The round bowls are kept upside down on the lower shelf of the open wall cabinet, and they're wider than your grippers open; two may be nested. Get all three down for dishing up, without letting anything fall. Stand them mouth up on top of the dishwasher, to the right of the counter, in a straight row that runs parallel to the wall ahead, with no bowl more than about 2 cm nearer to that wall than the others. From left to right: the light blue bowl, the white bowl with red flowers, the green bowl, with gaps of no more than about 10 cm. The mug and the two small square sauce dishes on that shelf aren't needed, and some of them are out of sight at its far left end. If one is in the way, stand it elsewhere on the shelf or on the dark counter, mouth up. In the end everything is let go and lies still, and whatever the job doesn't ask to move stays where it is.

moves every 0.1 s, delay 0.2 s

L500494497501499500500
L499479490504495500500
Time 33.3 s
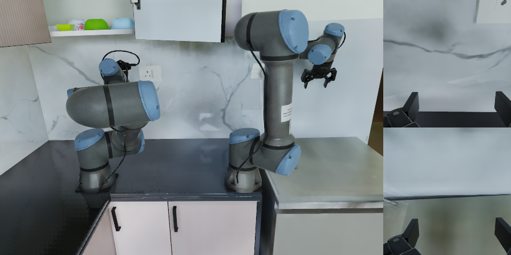C520 R652578579505587549600498493088 L420579593503554584600501496087

L497456477510489499500
L496434461516484497500
L494418442521481494500
L492409424526480490500
L487408407530480486500
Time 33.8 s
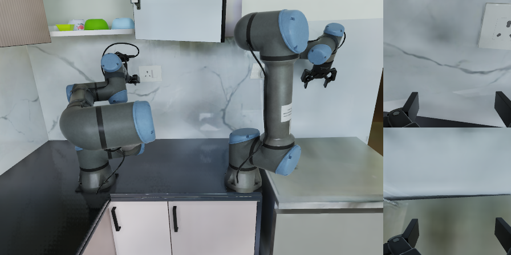C520 R652578579505587549600498493088 L418554577486535593598494517087

L482415395532482482500
L477428391532486480500
L475445397529489481500
L477464416523492484500
L483480444515495489500
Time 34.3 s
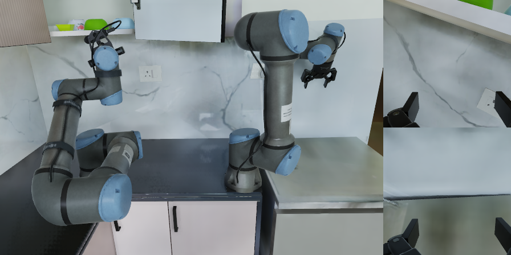C520 R652578579505587549600498493088 L410523535468499595586459529087

L492492475507498495500
L498497493
hold
hold
hold
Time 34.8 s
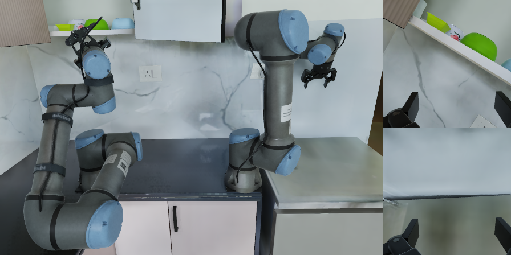C520 R652578579505587549600498493088 L406517521463490592581447527087

hold
L500498501499500500500
L500492503496500500500
L499484508491499501500
L499476513486498502500
L498470519483498502500
L498466524480498502500
L497463531477498502500
L495463536475497502500
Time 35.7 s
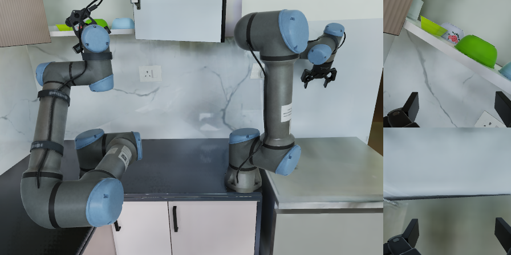C520 R652578579505587549600498493088 L405506527461509592581456539087

L494464542474498501500
L492468546473498501500
L491471550473498500500
L489477551474498500500
L488482550476499499500
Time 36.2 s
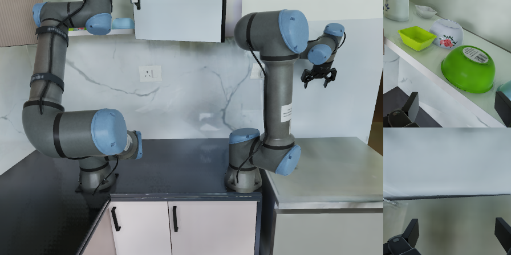C520 R652578579505587549600498493088 L402489548457547577580480557087

L488488547478499499500
L488492542480499499500
L490496535484499499500
L491498526488500499500
L495500517493500499500
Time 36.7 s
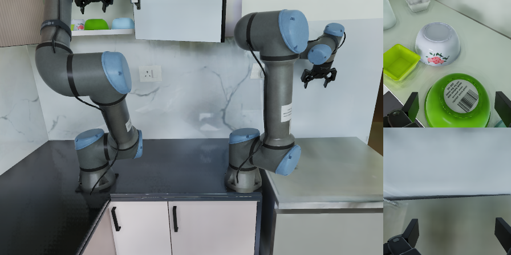C520 R652578579505587549600498493088 L397484566457568559579497561087

L497500508496500499500
L500501502
hold
hold
hold
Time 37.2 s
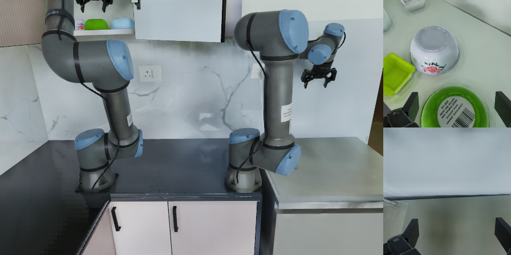C520 R652578579505587549600498493088 L396484570458573554579500561087

hold
L497505504500500500471
L495509508500500500471
L493511510500500500472
L493510509500500500487
L495507506
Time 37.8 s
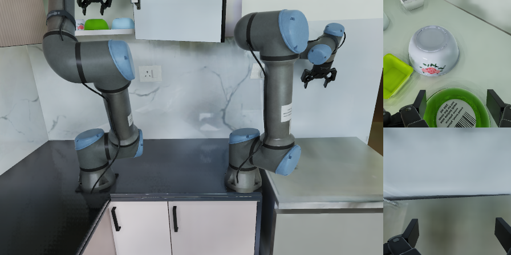C520 R652578579505587549600498493088 L394487573458573554579500561058

L495508506
L495509507
L493512509
L493511509
L493511508
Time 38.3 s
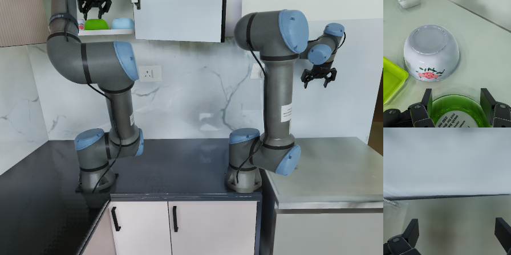C520 R652578579505587549600498493088 L391491576458573554579500561059

L494509507
L497505503
L499501501
L502499494
L503500488500499500500
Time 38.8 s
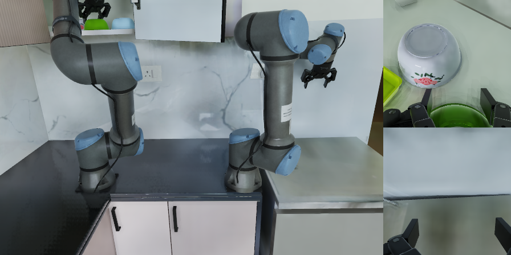C520 R652578579505587549600498493088 L390494578458573554579500561059

L505500484
L504500486499498499500
L503500486
L502499485499498499500
L502500487
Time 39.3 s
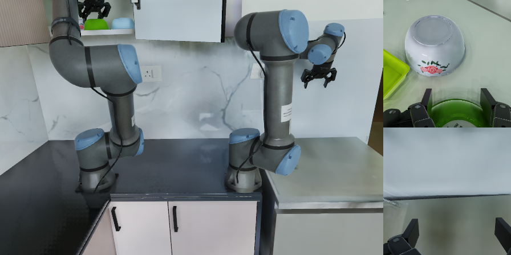C520 R652578579505587549600498493088 L391494572457574552578500563059

L501500490499498499500
L501499492
L501499491
L501499491500498500500
L501499492
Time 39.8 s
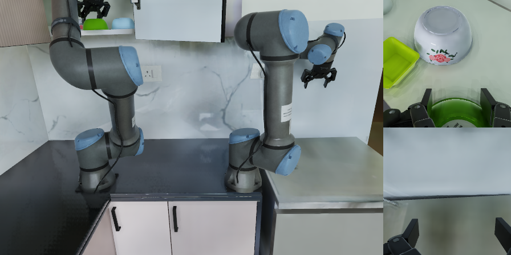C520 R652578579505587549600498493088 L392494568457575551577500564059

L501499494
L501499497
L501499498
L500482499
L500465500
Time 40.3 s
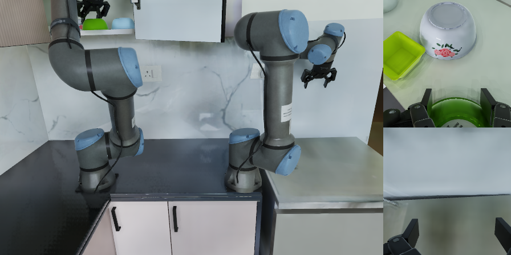C520 R652578579505587549600498493088 L392494566456575550575500566059

L504463496500500500465
L508475491499500499465
L507488491500500500465
L503494497500500500480
hold
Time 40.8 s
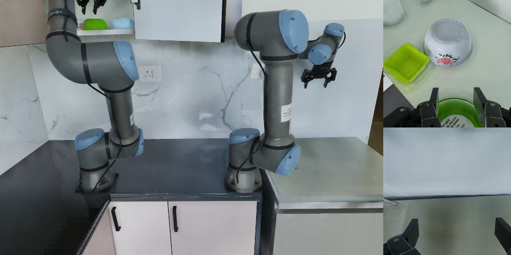C520 R652578579505587549600498493088 L394482563457575550575500566026

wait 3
L499499497501500501500
L497495488504500505500
L494491476508500511500
L490487463512499516500
L486485453516498519500
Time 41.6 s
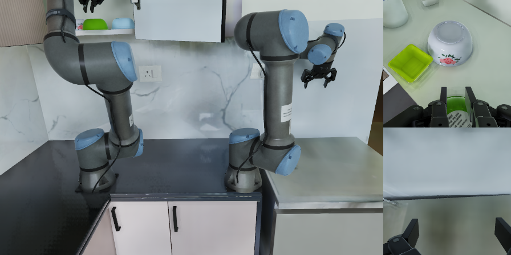C520 R652578579505587549600498493088 L393481560452570553575502566023

L481484444520497518500
L477486439522496517500
L473490436522495514500
L471496439521495510500
L472501446519495507500
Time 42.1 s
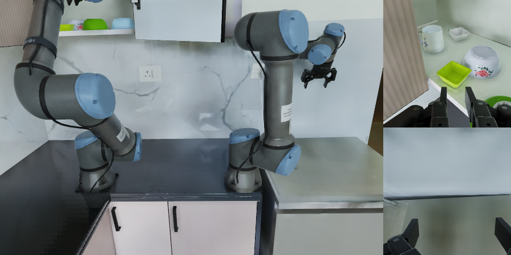C520 R652578579505587549600498493088 L383474532433532567570500571023

L475505458515495504500
L484505473510496502500
L492503488505499500500
L498501496
hold
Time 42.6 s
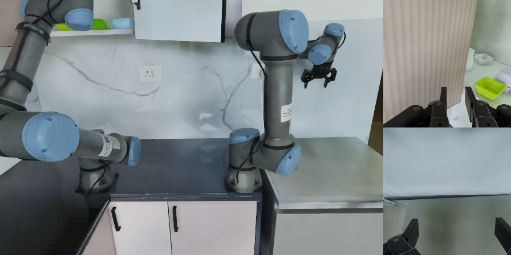C520 R652578579505587549600498493088 L375475518428517567567490574023

hold
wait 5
L499503501499499501500
L496511501496497502500
L491522502493493503500
L487532502491490505500
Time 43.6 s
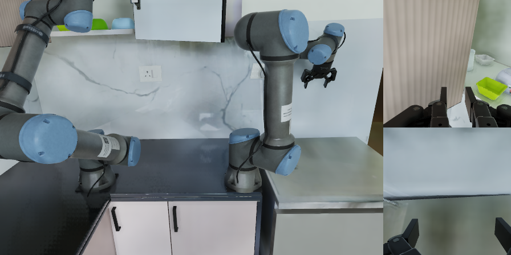C520 R652578579505587549600498493088 L374478518426518565565493576023

L485538503489488509500
L485539502488487513500
L487537503488486518500
L492532505489487522500
L499526508490490527500
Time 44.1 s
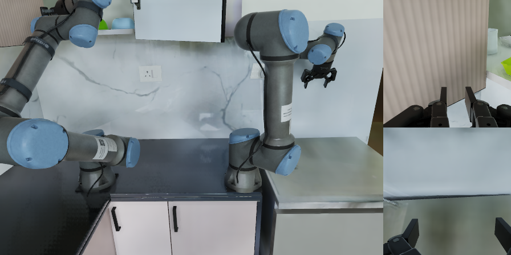C520 R652578579505587549600498493088 L368493519413514548550515585023

L509519512492494530500
L519515517494498532500
L529513521496503533500
L537514524498507532500
L543516524498509530500
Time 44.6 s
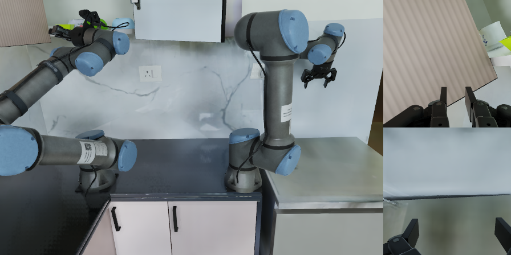C520 R652578579505587549600498493088 L373503525411477540527544585023

L544516522499511527500
L541517518499511522500
L534514513499509516500
L522510508499506510500
L510504504500503505500
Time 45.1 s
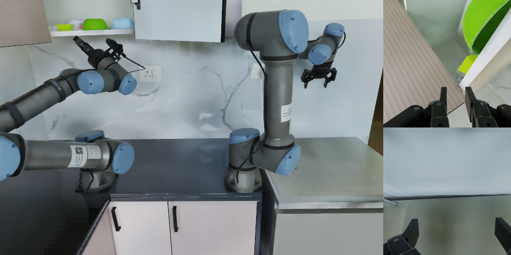C520 R652578579505587549600498493088 L391510534435446553519556581023

L503501502
hold
hold
hold
hold
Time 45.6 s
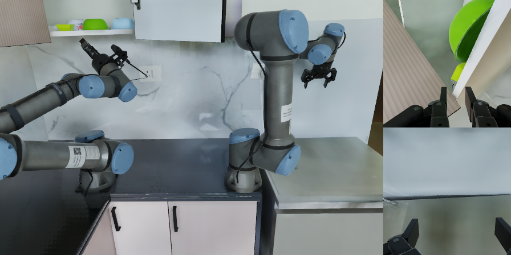C520 R652578579505587549600498493088 L394511535438443554519556580023

L503497501502499501500
L510491503509497505500
L519485507517495511500
L526484510521495516500
L526488511518496517500
L519494509512498513500
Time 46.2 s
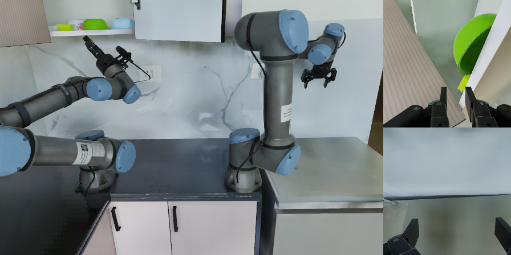C520 R652578579505587549600498493088 L400507537443428540509543590023

L509498505505499506500
L502499501
hold
hold
hold
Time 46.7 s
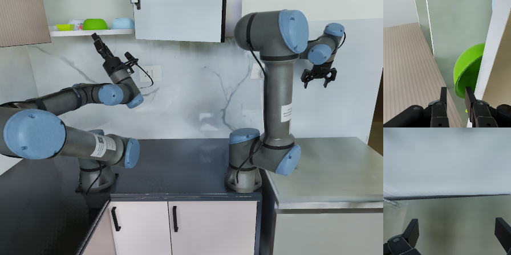C520 R652578579505587549600498493088 L405506540451419532503535594023

hold
L495492503
L492486507
L488479508
L488478508
L490482505
L493488504
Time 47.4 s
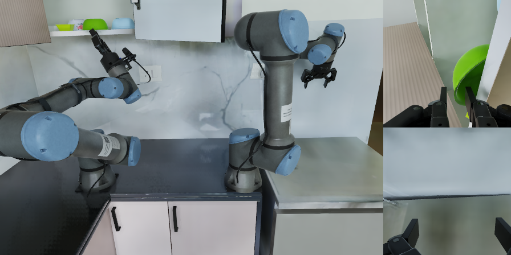C520 R652578579505587549600498493088 L401498543451419532503535594023

L496494502
L497495502
L499498501500500501476
L500499500500500501476
L500499500500500500476
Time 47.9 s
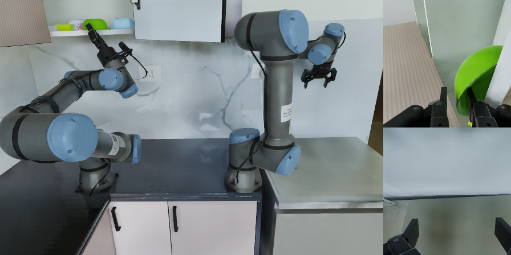C520 R652578579505587549600498493088 L399496544451419532503535594023

L500500500500500500492
L500498500500500500493
L500496499500500500493
L499483492500500500493
L498473485
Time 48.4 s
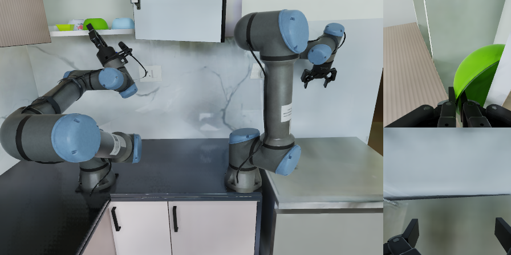C520 R652578579505587549600498493088 L399494543452418532503535594006

L498477486
L499491494
hold
hold
hold
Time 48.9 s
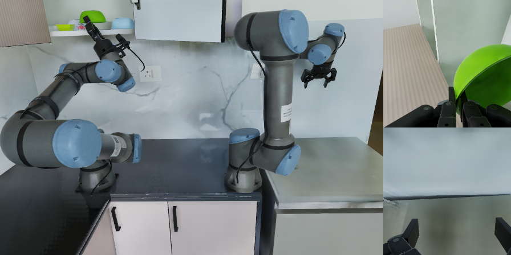C520 R652578579505587549600498493088 L398488540452418532503535594006

hold
L499500497501500499494
L497500489503498498494
L494502478506496496494
L490506468508494494494
L486511462509494492494
L482515459509494489494
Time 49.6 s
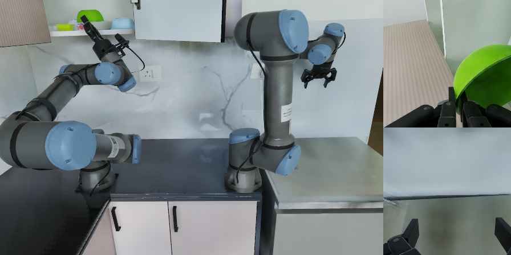C520 R652578579505587549600498493088 L396489533447419524500528596006

L479520459508495487494
L477524462507497486494
L477527467505498486494
L479526475504499487494
L483522483502500489494
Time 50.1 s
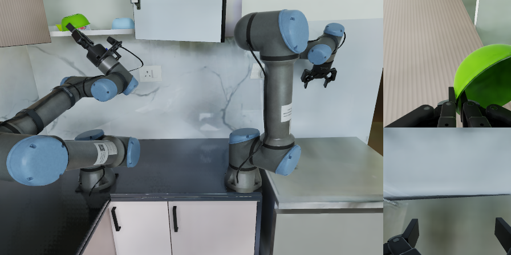C520 R652578579505587549600498493088 L386499514429430509498516599006

L489514490501501493494
L495507496500501497494
L499503499
hold
hold
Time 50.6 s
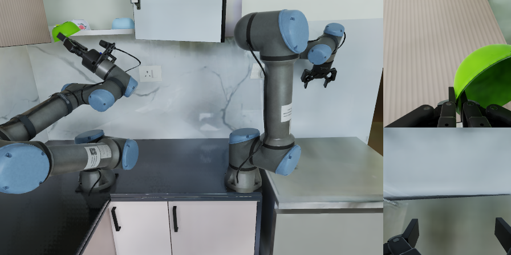C520 R652578579505587549600498493088 L382504510423436509499514599006

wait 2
L499503504499500499494
L496510512497502495494
L492522523493504490494
L490536535489506486494
L491548545485508483494
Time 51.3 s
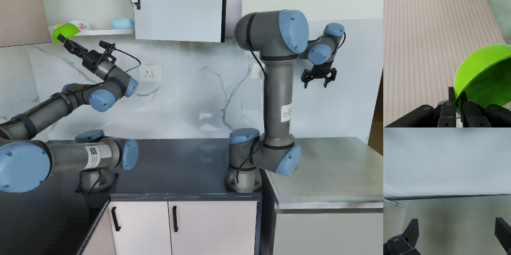C520 R652578579505587549600498493088 L380509515419443515504520598006

L496559553483510480494
L503569557480512478494
L512577558478514478494
L521582556476516479494
L530583552476517480494
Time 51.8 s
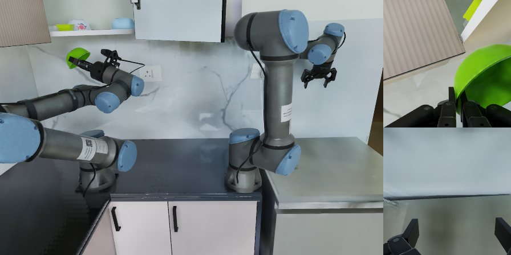C520 R652578579505587549600498493088 L381538540411480542531542585006

L536581545477518481494
L540576536479518483494
L541568528481517486494
L538556521484515489494
L531542514488511492494
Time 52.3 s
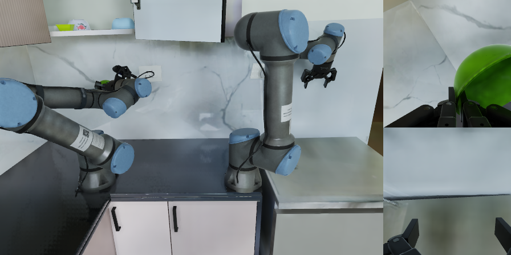C520 R652578579505587549600498493088 L396570557425518563562553558006

L520526507493507495494
L509511502497503498494
L502503500
hold
hold
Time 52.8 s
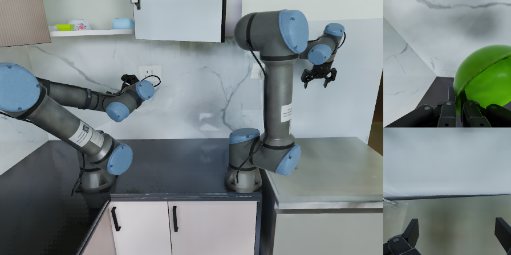C520 R652578579505587549600498493088 L404582560434531568571554545006

hold
hold
L505502503500501498494
L518507509500503493494
L538514518500505486494
L560522525499507479494
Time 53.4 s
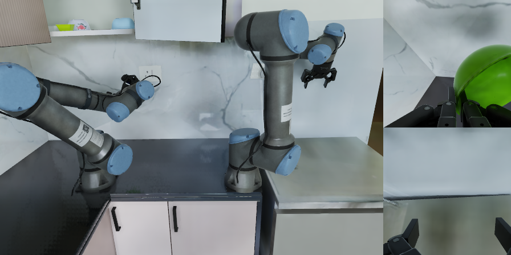C520 R652578579505587549600498493088 L408584562437535570575550543006

L581530528498509473494
L600538525496510468494
L617545519493509464494
L629552510489508463494
L637557498486508463494
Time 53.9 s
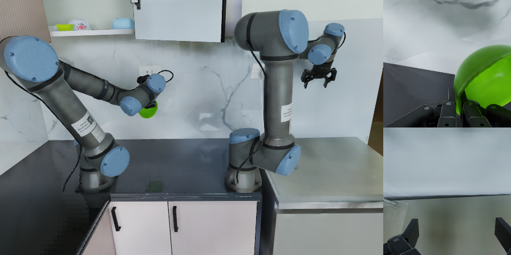C520 R652578579505587549600498493088 L445598572466559573594517531006

L638560484484507465494
L633559471482505468494
L622557462481504472494
L606552457481503477494
L586545458483503482494
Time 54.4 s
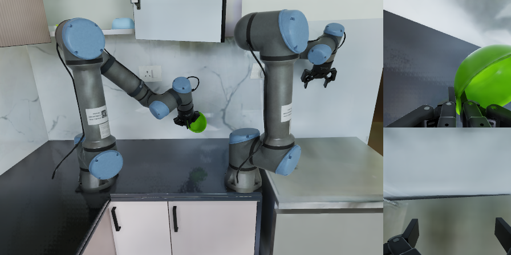C520 R652578579505587549600498493088 L510627562515584553592469524006

L563534464486502487494
L538521477491501492494
L517509490496500496494
L505501498
hold
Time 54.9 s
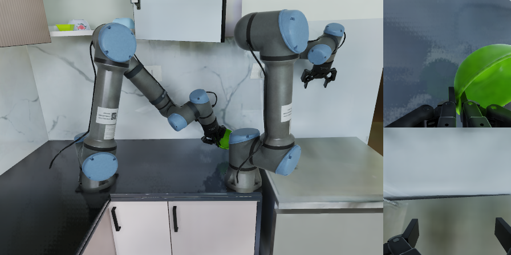C520 R652578579505587549600498493088 L532639550529588538587459528006

hold
hold
R500500500500500500460
R500500500500500500460
R500500500500500500460
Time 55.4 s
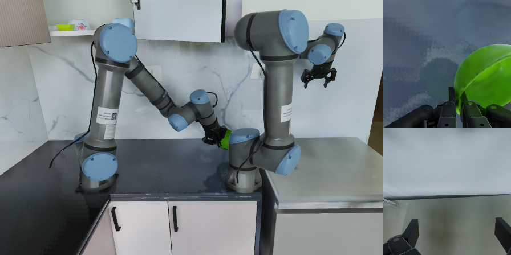C520 R652578579505587549600498493077 L532639550529588538587459528006

R500500500500500500463
R500500500500500500479
R500500500500500500487
hold
hold
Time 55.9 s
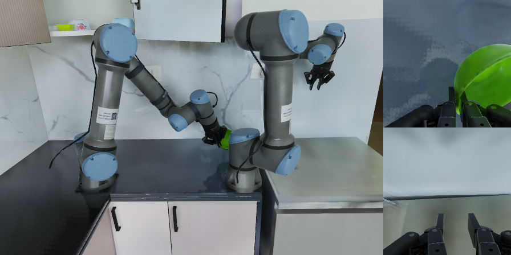C520 R652578579505587549600498493031 L532639550529588538587459528006

R491503503500499501500
R466513509499495503500
R431527514497490507500
R398541514495485509500
R376552505492481511500
R365559491490479512500
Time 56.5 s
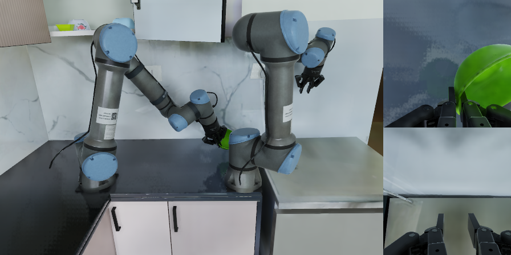C520 R625590583491589545600507507031 L532639550529588538587459528006

R367562473489478512500
R377563458488479510500
R395560448488480508500
R417552446488483506500
R442541453491487504500
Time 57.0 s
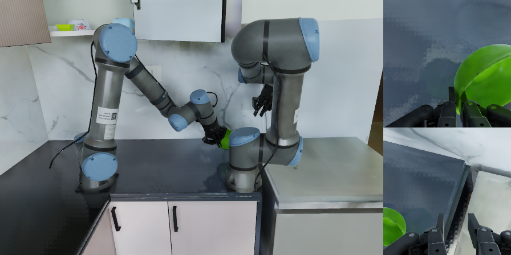C520 R573615570466591523591525533031 L532639550529588538587459528006

R466526469494492502500
R486512486498497501500
R497502497
hold
hold
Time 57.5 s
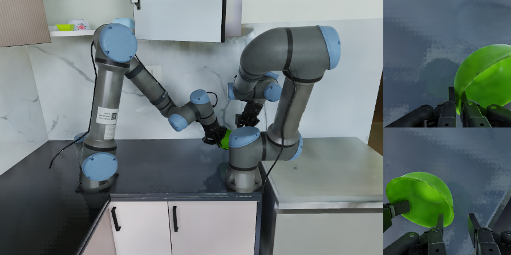C520 R557627557461591510585532542031 L532639550529588538587459528006

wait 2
R494510502500498499500
R484530504500495498500
R480538504500494498500
R487525501500496499500
R496507500
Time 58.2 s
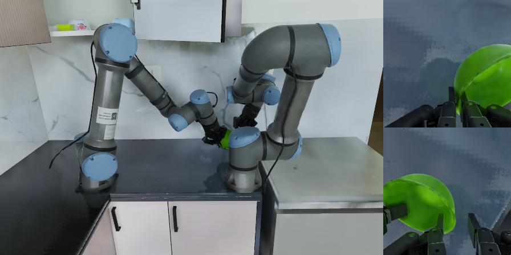C520 R552635559462592509583530546031 L532639550529588538587459528006

hold
hold
hold
R500500500500500500470
R500500500500500500470
R500500500500500500473
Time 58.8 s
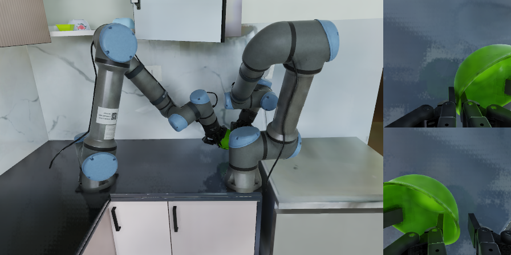C520 R552636559462592509583530547028 L532639550529588538587459528006

R500500500500500500490
R500500500500500500494
R500500500500500500494
R500500500500500500494
hold
L500500500500500500518
L500500500500500500518
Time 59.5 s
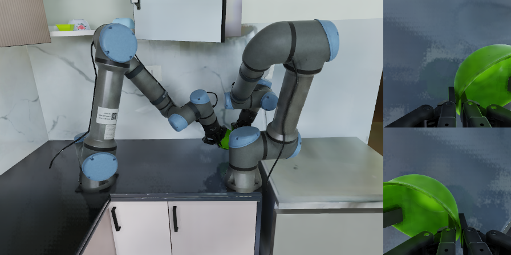C520 R552636559462592509583530547007 L532639550529588538587459528006

L500500500500500500518
L500500500500500500509
L494485493
L489470487
L486461483500500500538
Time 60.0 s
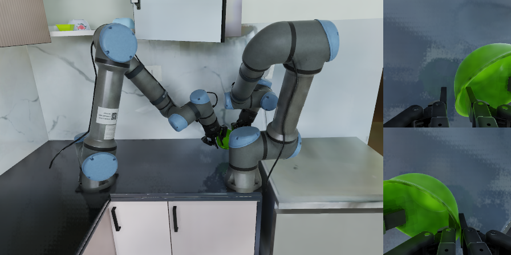C520 R552636559462592509583530547006 L532638549530588538587459528024

L487464484500500501538
L491479490500500501537
L496491495500500500525
L500501500500500500513
hold
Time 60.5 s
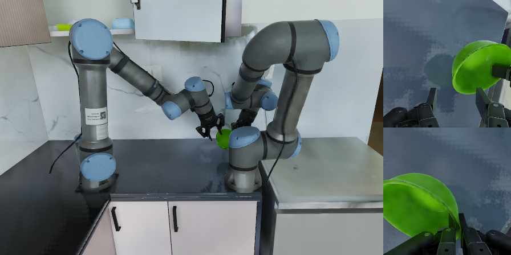C520 R552636559462592509583530547006 L527624544529588538587459528061

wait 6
R503500502
R512500507500500497495
R527499514501499493495
R543499521501498489495
R558499524500497487495
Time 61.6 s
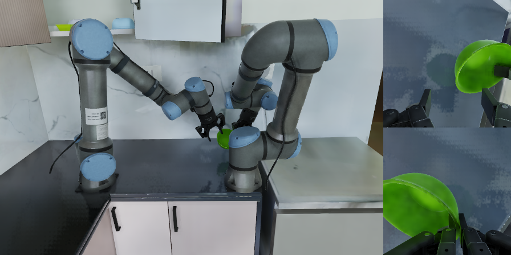C520 R558636562467594509584525547006 L527625544529588538587459528061

R572500525498496485495
R586501522496495484495
R598501517494494483495
R609502509491493483495
R617502499488492484495
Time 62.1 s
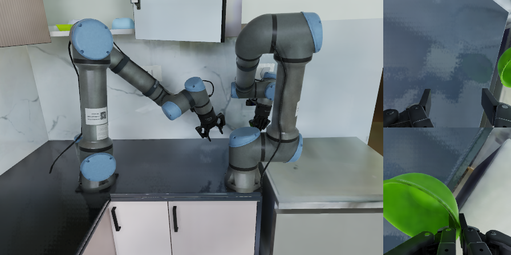C520 R589636571487599503585509552006 L527625544529588538587459528061

R622504487485491486495
R622504474483490488495
R620505463481490490495
R615505453480490494495
R608506445479491497495
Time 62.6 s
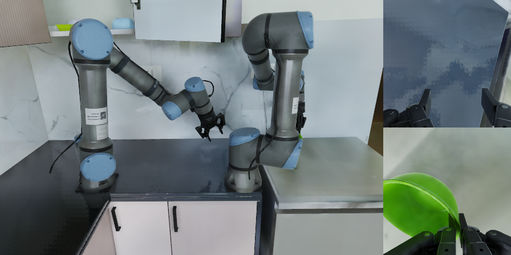C520 R644638564510597480577505563006 L527625544529588538587459528061

R597506440480491500495
R584506440482492501495
R570506443484493503495
R555506450487495503495
R540504460490497503495
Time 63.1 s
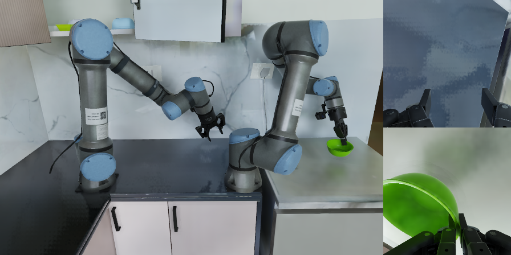C520 R689641536515587452567526569006 L527625544529588538587459528061

R524503475494498502495
R511501489497499501495
R503501497
hold
hold
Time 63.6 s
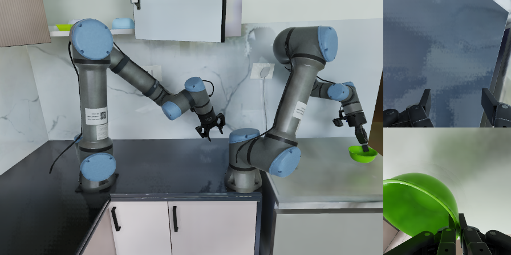C520 R697642528515583447565533569006 L527625544529588538587459528061

hold
R501506499
R500512499
R500516499
R500511499
R500509500
R500508500
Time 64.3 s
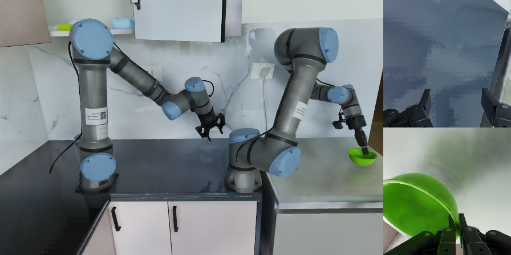C520 R698646528515583446565533569006 L527625544529588538587459528061

R500508500
R500506500
R499503499
hold
R500500500500500500525
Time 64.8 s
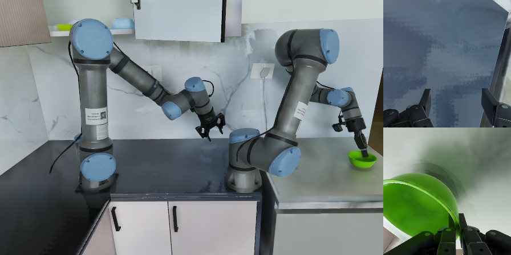C520 R698649528515583446565533569006 L527625544529588538587459528061

R500500500500500500525
R500499500500500500524
R500500500500500500511
R498481506
R497462511
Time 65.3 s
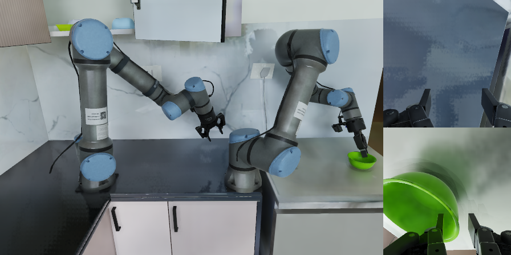C520 R697649527515583446565533568031 L527625544529588538587459528061

R498446511
R499445505
R500465501
R500485501
hold
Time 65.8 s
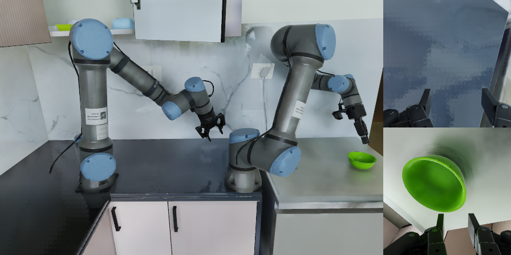C520 R697629530515583446565533568031 L527625544529588538587459528061

hold
L496496504
L485485513503500501500
L467469526507499502500
L448455537511498504500
L430446543514497506500
L415441543515496508500
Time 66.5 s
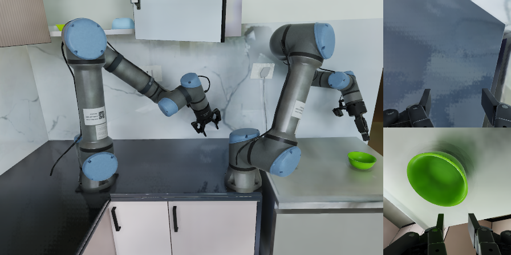C520 R697629530515583446565533568031 L514613554525585546588460525061

L402440538516495510500
L393443530516494513500
L388450519516493515500
L389458508514493516500
L395466498512492516500
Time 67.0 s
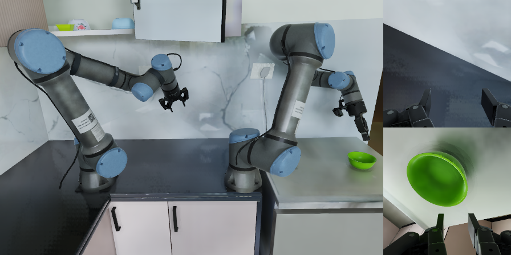C520 R697629530515583446565533568031 L468588568505573568593471524061

L405474490510492516500
L418482485508492515500
L434489484506493513500
L451493485504494510500
L470497490503496507500
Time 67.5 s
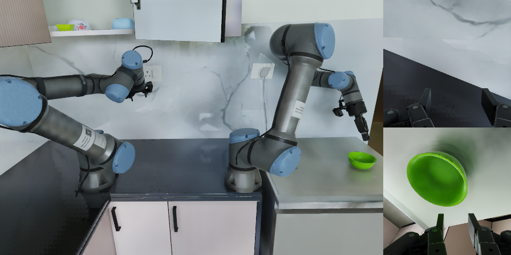C520 R697629530515583446565533568031 L429578563481562576594489532061

L487499495501498503500
L497500499
hold
hold
hold
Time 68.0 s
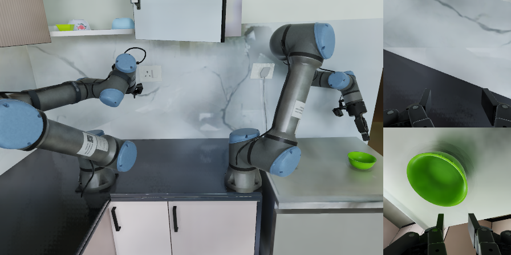C520 R697629530515583446565533568031 L424578561476560577593493535061

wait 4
L497481501505500499500
L486430497518499496500
L468365480536498494500
L472393480528498495500
L461379453534496497500
L452370421539493498500
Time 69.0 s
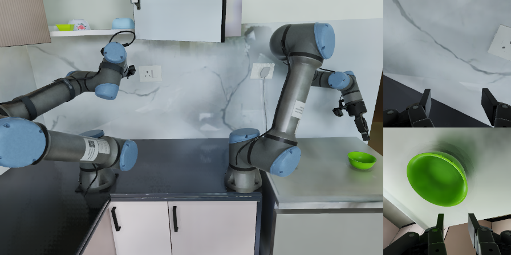C520 R697629530515583446565533568031 L415542556477533592592476531061

L458388428534494499500
L466421424527493500500
L478450442519495501500
L481458450516495500500
L496491489503499501500
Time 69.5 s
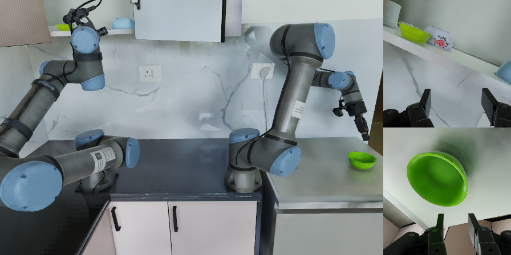C520 R697629530515583446565533568031 L398498525468488594589461525061

hold
hold
hold
hold
L501498504499499500500
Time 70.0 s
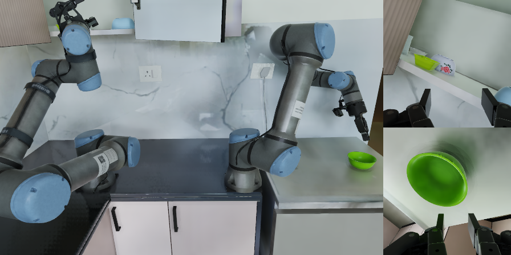C520 R697629530515583446565533568031 L397496522467486593589461525061

L501493511496497500500
L501485524491494501500
L500479537485491501500
L497476550481489501500
L492476561478487500500
L485478570476485499500
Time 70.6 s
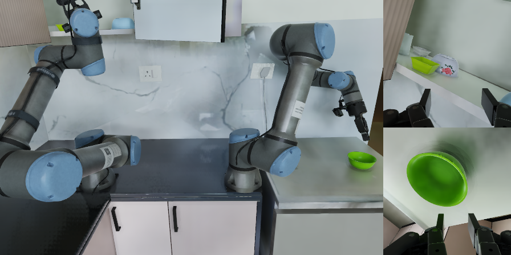C520 R697629530515583446565533568031 L397488537456503590585469542061

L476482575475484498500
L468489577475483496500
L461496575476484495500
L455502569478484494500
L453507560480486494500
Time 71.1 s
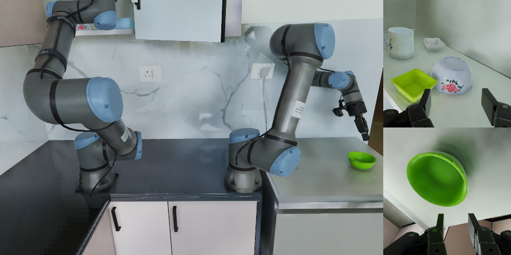C520 R697629530515583446565533568031 L384482570437538568570488571061

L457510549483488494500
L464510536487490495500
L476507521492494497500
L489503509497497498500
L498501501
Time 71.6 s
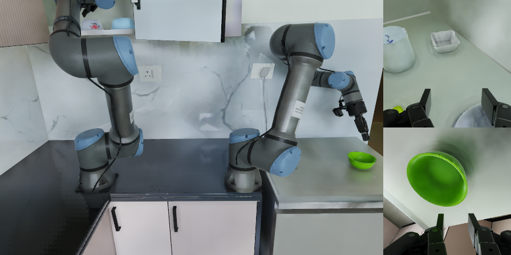C520 R697629530515583446565533568031 L368486589431555547557500582061

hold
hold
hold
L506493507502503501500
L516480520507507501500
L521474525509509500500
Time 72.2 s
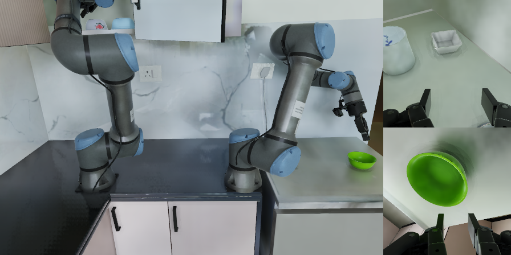C520 R697629530515583446565533568031 L368485589432555548557499582061

L514483516506505500500
L505495505
hold
hold
hold
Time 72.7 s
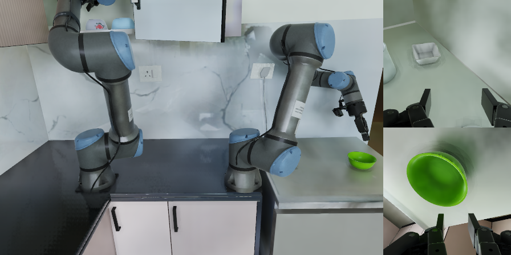C520 R697629530515583446565533568031 L374479595435551557563494578061

L516507501497507499500
L545519499491518498500
L556524495488523498500
L537516495493515499500
L510505498498504500500
hold
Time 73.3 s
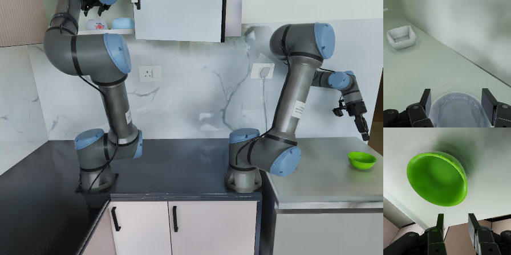C520 R697629530515583446565533568031 L389485594449559563578500563061

hold
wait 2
L497502503
L494505507
L490508511
L490509511
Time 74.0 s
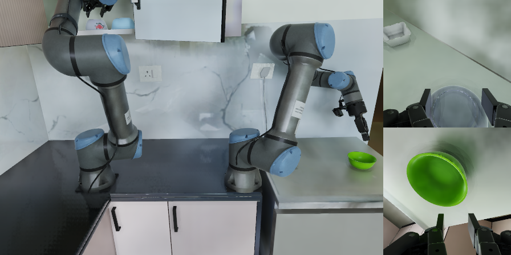C520 R697629530515583446565533568031 L388486595449558563578500563061

L491508509
L492508509
L492509510
L491511511
L491511511
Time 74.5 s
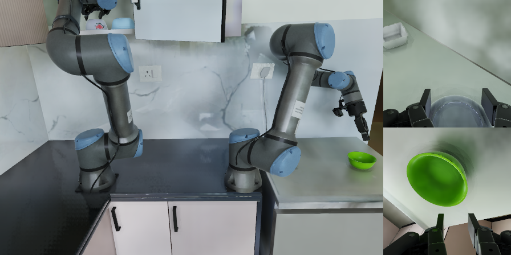C520 R697629530515583446565533568031 L384490600449558563578500563061

L491511511
L492509509
L495506505
L498502502
L501501495
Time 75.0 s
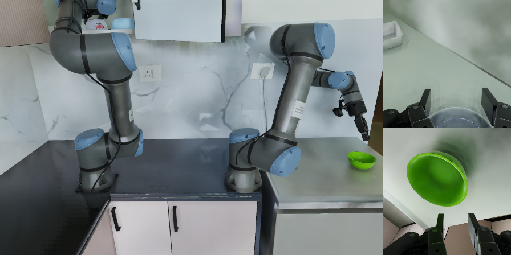C520 R697629530515583446565533568031 L381493604449558563578500563061

L503501489
L504501484
L504501484499499500500
L503501485
L503501485
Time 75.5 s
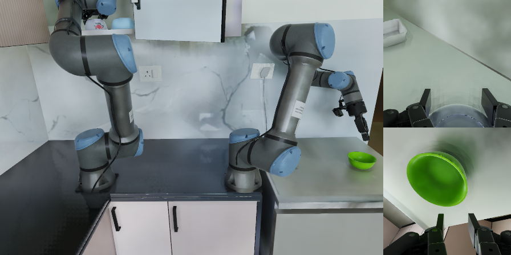C520 R697629530515583446565533568031 L382493599449558563577500563061

L503500484500499499500
L504501484
L504501484499498499500
L503500485
L503501485
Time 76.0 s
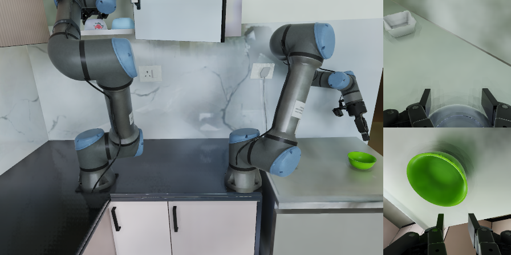C520 R697629530515583446565533568031 L383493592448559562576500565061

L503499484
L503501483499499500500
L502501483
L501501488
L502500488500499499500
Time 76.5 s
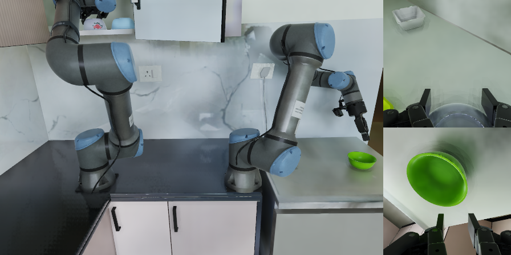C520 R697629530515583446565533568031 L385493585447560560575500566061

L502501487
L503501484500498499500
L502500484
L502501488
L502501488499499500500
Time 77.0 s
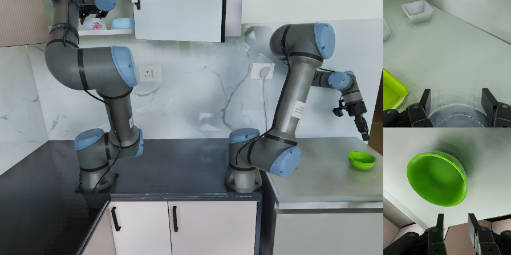C520 R697629530515583446565533568031 L386493579447561559574499567061

L502501487
L503500484
L503499483500499500500
L503500483499498499500
L502500483
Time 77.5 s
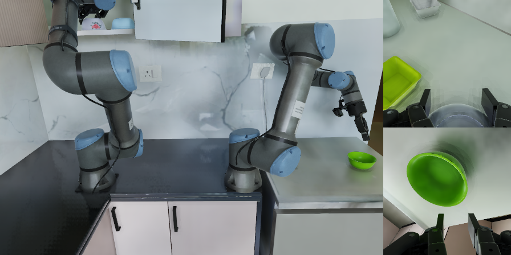C520 R697629530515583446565533568031 L387493573446561558574500568062

L502499484
L502500487
L502501490
L501501493500499500500
L501501494
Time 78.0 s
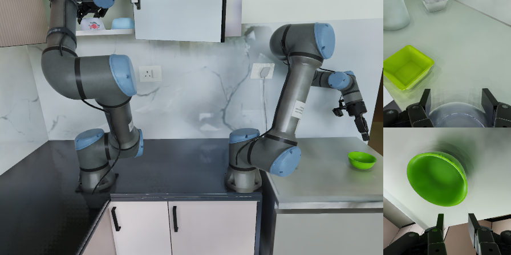C520 R697629530515583446565533568031 L388493566446562557572500569062

L500501497
hold
L500484500
L500467500
L504464495
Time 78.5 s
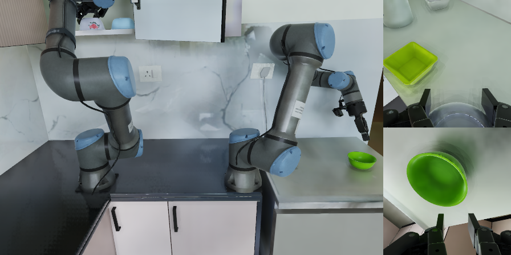C520 R697629530515583446565533568031 L388492565446562557572500569062

L509475491
L508488492
L503495498
hold
hold
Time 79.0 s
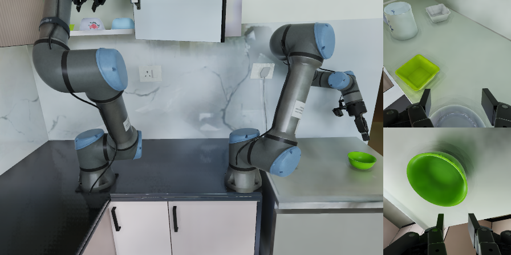C520 R697629530515583446565533568031 L391481562446562557572500569062

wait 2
L504501503498502499500
L516503509495510498500
L532505517491519497500
L547505523488528496500
L557504524487533495500
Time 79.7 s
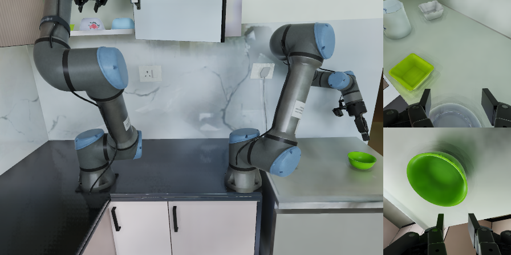C520 R697629530515583446565533568031 L398483566456568559582502557062

L561502522488536494500
L558500516491533495500
L548497512494527495500
L532497506497518497500
L514498503499508498500
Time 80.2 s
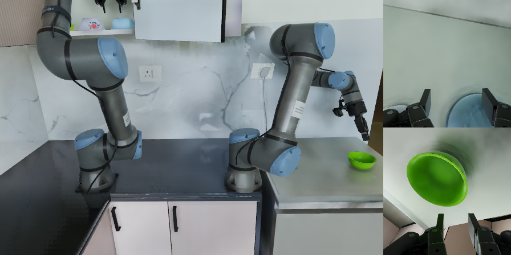C520 R697629530515583446565533568031 L423483574493579561599501511062

L503500500
hold
hold
hold
L501505503500500500494
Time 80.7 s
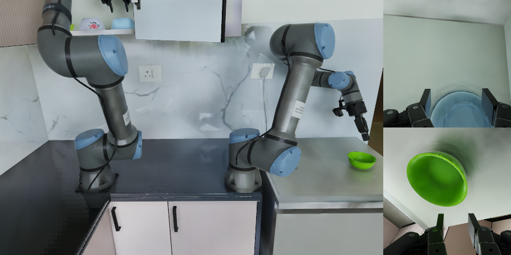C520 R697629530515583446565533568031 L425483575496579561600500507062

L502509507500500500493
L503513509500500500494
L502511508
L501511508
L500511508
L500513509
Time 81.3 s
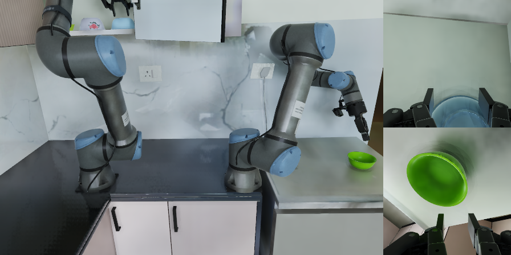C520 R697629530515583446565533568031 L425488578496579561600500507055

L500513509
L500513509
L500510507
L500505504
hold
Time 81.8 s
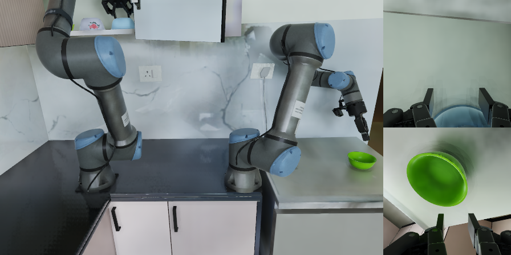C520 R697629530515583446565533568031 L425494583496579561600500507055

L500500494499500500500
L500500488498499500500
L500500483
L501499482498498500500
L501500482497499500500
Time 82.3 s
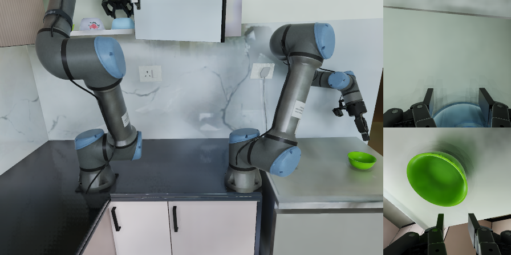C520 R697629530515583446565533568031 L425494580495581559600500508055

L501500486497499500500
L499500487497498500500
L499499485496497499500
L499499485496497499500
L500500489497498499500
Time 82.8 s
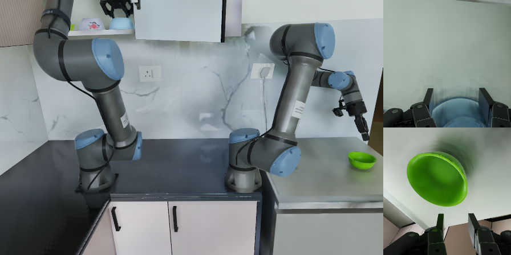C520 R697629530515583446565533568031 L425494573494583555599500511055

L500500492497499500500
L500500491497499500500
L499500490497498500500
L499500492
L500499493498499500500
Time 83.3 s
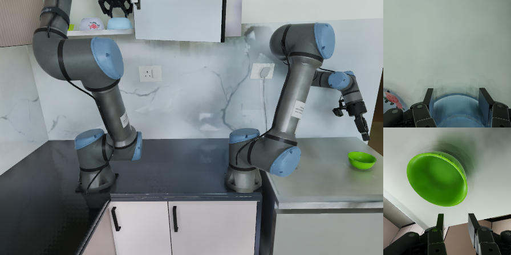C520 R697629530515583446565533568031 L425494568493586550599500515055

L501500497
hold
L500483500
L500466500
L501463494500500500468
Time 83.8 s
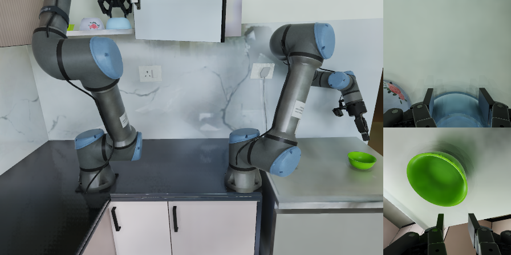C520 R697629530515583446565533568031 L425491566492587549599500515055

L503475488500500500468
L502489489500500500469
L501495495500500500484
hold
hold
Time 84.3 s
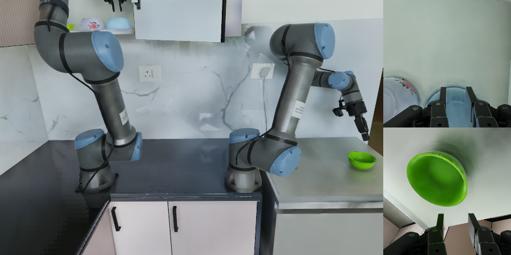C520 R697629530515583446565533568031 L425482563492587549599500515023

hold
L498499498501500501500
L490496494505498504500
L478491486511494509500
L466486478517490513500
L457481469521487515500
L451477462525485514500
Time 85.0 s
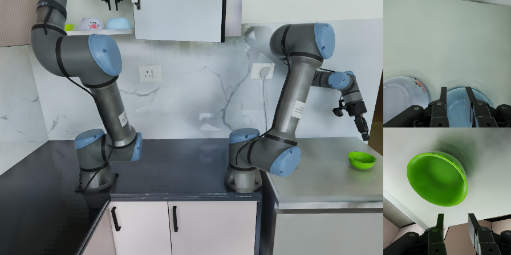C520 R697629530515583446565533568031 L416479558478577560597509525023

L447475454528483513500
L445476448530482511500
L445479443529481508500
L450484443527482504500
L456490447524484502500
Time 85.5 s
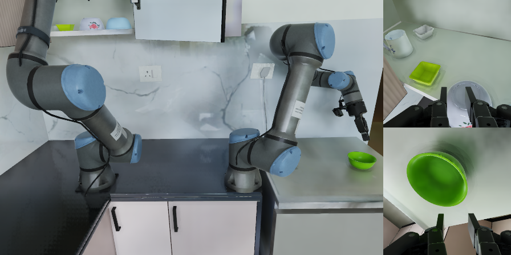C520 R697629530515583446565533568031 L392468536447539575583508555023

L466496457519488501500
L478499472512493500500
L490500488505497500500
L498500497
hold
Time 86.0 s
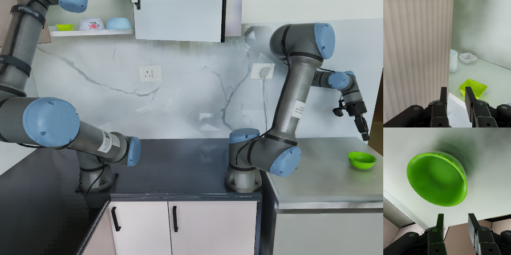C520 R697629530515583446565533568031 L380466522436522574575495566023

hold
hold
hold
L498503500499499500500
L495510500498497501500
L490520501495494503500
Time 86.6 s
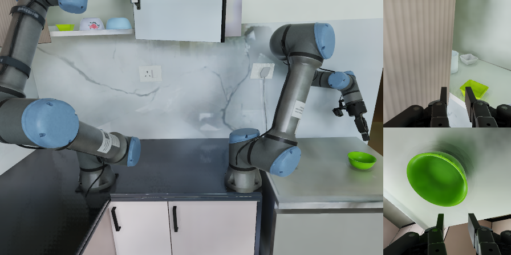C520 R697629530515583446565533568031 L380467522435522573574496567023

L486530501493491505500
L482536500491489508500
L480539499490487511500
L480539499489486515500
L483537499490485519500
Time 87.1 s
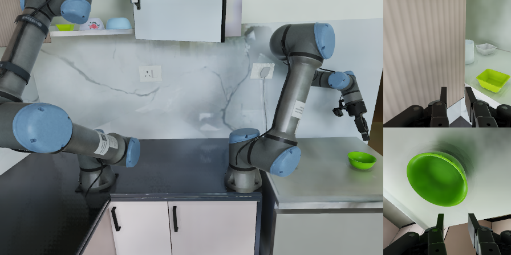C520 R697629530515583446565533568031 L373480522424523561564510576023

L488533500491487523500
L495528503493489527500
L504523507494492531500
L514519511496495534500
L525517515497500535500
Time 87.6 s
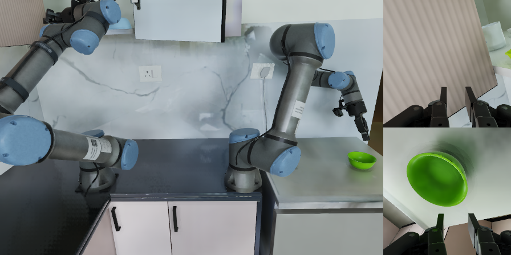C520 R697629530515583446565533568031 L369495523409492541534543583023

L536517518499505535500
L546520520499508534500
L553523520500511533500
L557527519500513530500
L557530516501514527500
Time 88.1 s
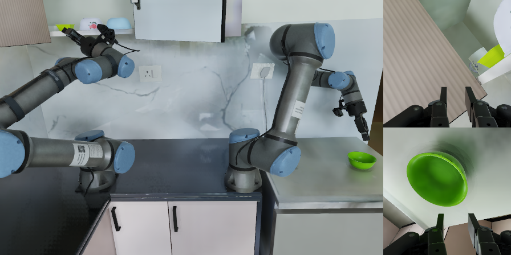C520 R697629530515583446565533568031 L388505532431447549513557581023

L553531513500514523500
L545529509500513519500
L535523506499510513500
L522515503500506508500
L510507501500503503500
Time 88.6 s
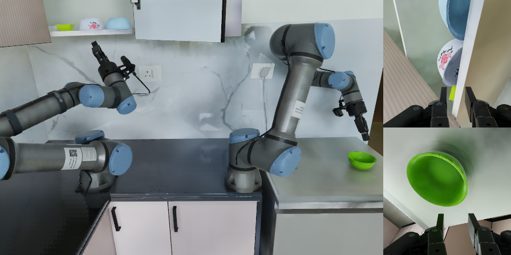C520 R697629530515583446565533568031 L408516536459430559510561579023

L503502501
hold
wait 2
L502497500502500501500
L506490498506499504500
L514481497512498508500
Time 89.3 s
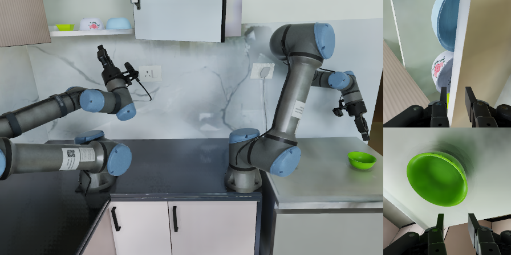C520 R697629530515583446565533568031 L411517536463428559510560580023

L522477497516498512500
L528477499517499515500
L531481503515500517500
L531486506512500517500
L527492508509500515500
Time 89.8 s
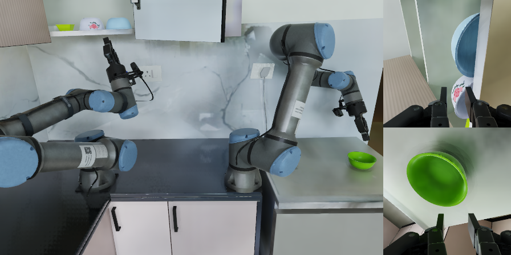C520 R697629530515583446565533568031 L422507536480410539498540592023

L518497507505500510500
L508500504502500505500
L502501502
hold
hold
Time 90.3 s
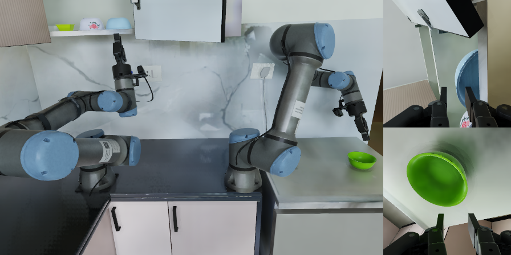C520 R697629530515583446565533568031 L428506538491406533494534594023

hold
L500493503
L500486507
L499478509
L498476510
L498480507
L498486505
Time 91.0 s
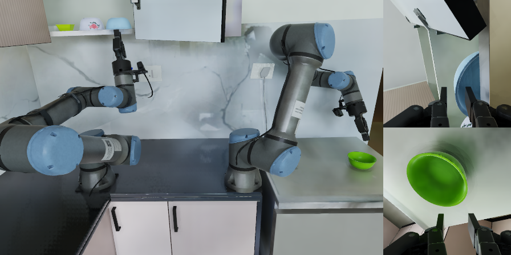C520 R697629530515583446565533568031 L428499541491406533494534594023

L499492502
L499493502
L500496501500500500476
L500498501500500500476
L500499500500500500476
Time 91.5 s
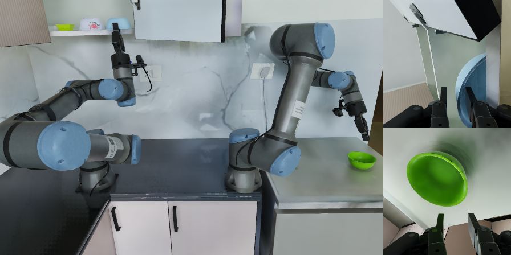C520 R697629530515583446565533568031 L427496542491406533494534594016

L500499500500500500491
L500497499500500500494
L500494499500500500494
L499482491500500500494
L498472484
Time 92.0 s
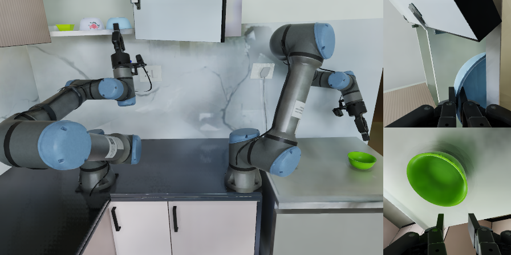C520 R697629530515583446565533568031 L427495542491406533494534594006

L499477485
L499491494
hold
hold
hold
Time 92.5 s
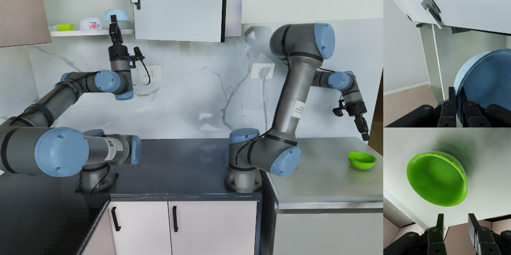C520 R697629530515583446565533568031 L427488538491406533494534594006

hold
L500500497501500499494
L498500490504502497494
L496500480507504494494
L491502470510507492494
L487504462512509489494
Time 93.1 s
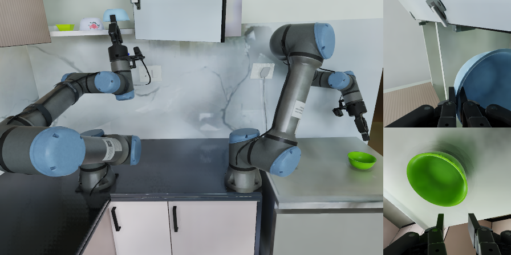C520 R697629530515583446565533568031 L426488535488405529497530595006

L480508456514511486494
L475512454514513483494
L469517455514515481494
L465521458513516480494
L462525463512516480494
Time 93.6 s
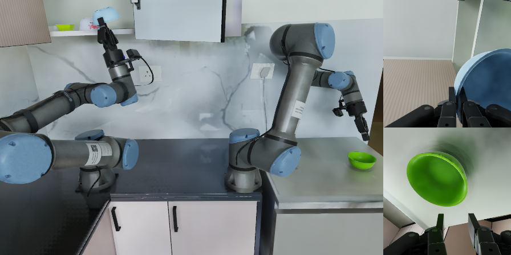C520 R697629530515583446565533568031 L417492515470406513519507598006

L461528470509515481494
L463528477508514482494
L468525483506513485494
L476520489504510488494
L485513494502507493494
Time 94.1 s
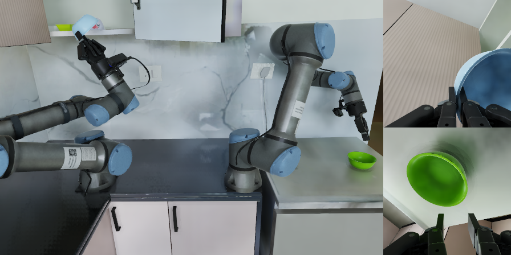C520 R697629530515583446565533568031 L399505501444418510541482589006

L494506498500503497494
L499501500
hold
hold
hold
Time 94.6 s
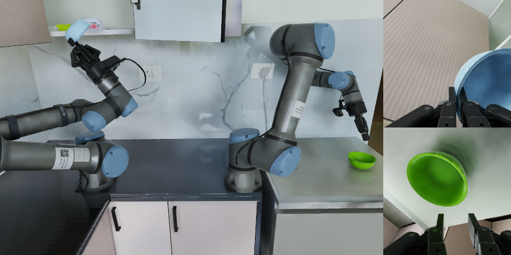C520 R697629530515583446565533568031 L396507500441420512544480587006

L500501503
L498504510496499498494
L496510520492498496494
L495516531487498493494
L495522541483498492494
L495530549478498491494
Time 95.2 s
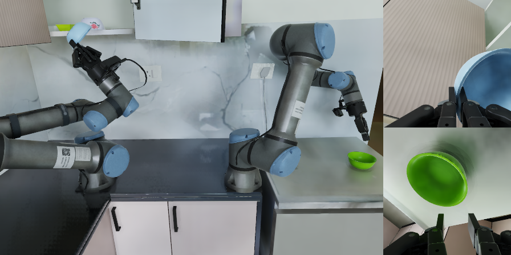C520 R697629530515583446565533568031 L395510507438424517542486590006

L495537554475497490494
L496545557473497489494
L498553559470497489494
L500562558468498489494
L502569556467499489494
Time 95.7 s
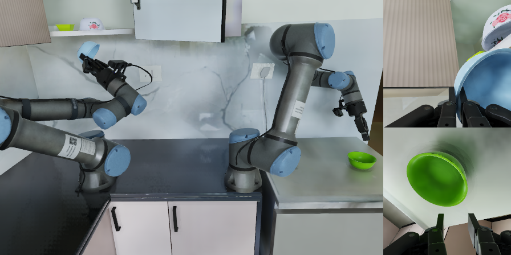C520 R697629530515583446565533568031 L393532534425450544539520590006

L505574552467500489494
L508577547467501489494
L512579541467502489494
L514579534468502490494
L515576527470503491494
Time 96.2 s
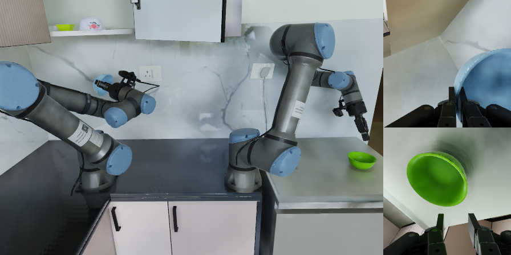C520 R697629530515583446565533568031 L396563555420488559545554571006

L516571521473503492494
L516565516476504492494
L515557511479504493494
L513546507483503494494
L511534504487503496494
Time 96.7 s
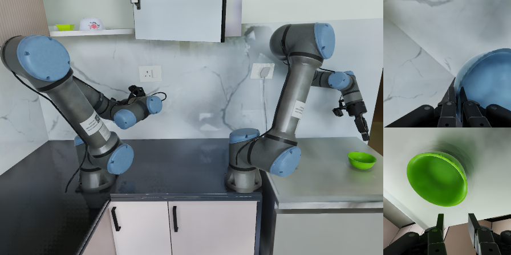C520 R697629530515583446565533568031 L403595564425525561557571541006

L507520503493501497494
L503508502497501499494
hold
hold
hold
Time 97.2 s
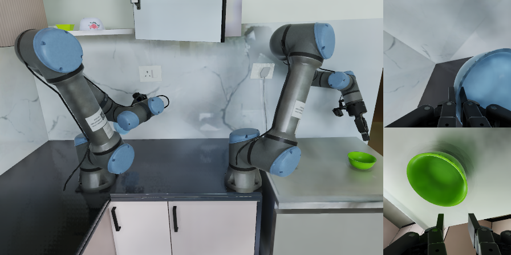C520 R697629530515583446565533568031 L406604565427535559560573531006

hold
L505501502501500498494
L519503508504502493494
L542506518508504485494
L566510525511507477494
L589515527512508470494
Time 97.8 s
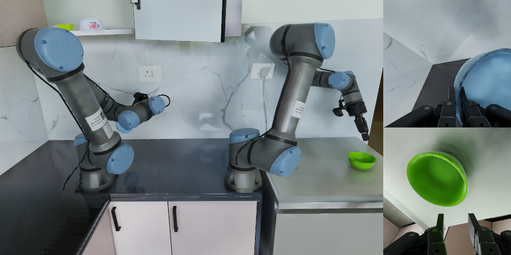C520 R697629530515583446565533568031 L412605568431538562567567533006

L609521523511509465494
L626526514510509461494
L637532502507509459494
L642536487503508458494
L641539473499508459494
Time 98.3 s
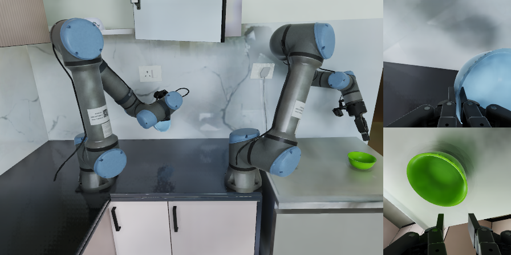C520 R697629530515583446565533568031 L462615576467555577594515530006

L632540460496507462494
L617539452494506467494
L596534451493505473494
L572526457493504479494
L544516471495503487494
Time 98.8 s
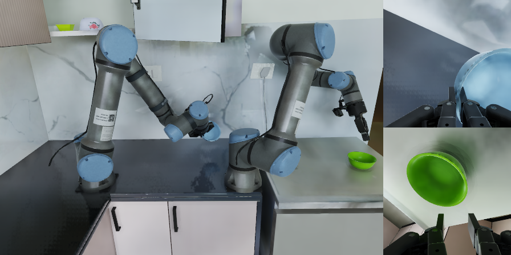C520 R697629530515583446565533568031 L523634557513567573589459521006

L520507486498502494494
L506501496
hold
hold
hold
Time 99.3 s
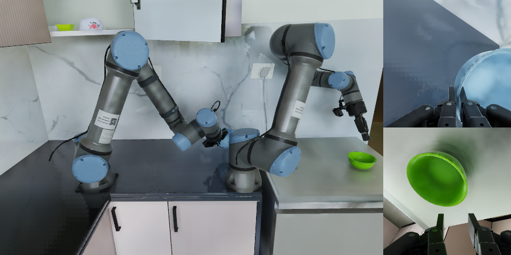C520 R697629530515583446565533568031 L530637552520567571586453521006

R496499503
R487497512503501499500
R472493526507503497500
R456490538511505495500
R441487547514507495500
R427487552516508496500
R414486554519509497500
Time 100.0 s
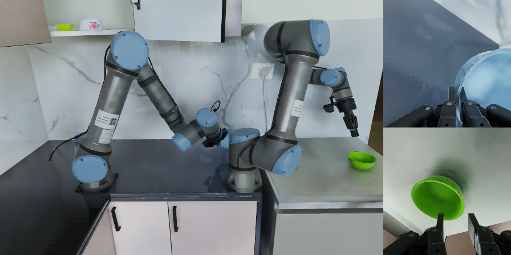C520 R679626545516589457571520568031 L530637552520567571586453521006

R402488551520510499500
R393488545521511502500
R387491536520511505500
R384493527520511508500
R384496516518511510500
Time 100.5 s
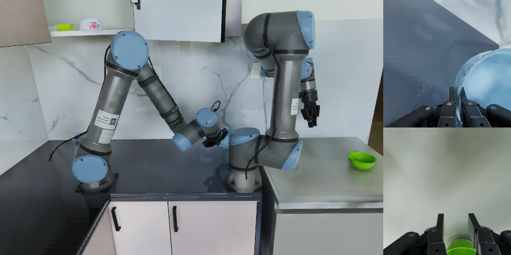C520 R632621566509598485582501558031 L531637552520567571586453520006

R386498506516511513500
R392500496513511515500
R401502488510509516500
R412504482507508516500
R423505479504506515500
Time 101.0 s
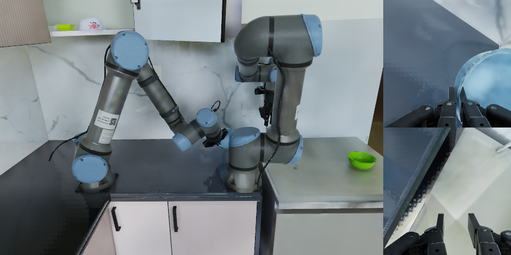C520 R582621566487599507589509544031 L531637552520567571586453520006

R436506478503505514500
R449505480501504512500
R464504483501503509500
R478502489500502505500
R491501495
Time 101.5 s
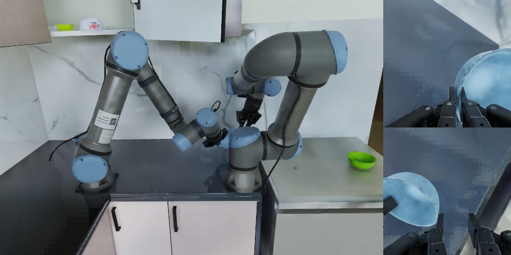C520 R557623557469594512589524538031 L531637552520567571586453520006

R498500499
hold
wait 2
R497507502
R491523505500498500500
R486537505499497500500
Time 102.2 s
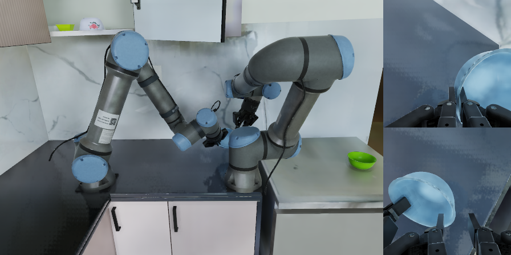C520 R555625557468594512589525538031 L531637552520567571586453520006

R488534503
R494518500
R498505500
hold
hold
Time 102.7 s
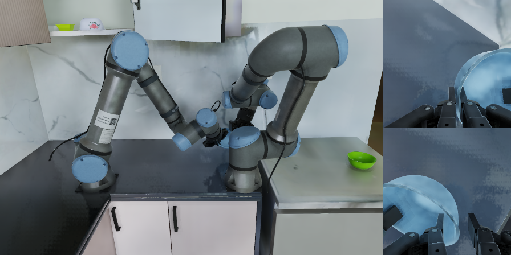C520 R552634558468594510588526540031 L531637552520567571586453520006

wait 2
R501500500500500500470
R500500500500500500470
R500500500500500500473
R500500500500500500490
R500499500500500500494
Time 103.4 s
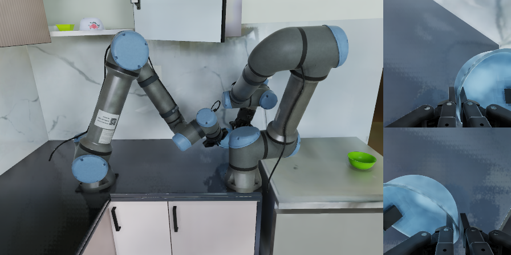C520 R552635558468594510588525540006 L531637552520567571586452520006

R500499500500500500494
R500500500500500500494
hold
hold
hold
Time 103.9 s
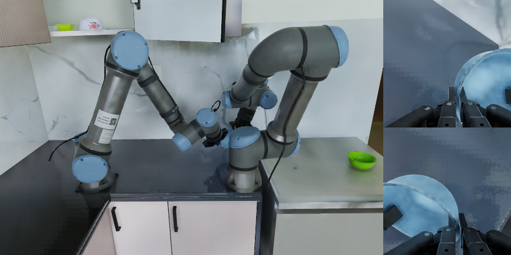C520 R552635558468594510588525540006 L531637552520567571586452520006

hold
L500500500500500500518
L500500500500500500518
L500500500500500500518
L499500500500500500509
L496488488
L493477475
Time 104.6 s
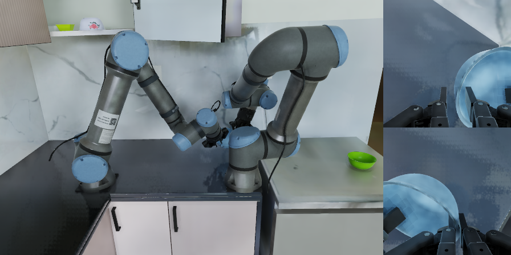C520 R552635558468594511588525540006 L530637551520567571586453520024

L491469468
L491472470
L494483482
L497493492
hold
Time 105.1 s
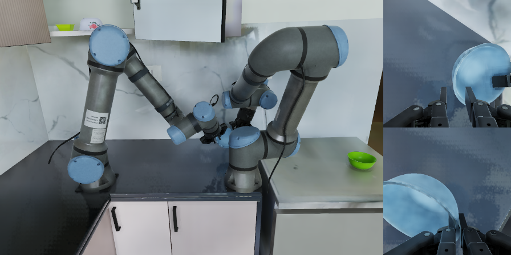C520 R552635558468594510588525540006 L528626540521567571586452520024

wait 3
R505500501499500499495
R521503502496503496495
R543506502492506493495
R566509499487509490495
R582510491482510490495
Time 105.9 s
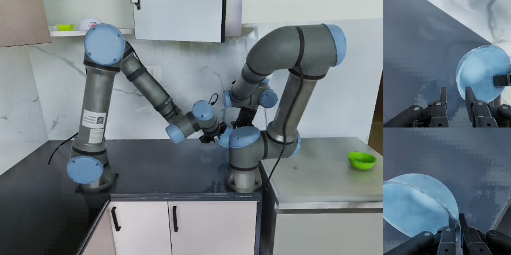C520 R558636558472596507590524536006 L527626540520567571586452520024

R593510479477510491495
R596510465475510494495
R594509452474509497495
R587508442475508502495
R575505438477507505495
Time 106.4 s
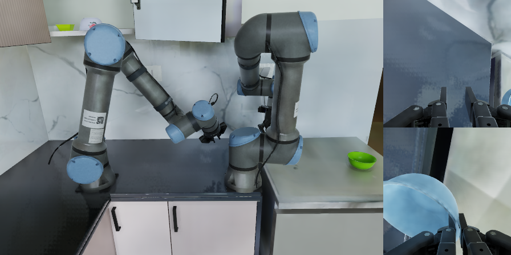C520 R603640544482594473597522511006 L527626540520567571586452520024

R560504441481506507495
R543502451485504507495
R526502468491502506495
R511501486496501503495
R503500497
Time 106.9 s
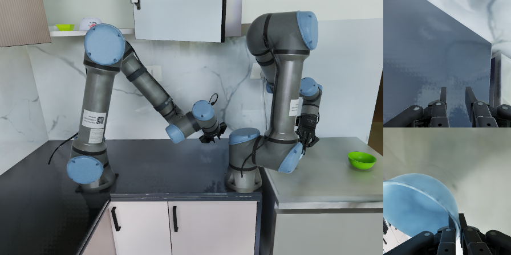C520 R625642523471583452595532498006 L527626540520567571586452520024

hold
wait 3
R501506500
R501512500
R500517500
R499513499
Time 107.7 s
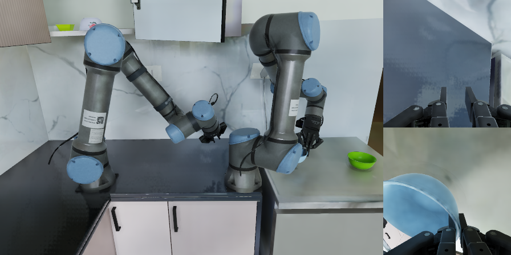C520 R626644522470582452595532497006 L527626540520567571586452520024

R499510499
R500509499
R500508500
R500506500
R500503499
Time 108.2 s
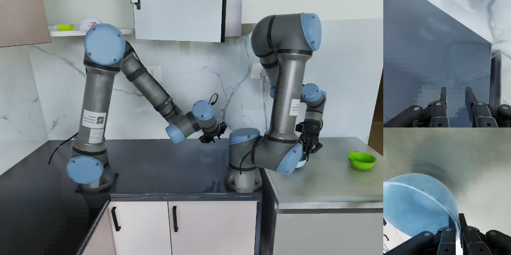C520 R626648522470582452595532497006 L527626540520567571586452520024

R499502499
R499500499500500500525
R499500500500500500525
R500500500500500500524
R500500500500500500510
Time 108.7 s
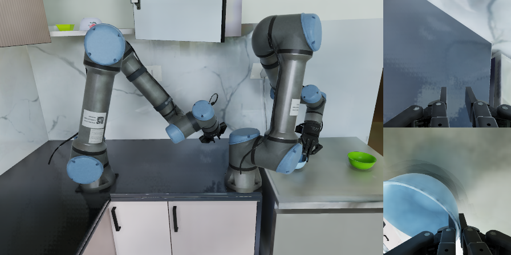C520 R625649522470582452595532497025 L527626540520567571586452520024

R503481505
R506462510
R506447510
R502446504
R500465501
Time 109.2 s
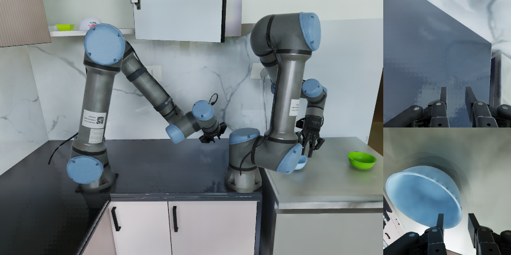C520 R627638524470582451595533497030 L527626540520567571586452520024

R500485501
hold
hold
L495498504501500502500
L482491514503499505500
L463481527506499510500
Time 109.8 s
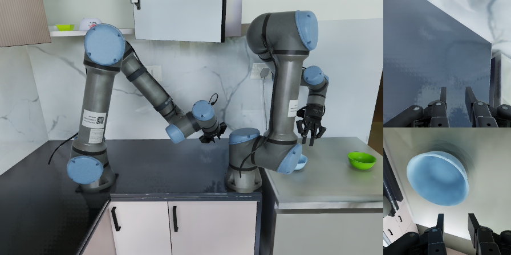C520 R627629524470582452595532497030 L526626541519567572586454520024

L443472538508499515500
L424467545509499521500
L408463546509498526500
L396462542509497530500
L388464534507496532500
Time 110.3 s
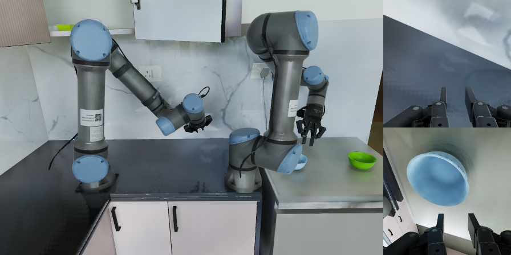C520 R627629524470582452595532497030 L499615557501561579595475518024

L384468524505495534500
L385472513502494534500
L391477503500494533500
L402482495497494531500
L415487490496494528500
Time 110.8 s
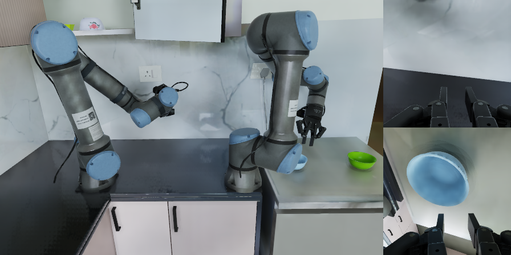C520 R627629525470582452595532497030 L447601568465546582593526525024

L432491487495494523500
L449495488496495517500
L470497491497497510500
L487499496499499505500
L498499499
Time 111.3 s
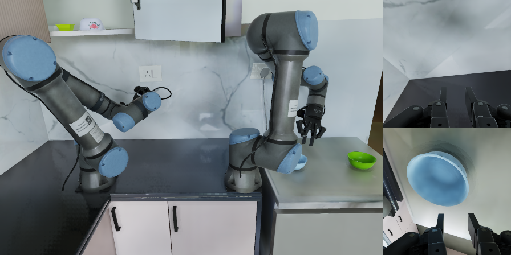C520 R627629525470582452595532497030 L418597563445536575577557529024

hold
hold
hold
L498497500500499500500
L492490500502497502500
L482479499505493504500
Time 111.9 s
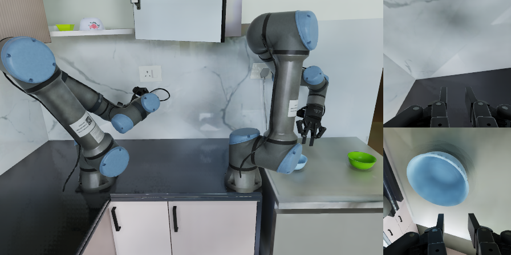C520 R627629525470582452595532497030 L417597563444535575576558529024

L474468498509490507500
L467458496511487510500
L464449494513485513500
L462439490515484515500
L465431486517485517500
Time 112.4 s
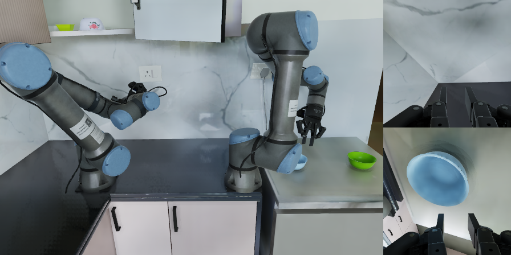C520 R627629525470582452595532497030 L405582561429518568562562548024

L468426483518486519500
L475422480518487521500
L482420478519489522500
L490421476517492523500
L498425477516494523500
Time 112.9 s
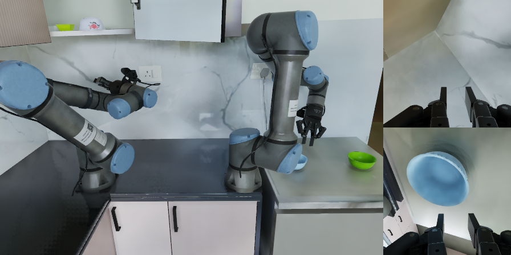C520 R627629525470582452595532497030 L392549554417476550529559576024

L505430478514496523500
L512437480513498523500
L516444482511500522500
L518453485508502519500
L518462487506502516500
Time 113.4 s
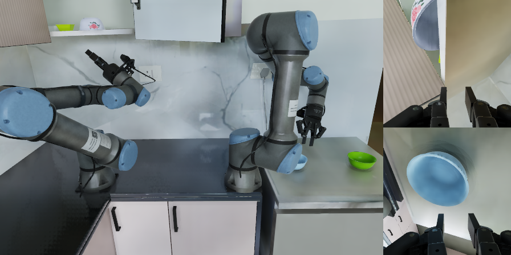C520 R627629525470582452595532497030 L395518544431437536505546589024

L517471489505502513500
L514480492504502511500
L508488496502501507500
L503494498
L500497499
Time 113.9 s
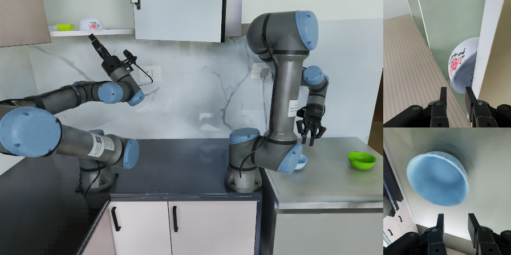C520 R627629525470582452595532497030 L402505540447422533498540592024

hold
hold
hold
hold
L497493502
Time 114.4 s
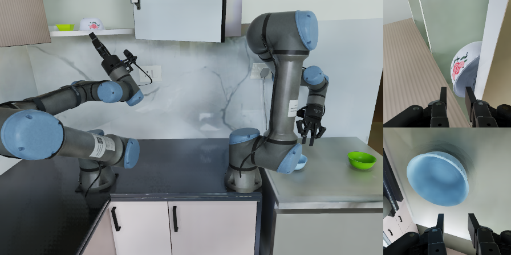C520 R627629525470582452595532497030 L402505540447422533498540592024

L495488505
L491482508
L488480508
L489483506
L492489504
L496495502
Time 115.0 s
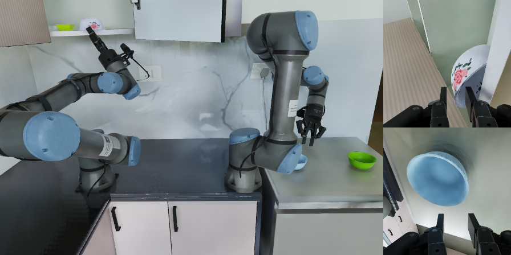C520 R627629525470582452595532497030 L398497543447422533498540592024

L497495501
L499497501500500500476
L500498501500500500476
L500500501500500500476
L500500500500500500491
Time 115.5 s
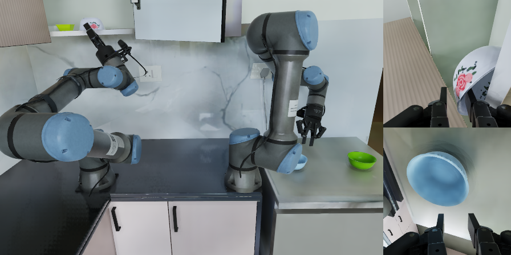C520 R627629525470582452595532497030 L397496544447422533498540592009

L500499500500500500492
L500496500500500500492
L500484492500500500492
L499473486
L499478487
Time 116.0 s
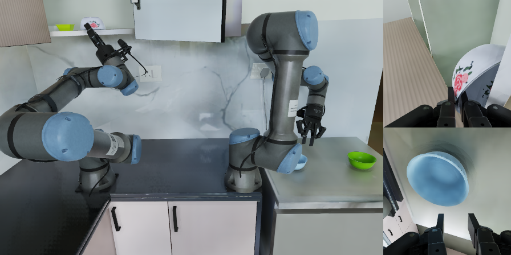C520 R627629525470582452595532497030 L397494543447422533498540592007

L499491494
hold
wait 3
L500500495501498500493
L498499481505493502493
L496499463510486504493
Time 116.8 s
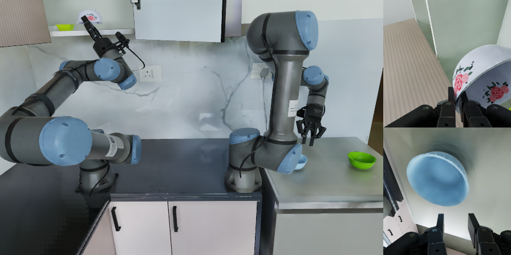C520 R627629525470582452595532497030 L396488539447422532498539592007

L495500448513480505493
L497504442514478504493
L499507446513480503493
L500507462509486502493
L500503482504493501493
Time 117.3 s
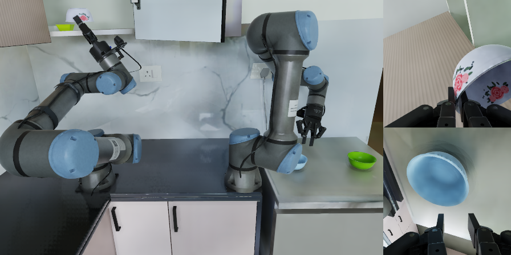C520 R627629525470582452595532497030 L395490516447415499468520593007

L500500495
hold
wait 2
L499501500500500499493
L493505501500500496493
L485511503501501491493
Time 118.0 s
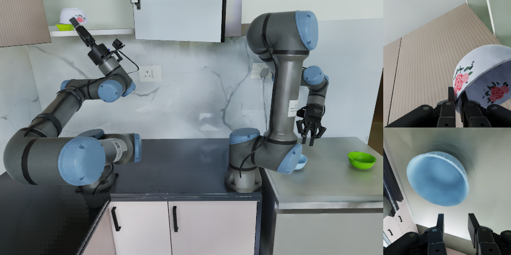C520 R627629525470582452595532497030 L395490513447415495464518592007

L477519506501502486493
L472526509500503482493
L468534513499504479493
L467542518498506476493
L468550523498508474493
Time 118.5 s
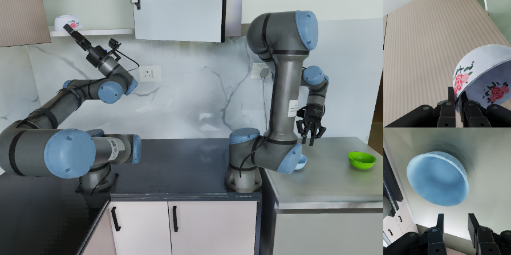C520 R627629525470582452595532497030 L384499516430429497471524593007

L472556529496510472493
L479562534495511472493
L487566539493514472493
L496569543492516472493
L505568544492518473493
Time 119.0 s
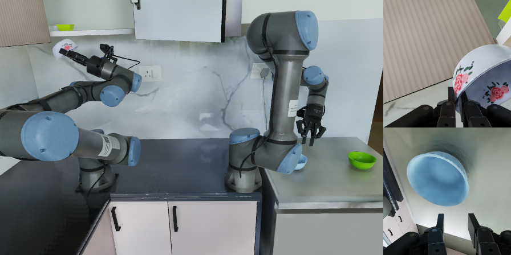C520 R627629525470582452595532497030 L373525529407466513500536593007

L515567545491518475493
L522563543491519477493
L528557540491519480493
L531550535492518482493
L531542529493517486493
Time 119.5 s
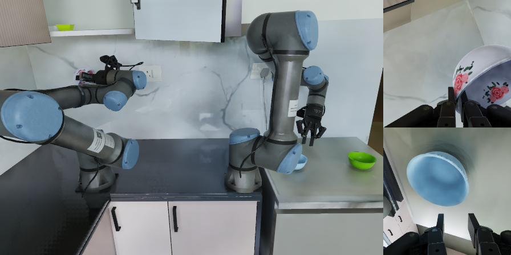C520 R627629525470582452595532497030 L381556550411510545545540580007

L529534523494514488493
L523525516496511492493
L515515510498507495493
L507506504499503498493
L502503502
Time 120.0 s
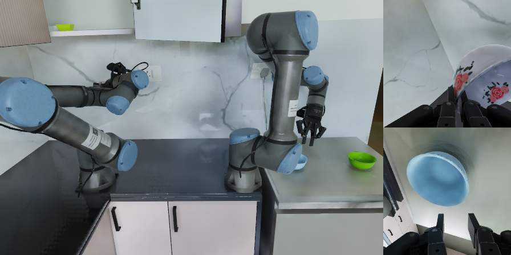C520 R627629525470582452595532497030 L391568558423526558564537568007

hold
hold
hold
hold
L504502503500501499493
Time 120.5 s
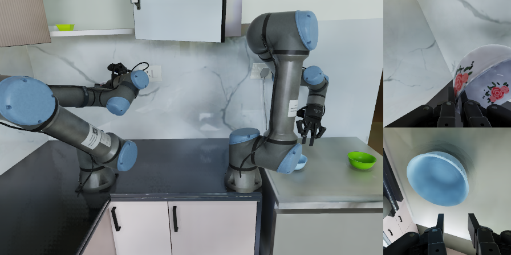C520 R627629525470582452595532497030 L391569558424527559564537567007

L515507511500504495493
L532513523500508489493
L552521534500512484493
L571528540499514479493
L589537541497516475493
L606544537494517471493
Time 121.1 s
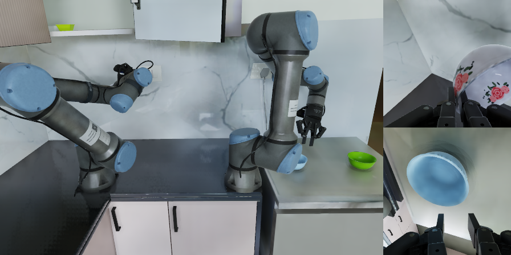C520 R627629525470582452595532497030 L408576569438539568578525557007

L621552528492517470493
L632557516489517469493
L639562501486515469493
L639565485482514470493
L635566470480512473493
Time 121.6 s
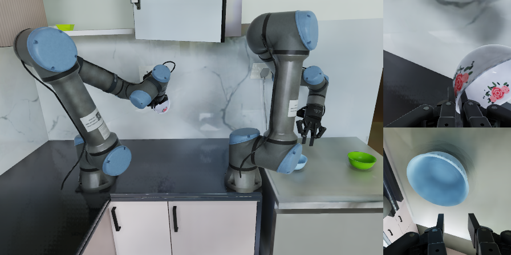C520 R627629525470582452595532497030 L470604579488572568594485532007

L624564458480511476493
L611559450480509480493
L593553447481508484493
L574544450483506488493
L553534459487504491493
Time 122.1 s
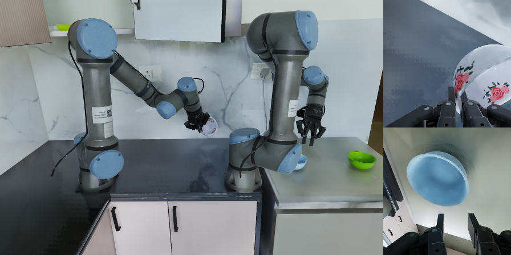C520 R627629525470582452595532497030 L518630561522587543590465527007

L532520474492502494493
L514508489497501497493
L504500498
L502499500
L502499500
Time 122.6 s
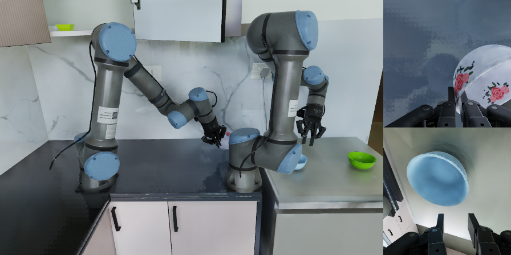C520 R627629525470582452595532497030 L532639550531590531587460528007

L502499500
L501498500
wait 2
R494501507502499499500
R475502525508499497500
R449502548517498495500
R422501564525497495500
R401499567530495498500
R386497558532493504500
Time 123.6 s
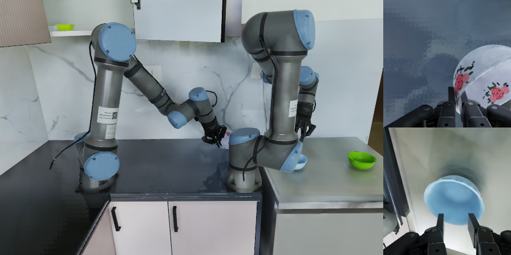C520 R611630539476591467596527505030 L532639550531590532587460528007

R383494541531491509500
R392492523527490513500
R413491508520491513500
R444493501512494509500
R476497499505497504500
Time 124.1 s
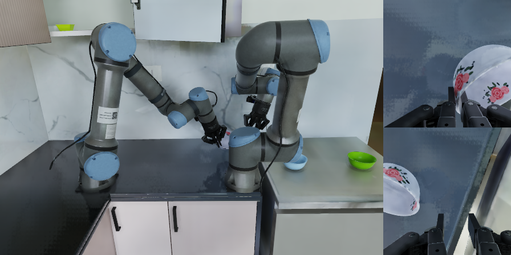C520 R562628557465593506590532531030 L532639550531590532587460528007

R494499500
hold
hold
hold
hold
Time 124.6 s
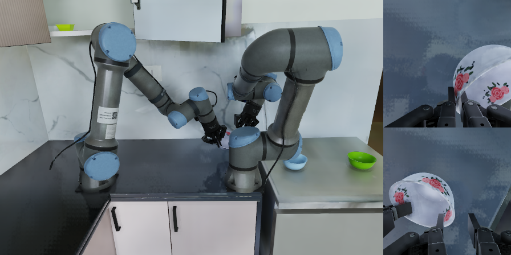C520 R556627556461592509588534534030 L532639550531590532587460528007

R497506502501499500500
R490520504502496500500
R484533505502493501500
R486530503502494501500
R492516501501497501500
R498504500
hold
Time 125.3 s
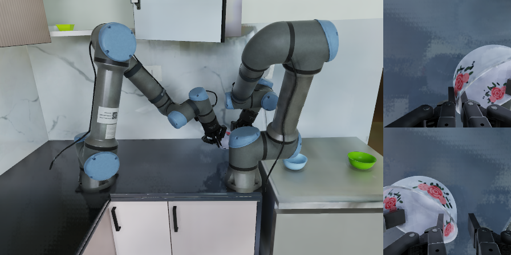C520 R551637558460591509585533541030 L532639550531590532587460528007

hold
hold
R500500500500500500470
R500500500500500500470
R500500500500500500473
R500500500500500499490
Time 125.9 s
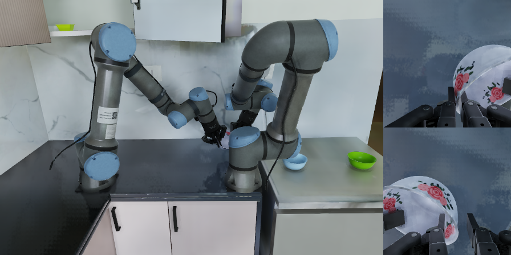C520 R551637558460591509585534541011 L532639550531590532587460528007

R501500500500500499493
R501500500500500499493
R501500500500500500493
hold
hold
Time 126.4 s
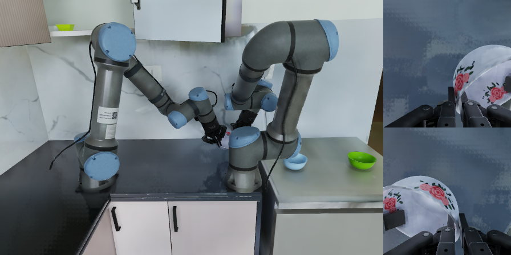C520 R551637558460591508585533541008 L532639550531590532587460528007

hold
hold
L500501500499500500517
L500501500499500500517
L500500500499500500517
L500500501500500501508
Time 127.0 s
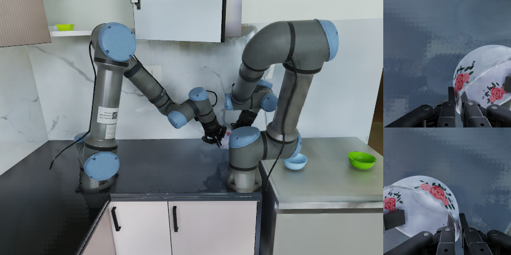C520 R551637558460591508585533541007 L532639549531590531587460528020

L494484496
L489469490
L486459485500500499540
L487463485500500500540
L492478491500500500540
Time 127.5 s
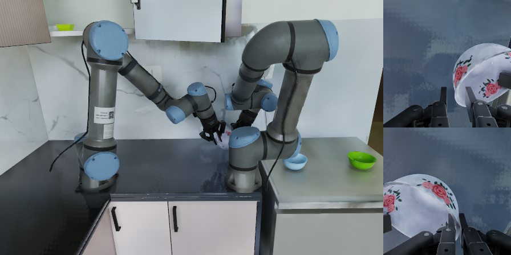C520 R551637558460591508585533541007 L528628546531590531587460528030

L497491496500500500540
L500500500500500500539
L500501499500500500527
L499502499499500500514
hold
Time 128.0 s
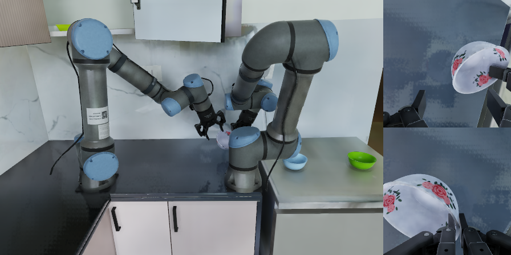C520 R551637558460591508585533541007 L527624545531590532587460528086

hold
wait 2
R502500501500501500494
R509499503498505500494
R520498506496510500494
R532498508493516500494
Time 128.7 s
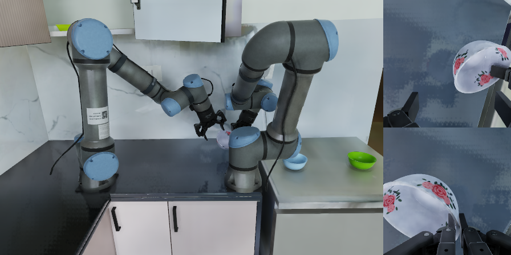C520 R553636559460591509586534538007 L527624545531590531587460528087

R544498508491521500494
R554498507489525501494
R563498504488529501494
R571498499487531502494
R578499491486534503494
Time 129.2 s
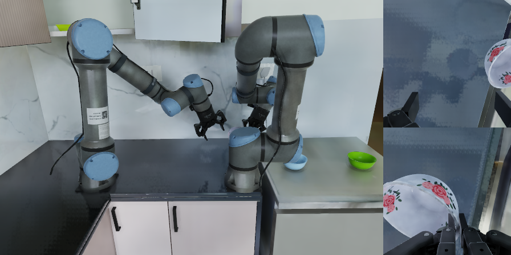C520 R576635562463592509593537498007 L527624545531590531587460528087

R582501482486535505494
R584503472486537506494
R583504463486536507494
R581505454486536508494
R575506447488534509494
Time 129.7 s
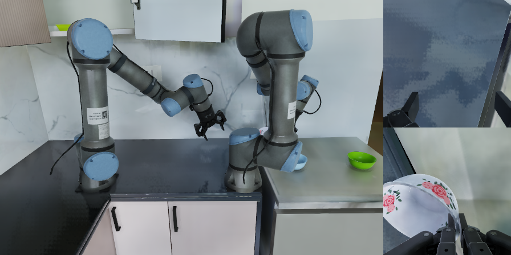C520 R610636553461592510575538446007 L527624545531590531587460528087

R568508441489533509494
R558508439490531509494
R549508440491528509494
R539507444493524508494
R529507451495519506494
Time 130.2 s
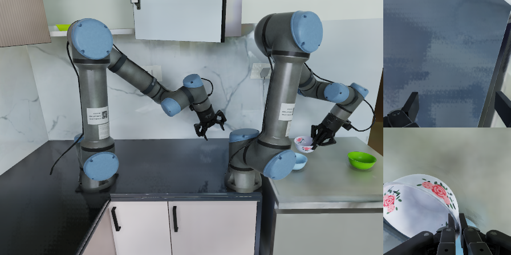C520 R642639524455587517529532410007 L527624545531590531587460528087

R519506462497514505494
R511504477498508503494
R504502491499504502494
hold
hold
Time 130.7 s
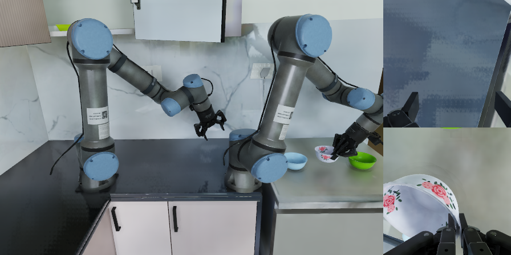C520 R650641512453586521512530405007 L527624545531590531587460528087

hold
hold
R499506500
R500512500
R500517499
R500511500
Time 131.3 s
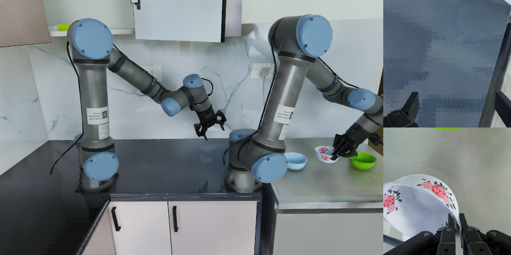C520 R650642512453586521511530405007 L527624545531590531587460528087

R499509500
R500508500
R499508500500500499494
R500506500
R499503500
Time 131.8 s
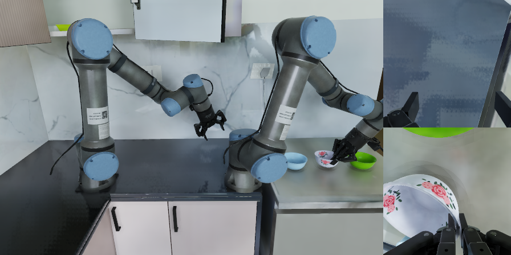C520 R650647512453586521511530405007 L527624545531590531587460528087

hold
R500500500499499500524
R500499500499499500524
R500499500500500500523
R500500500500500500510
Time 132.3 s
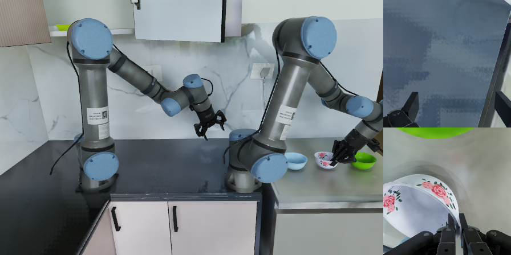C520 R650648512453586521512529405020 L527624545531590531587460528087

R505481498
R510462496
R509446497500500500540
R504446498500500500540
R500465499500500500540
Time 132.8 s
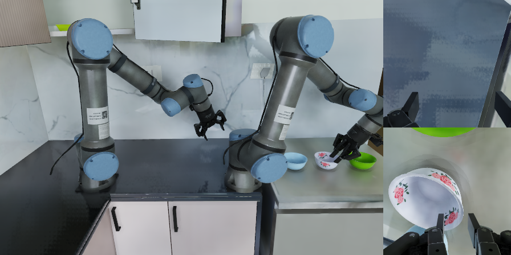C520 R652637511453586521511529405033 L527624545531590531587460528087

R501485499500500499540
R500500499500500500528
R500500500500500500515
hold
hold
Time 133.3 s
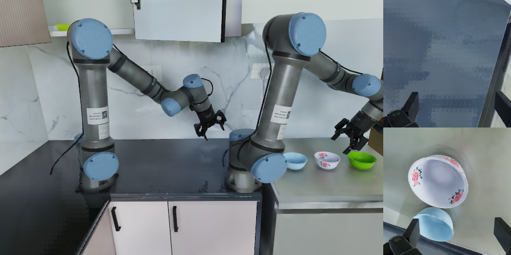C520 R652628511453586521511529405088 L527624545531590531587460528087

hold
hold
hold
hold
hold
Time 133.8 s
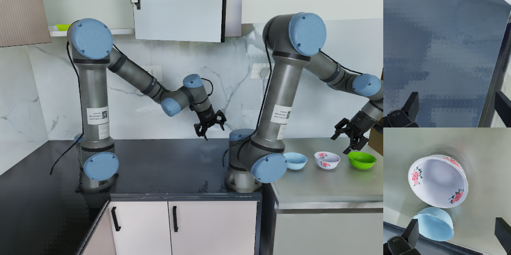C520 R652628511453586521511529405088 L527624545531590531587460528087

hold
hold
hold
hold
hold
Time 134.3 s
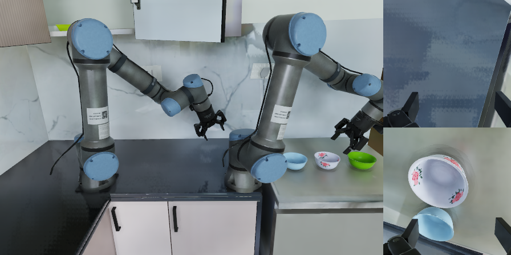C520 R652628511453586521511529405088 L527624545531590531587460528087

hold
hold
hold
hold
hold
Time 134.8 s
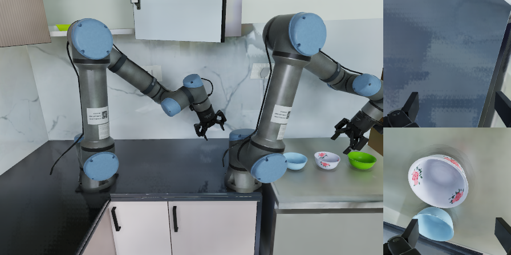C520 R652628511453586521511529405088 L527624545531590531587460528087

done
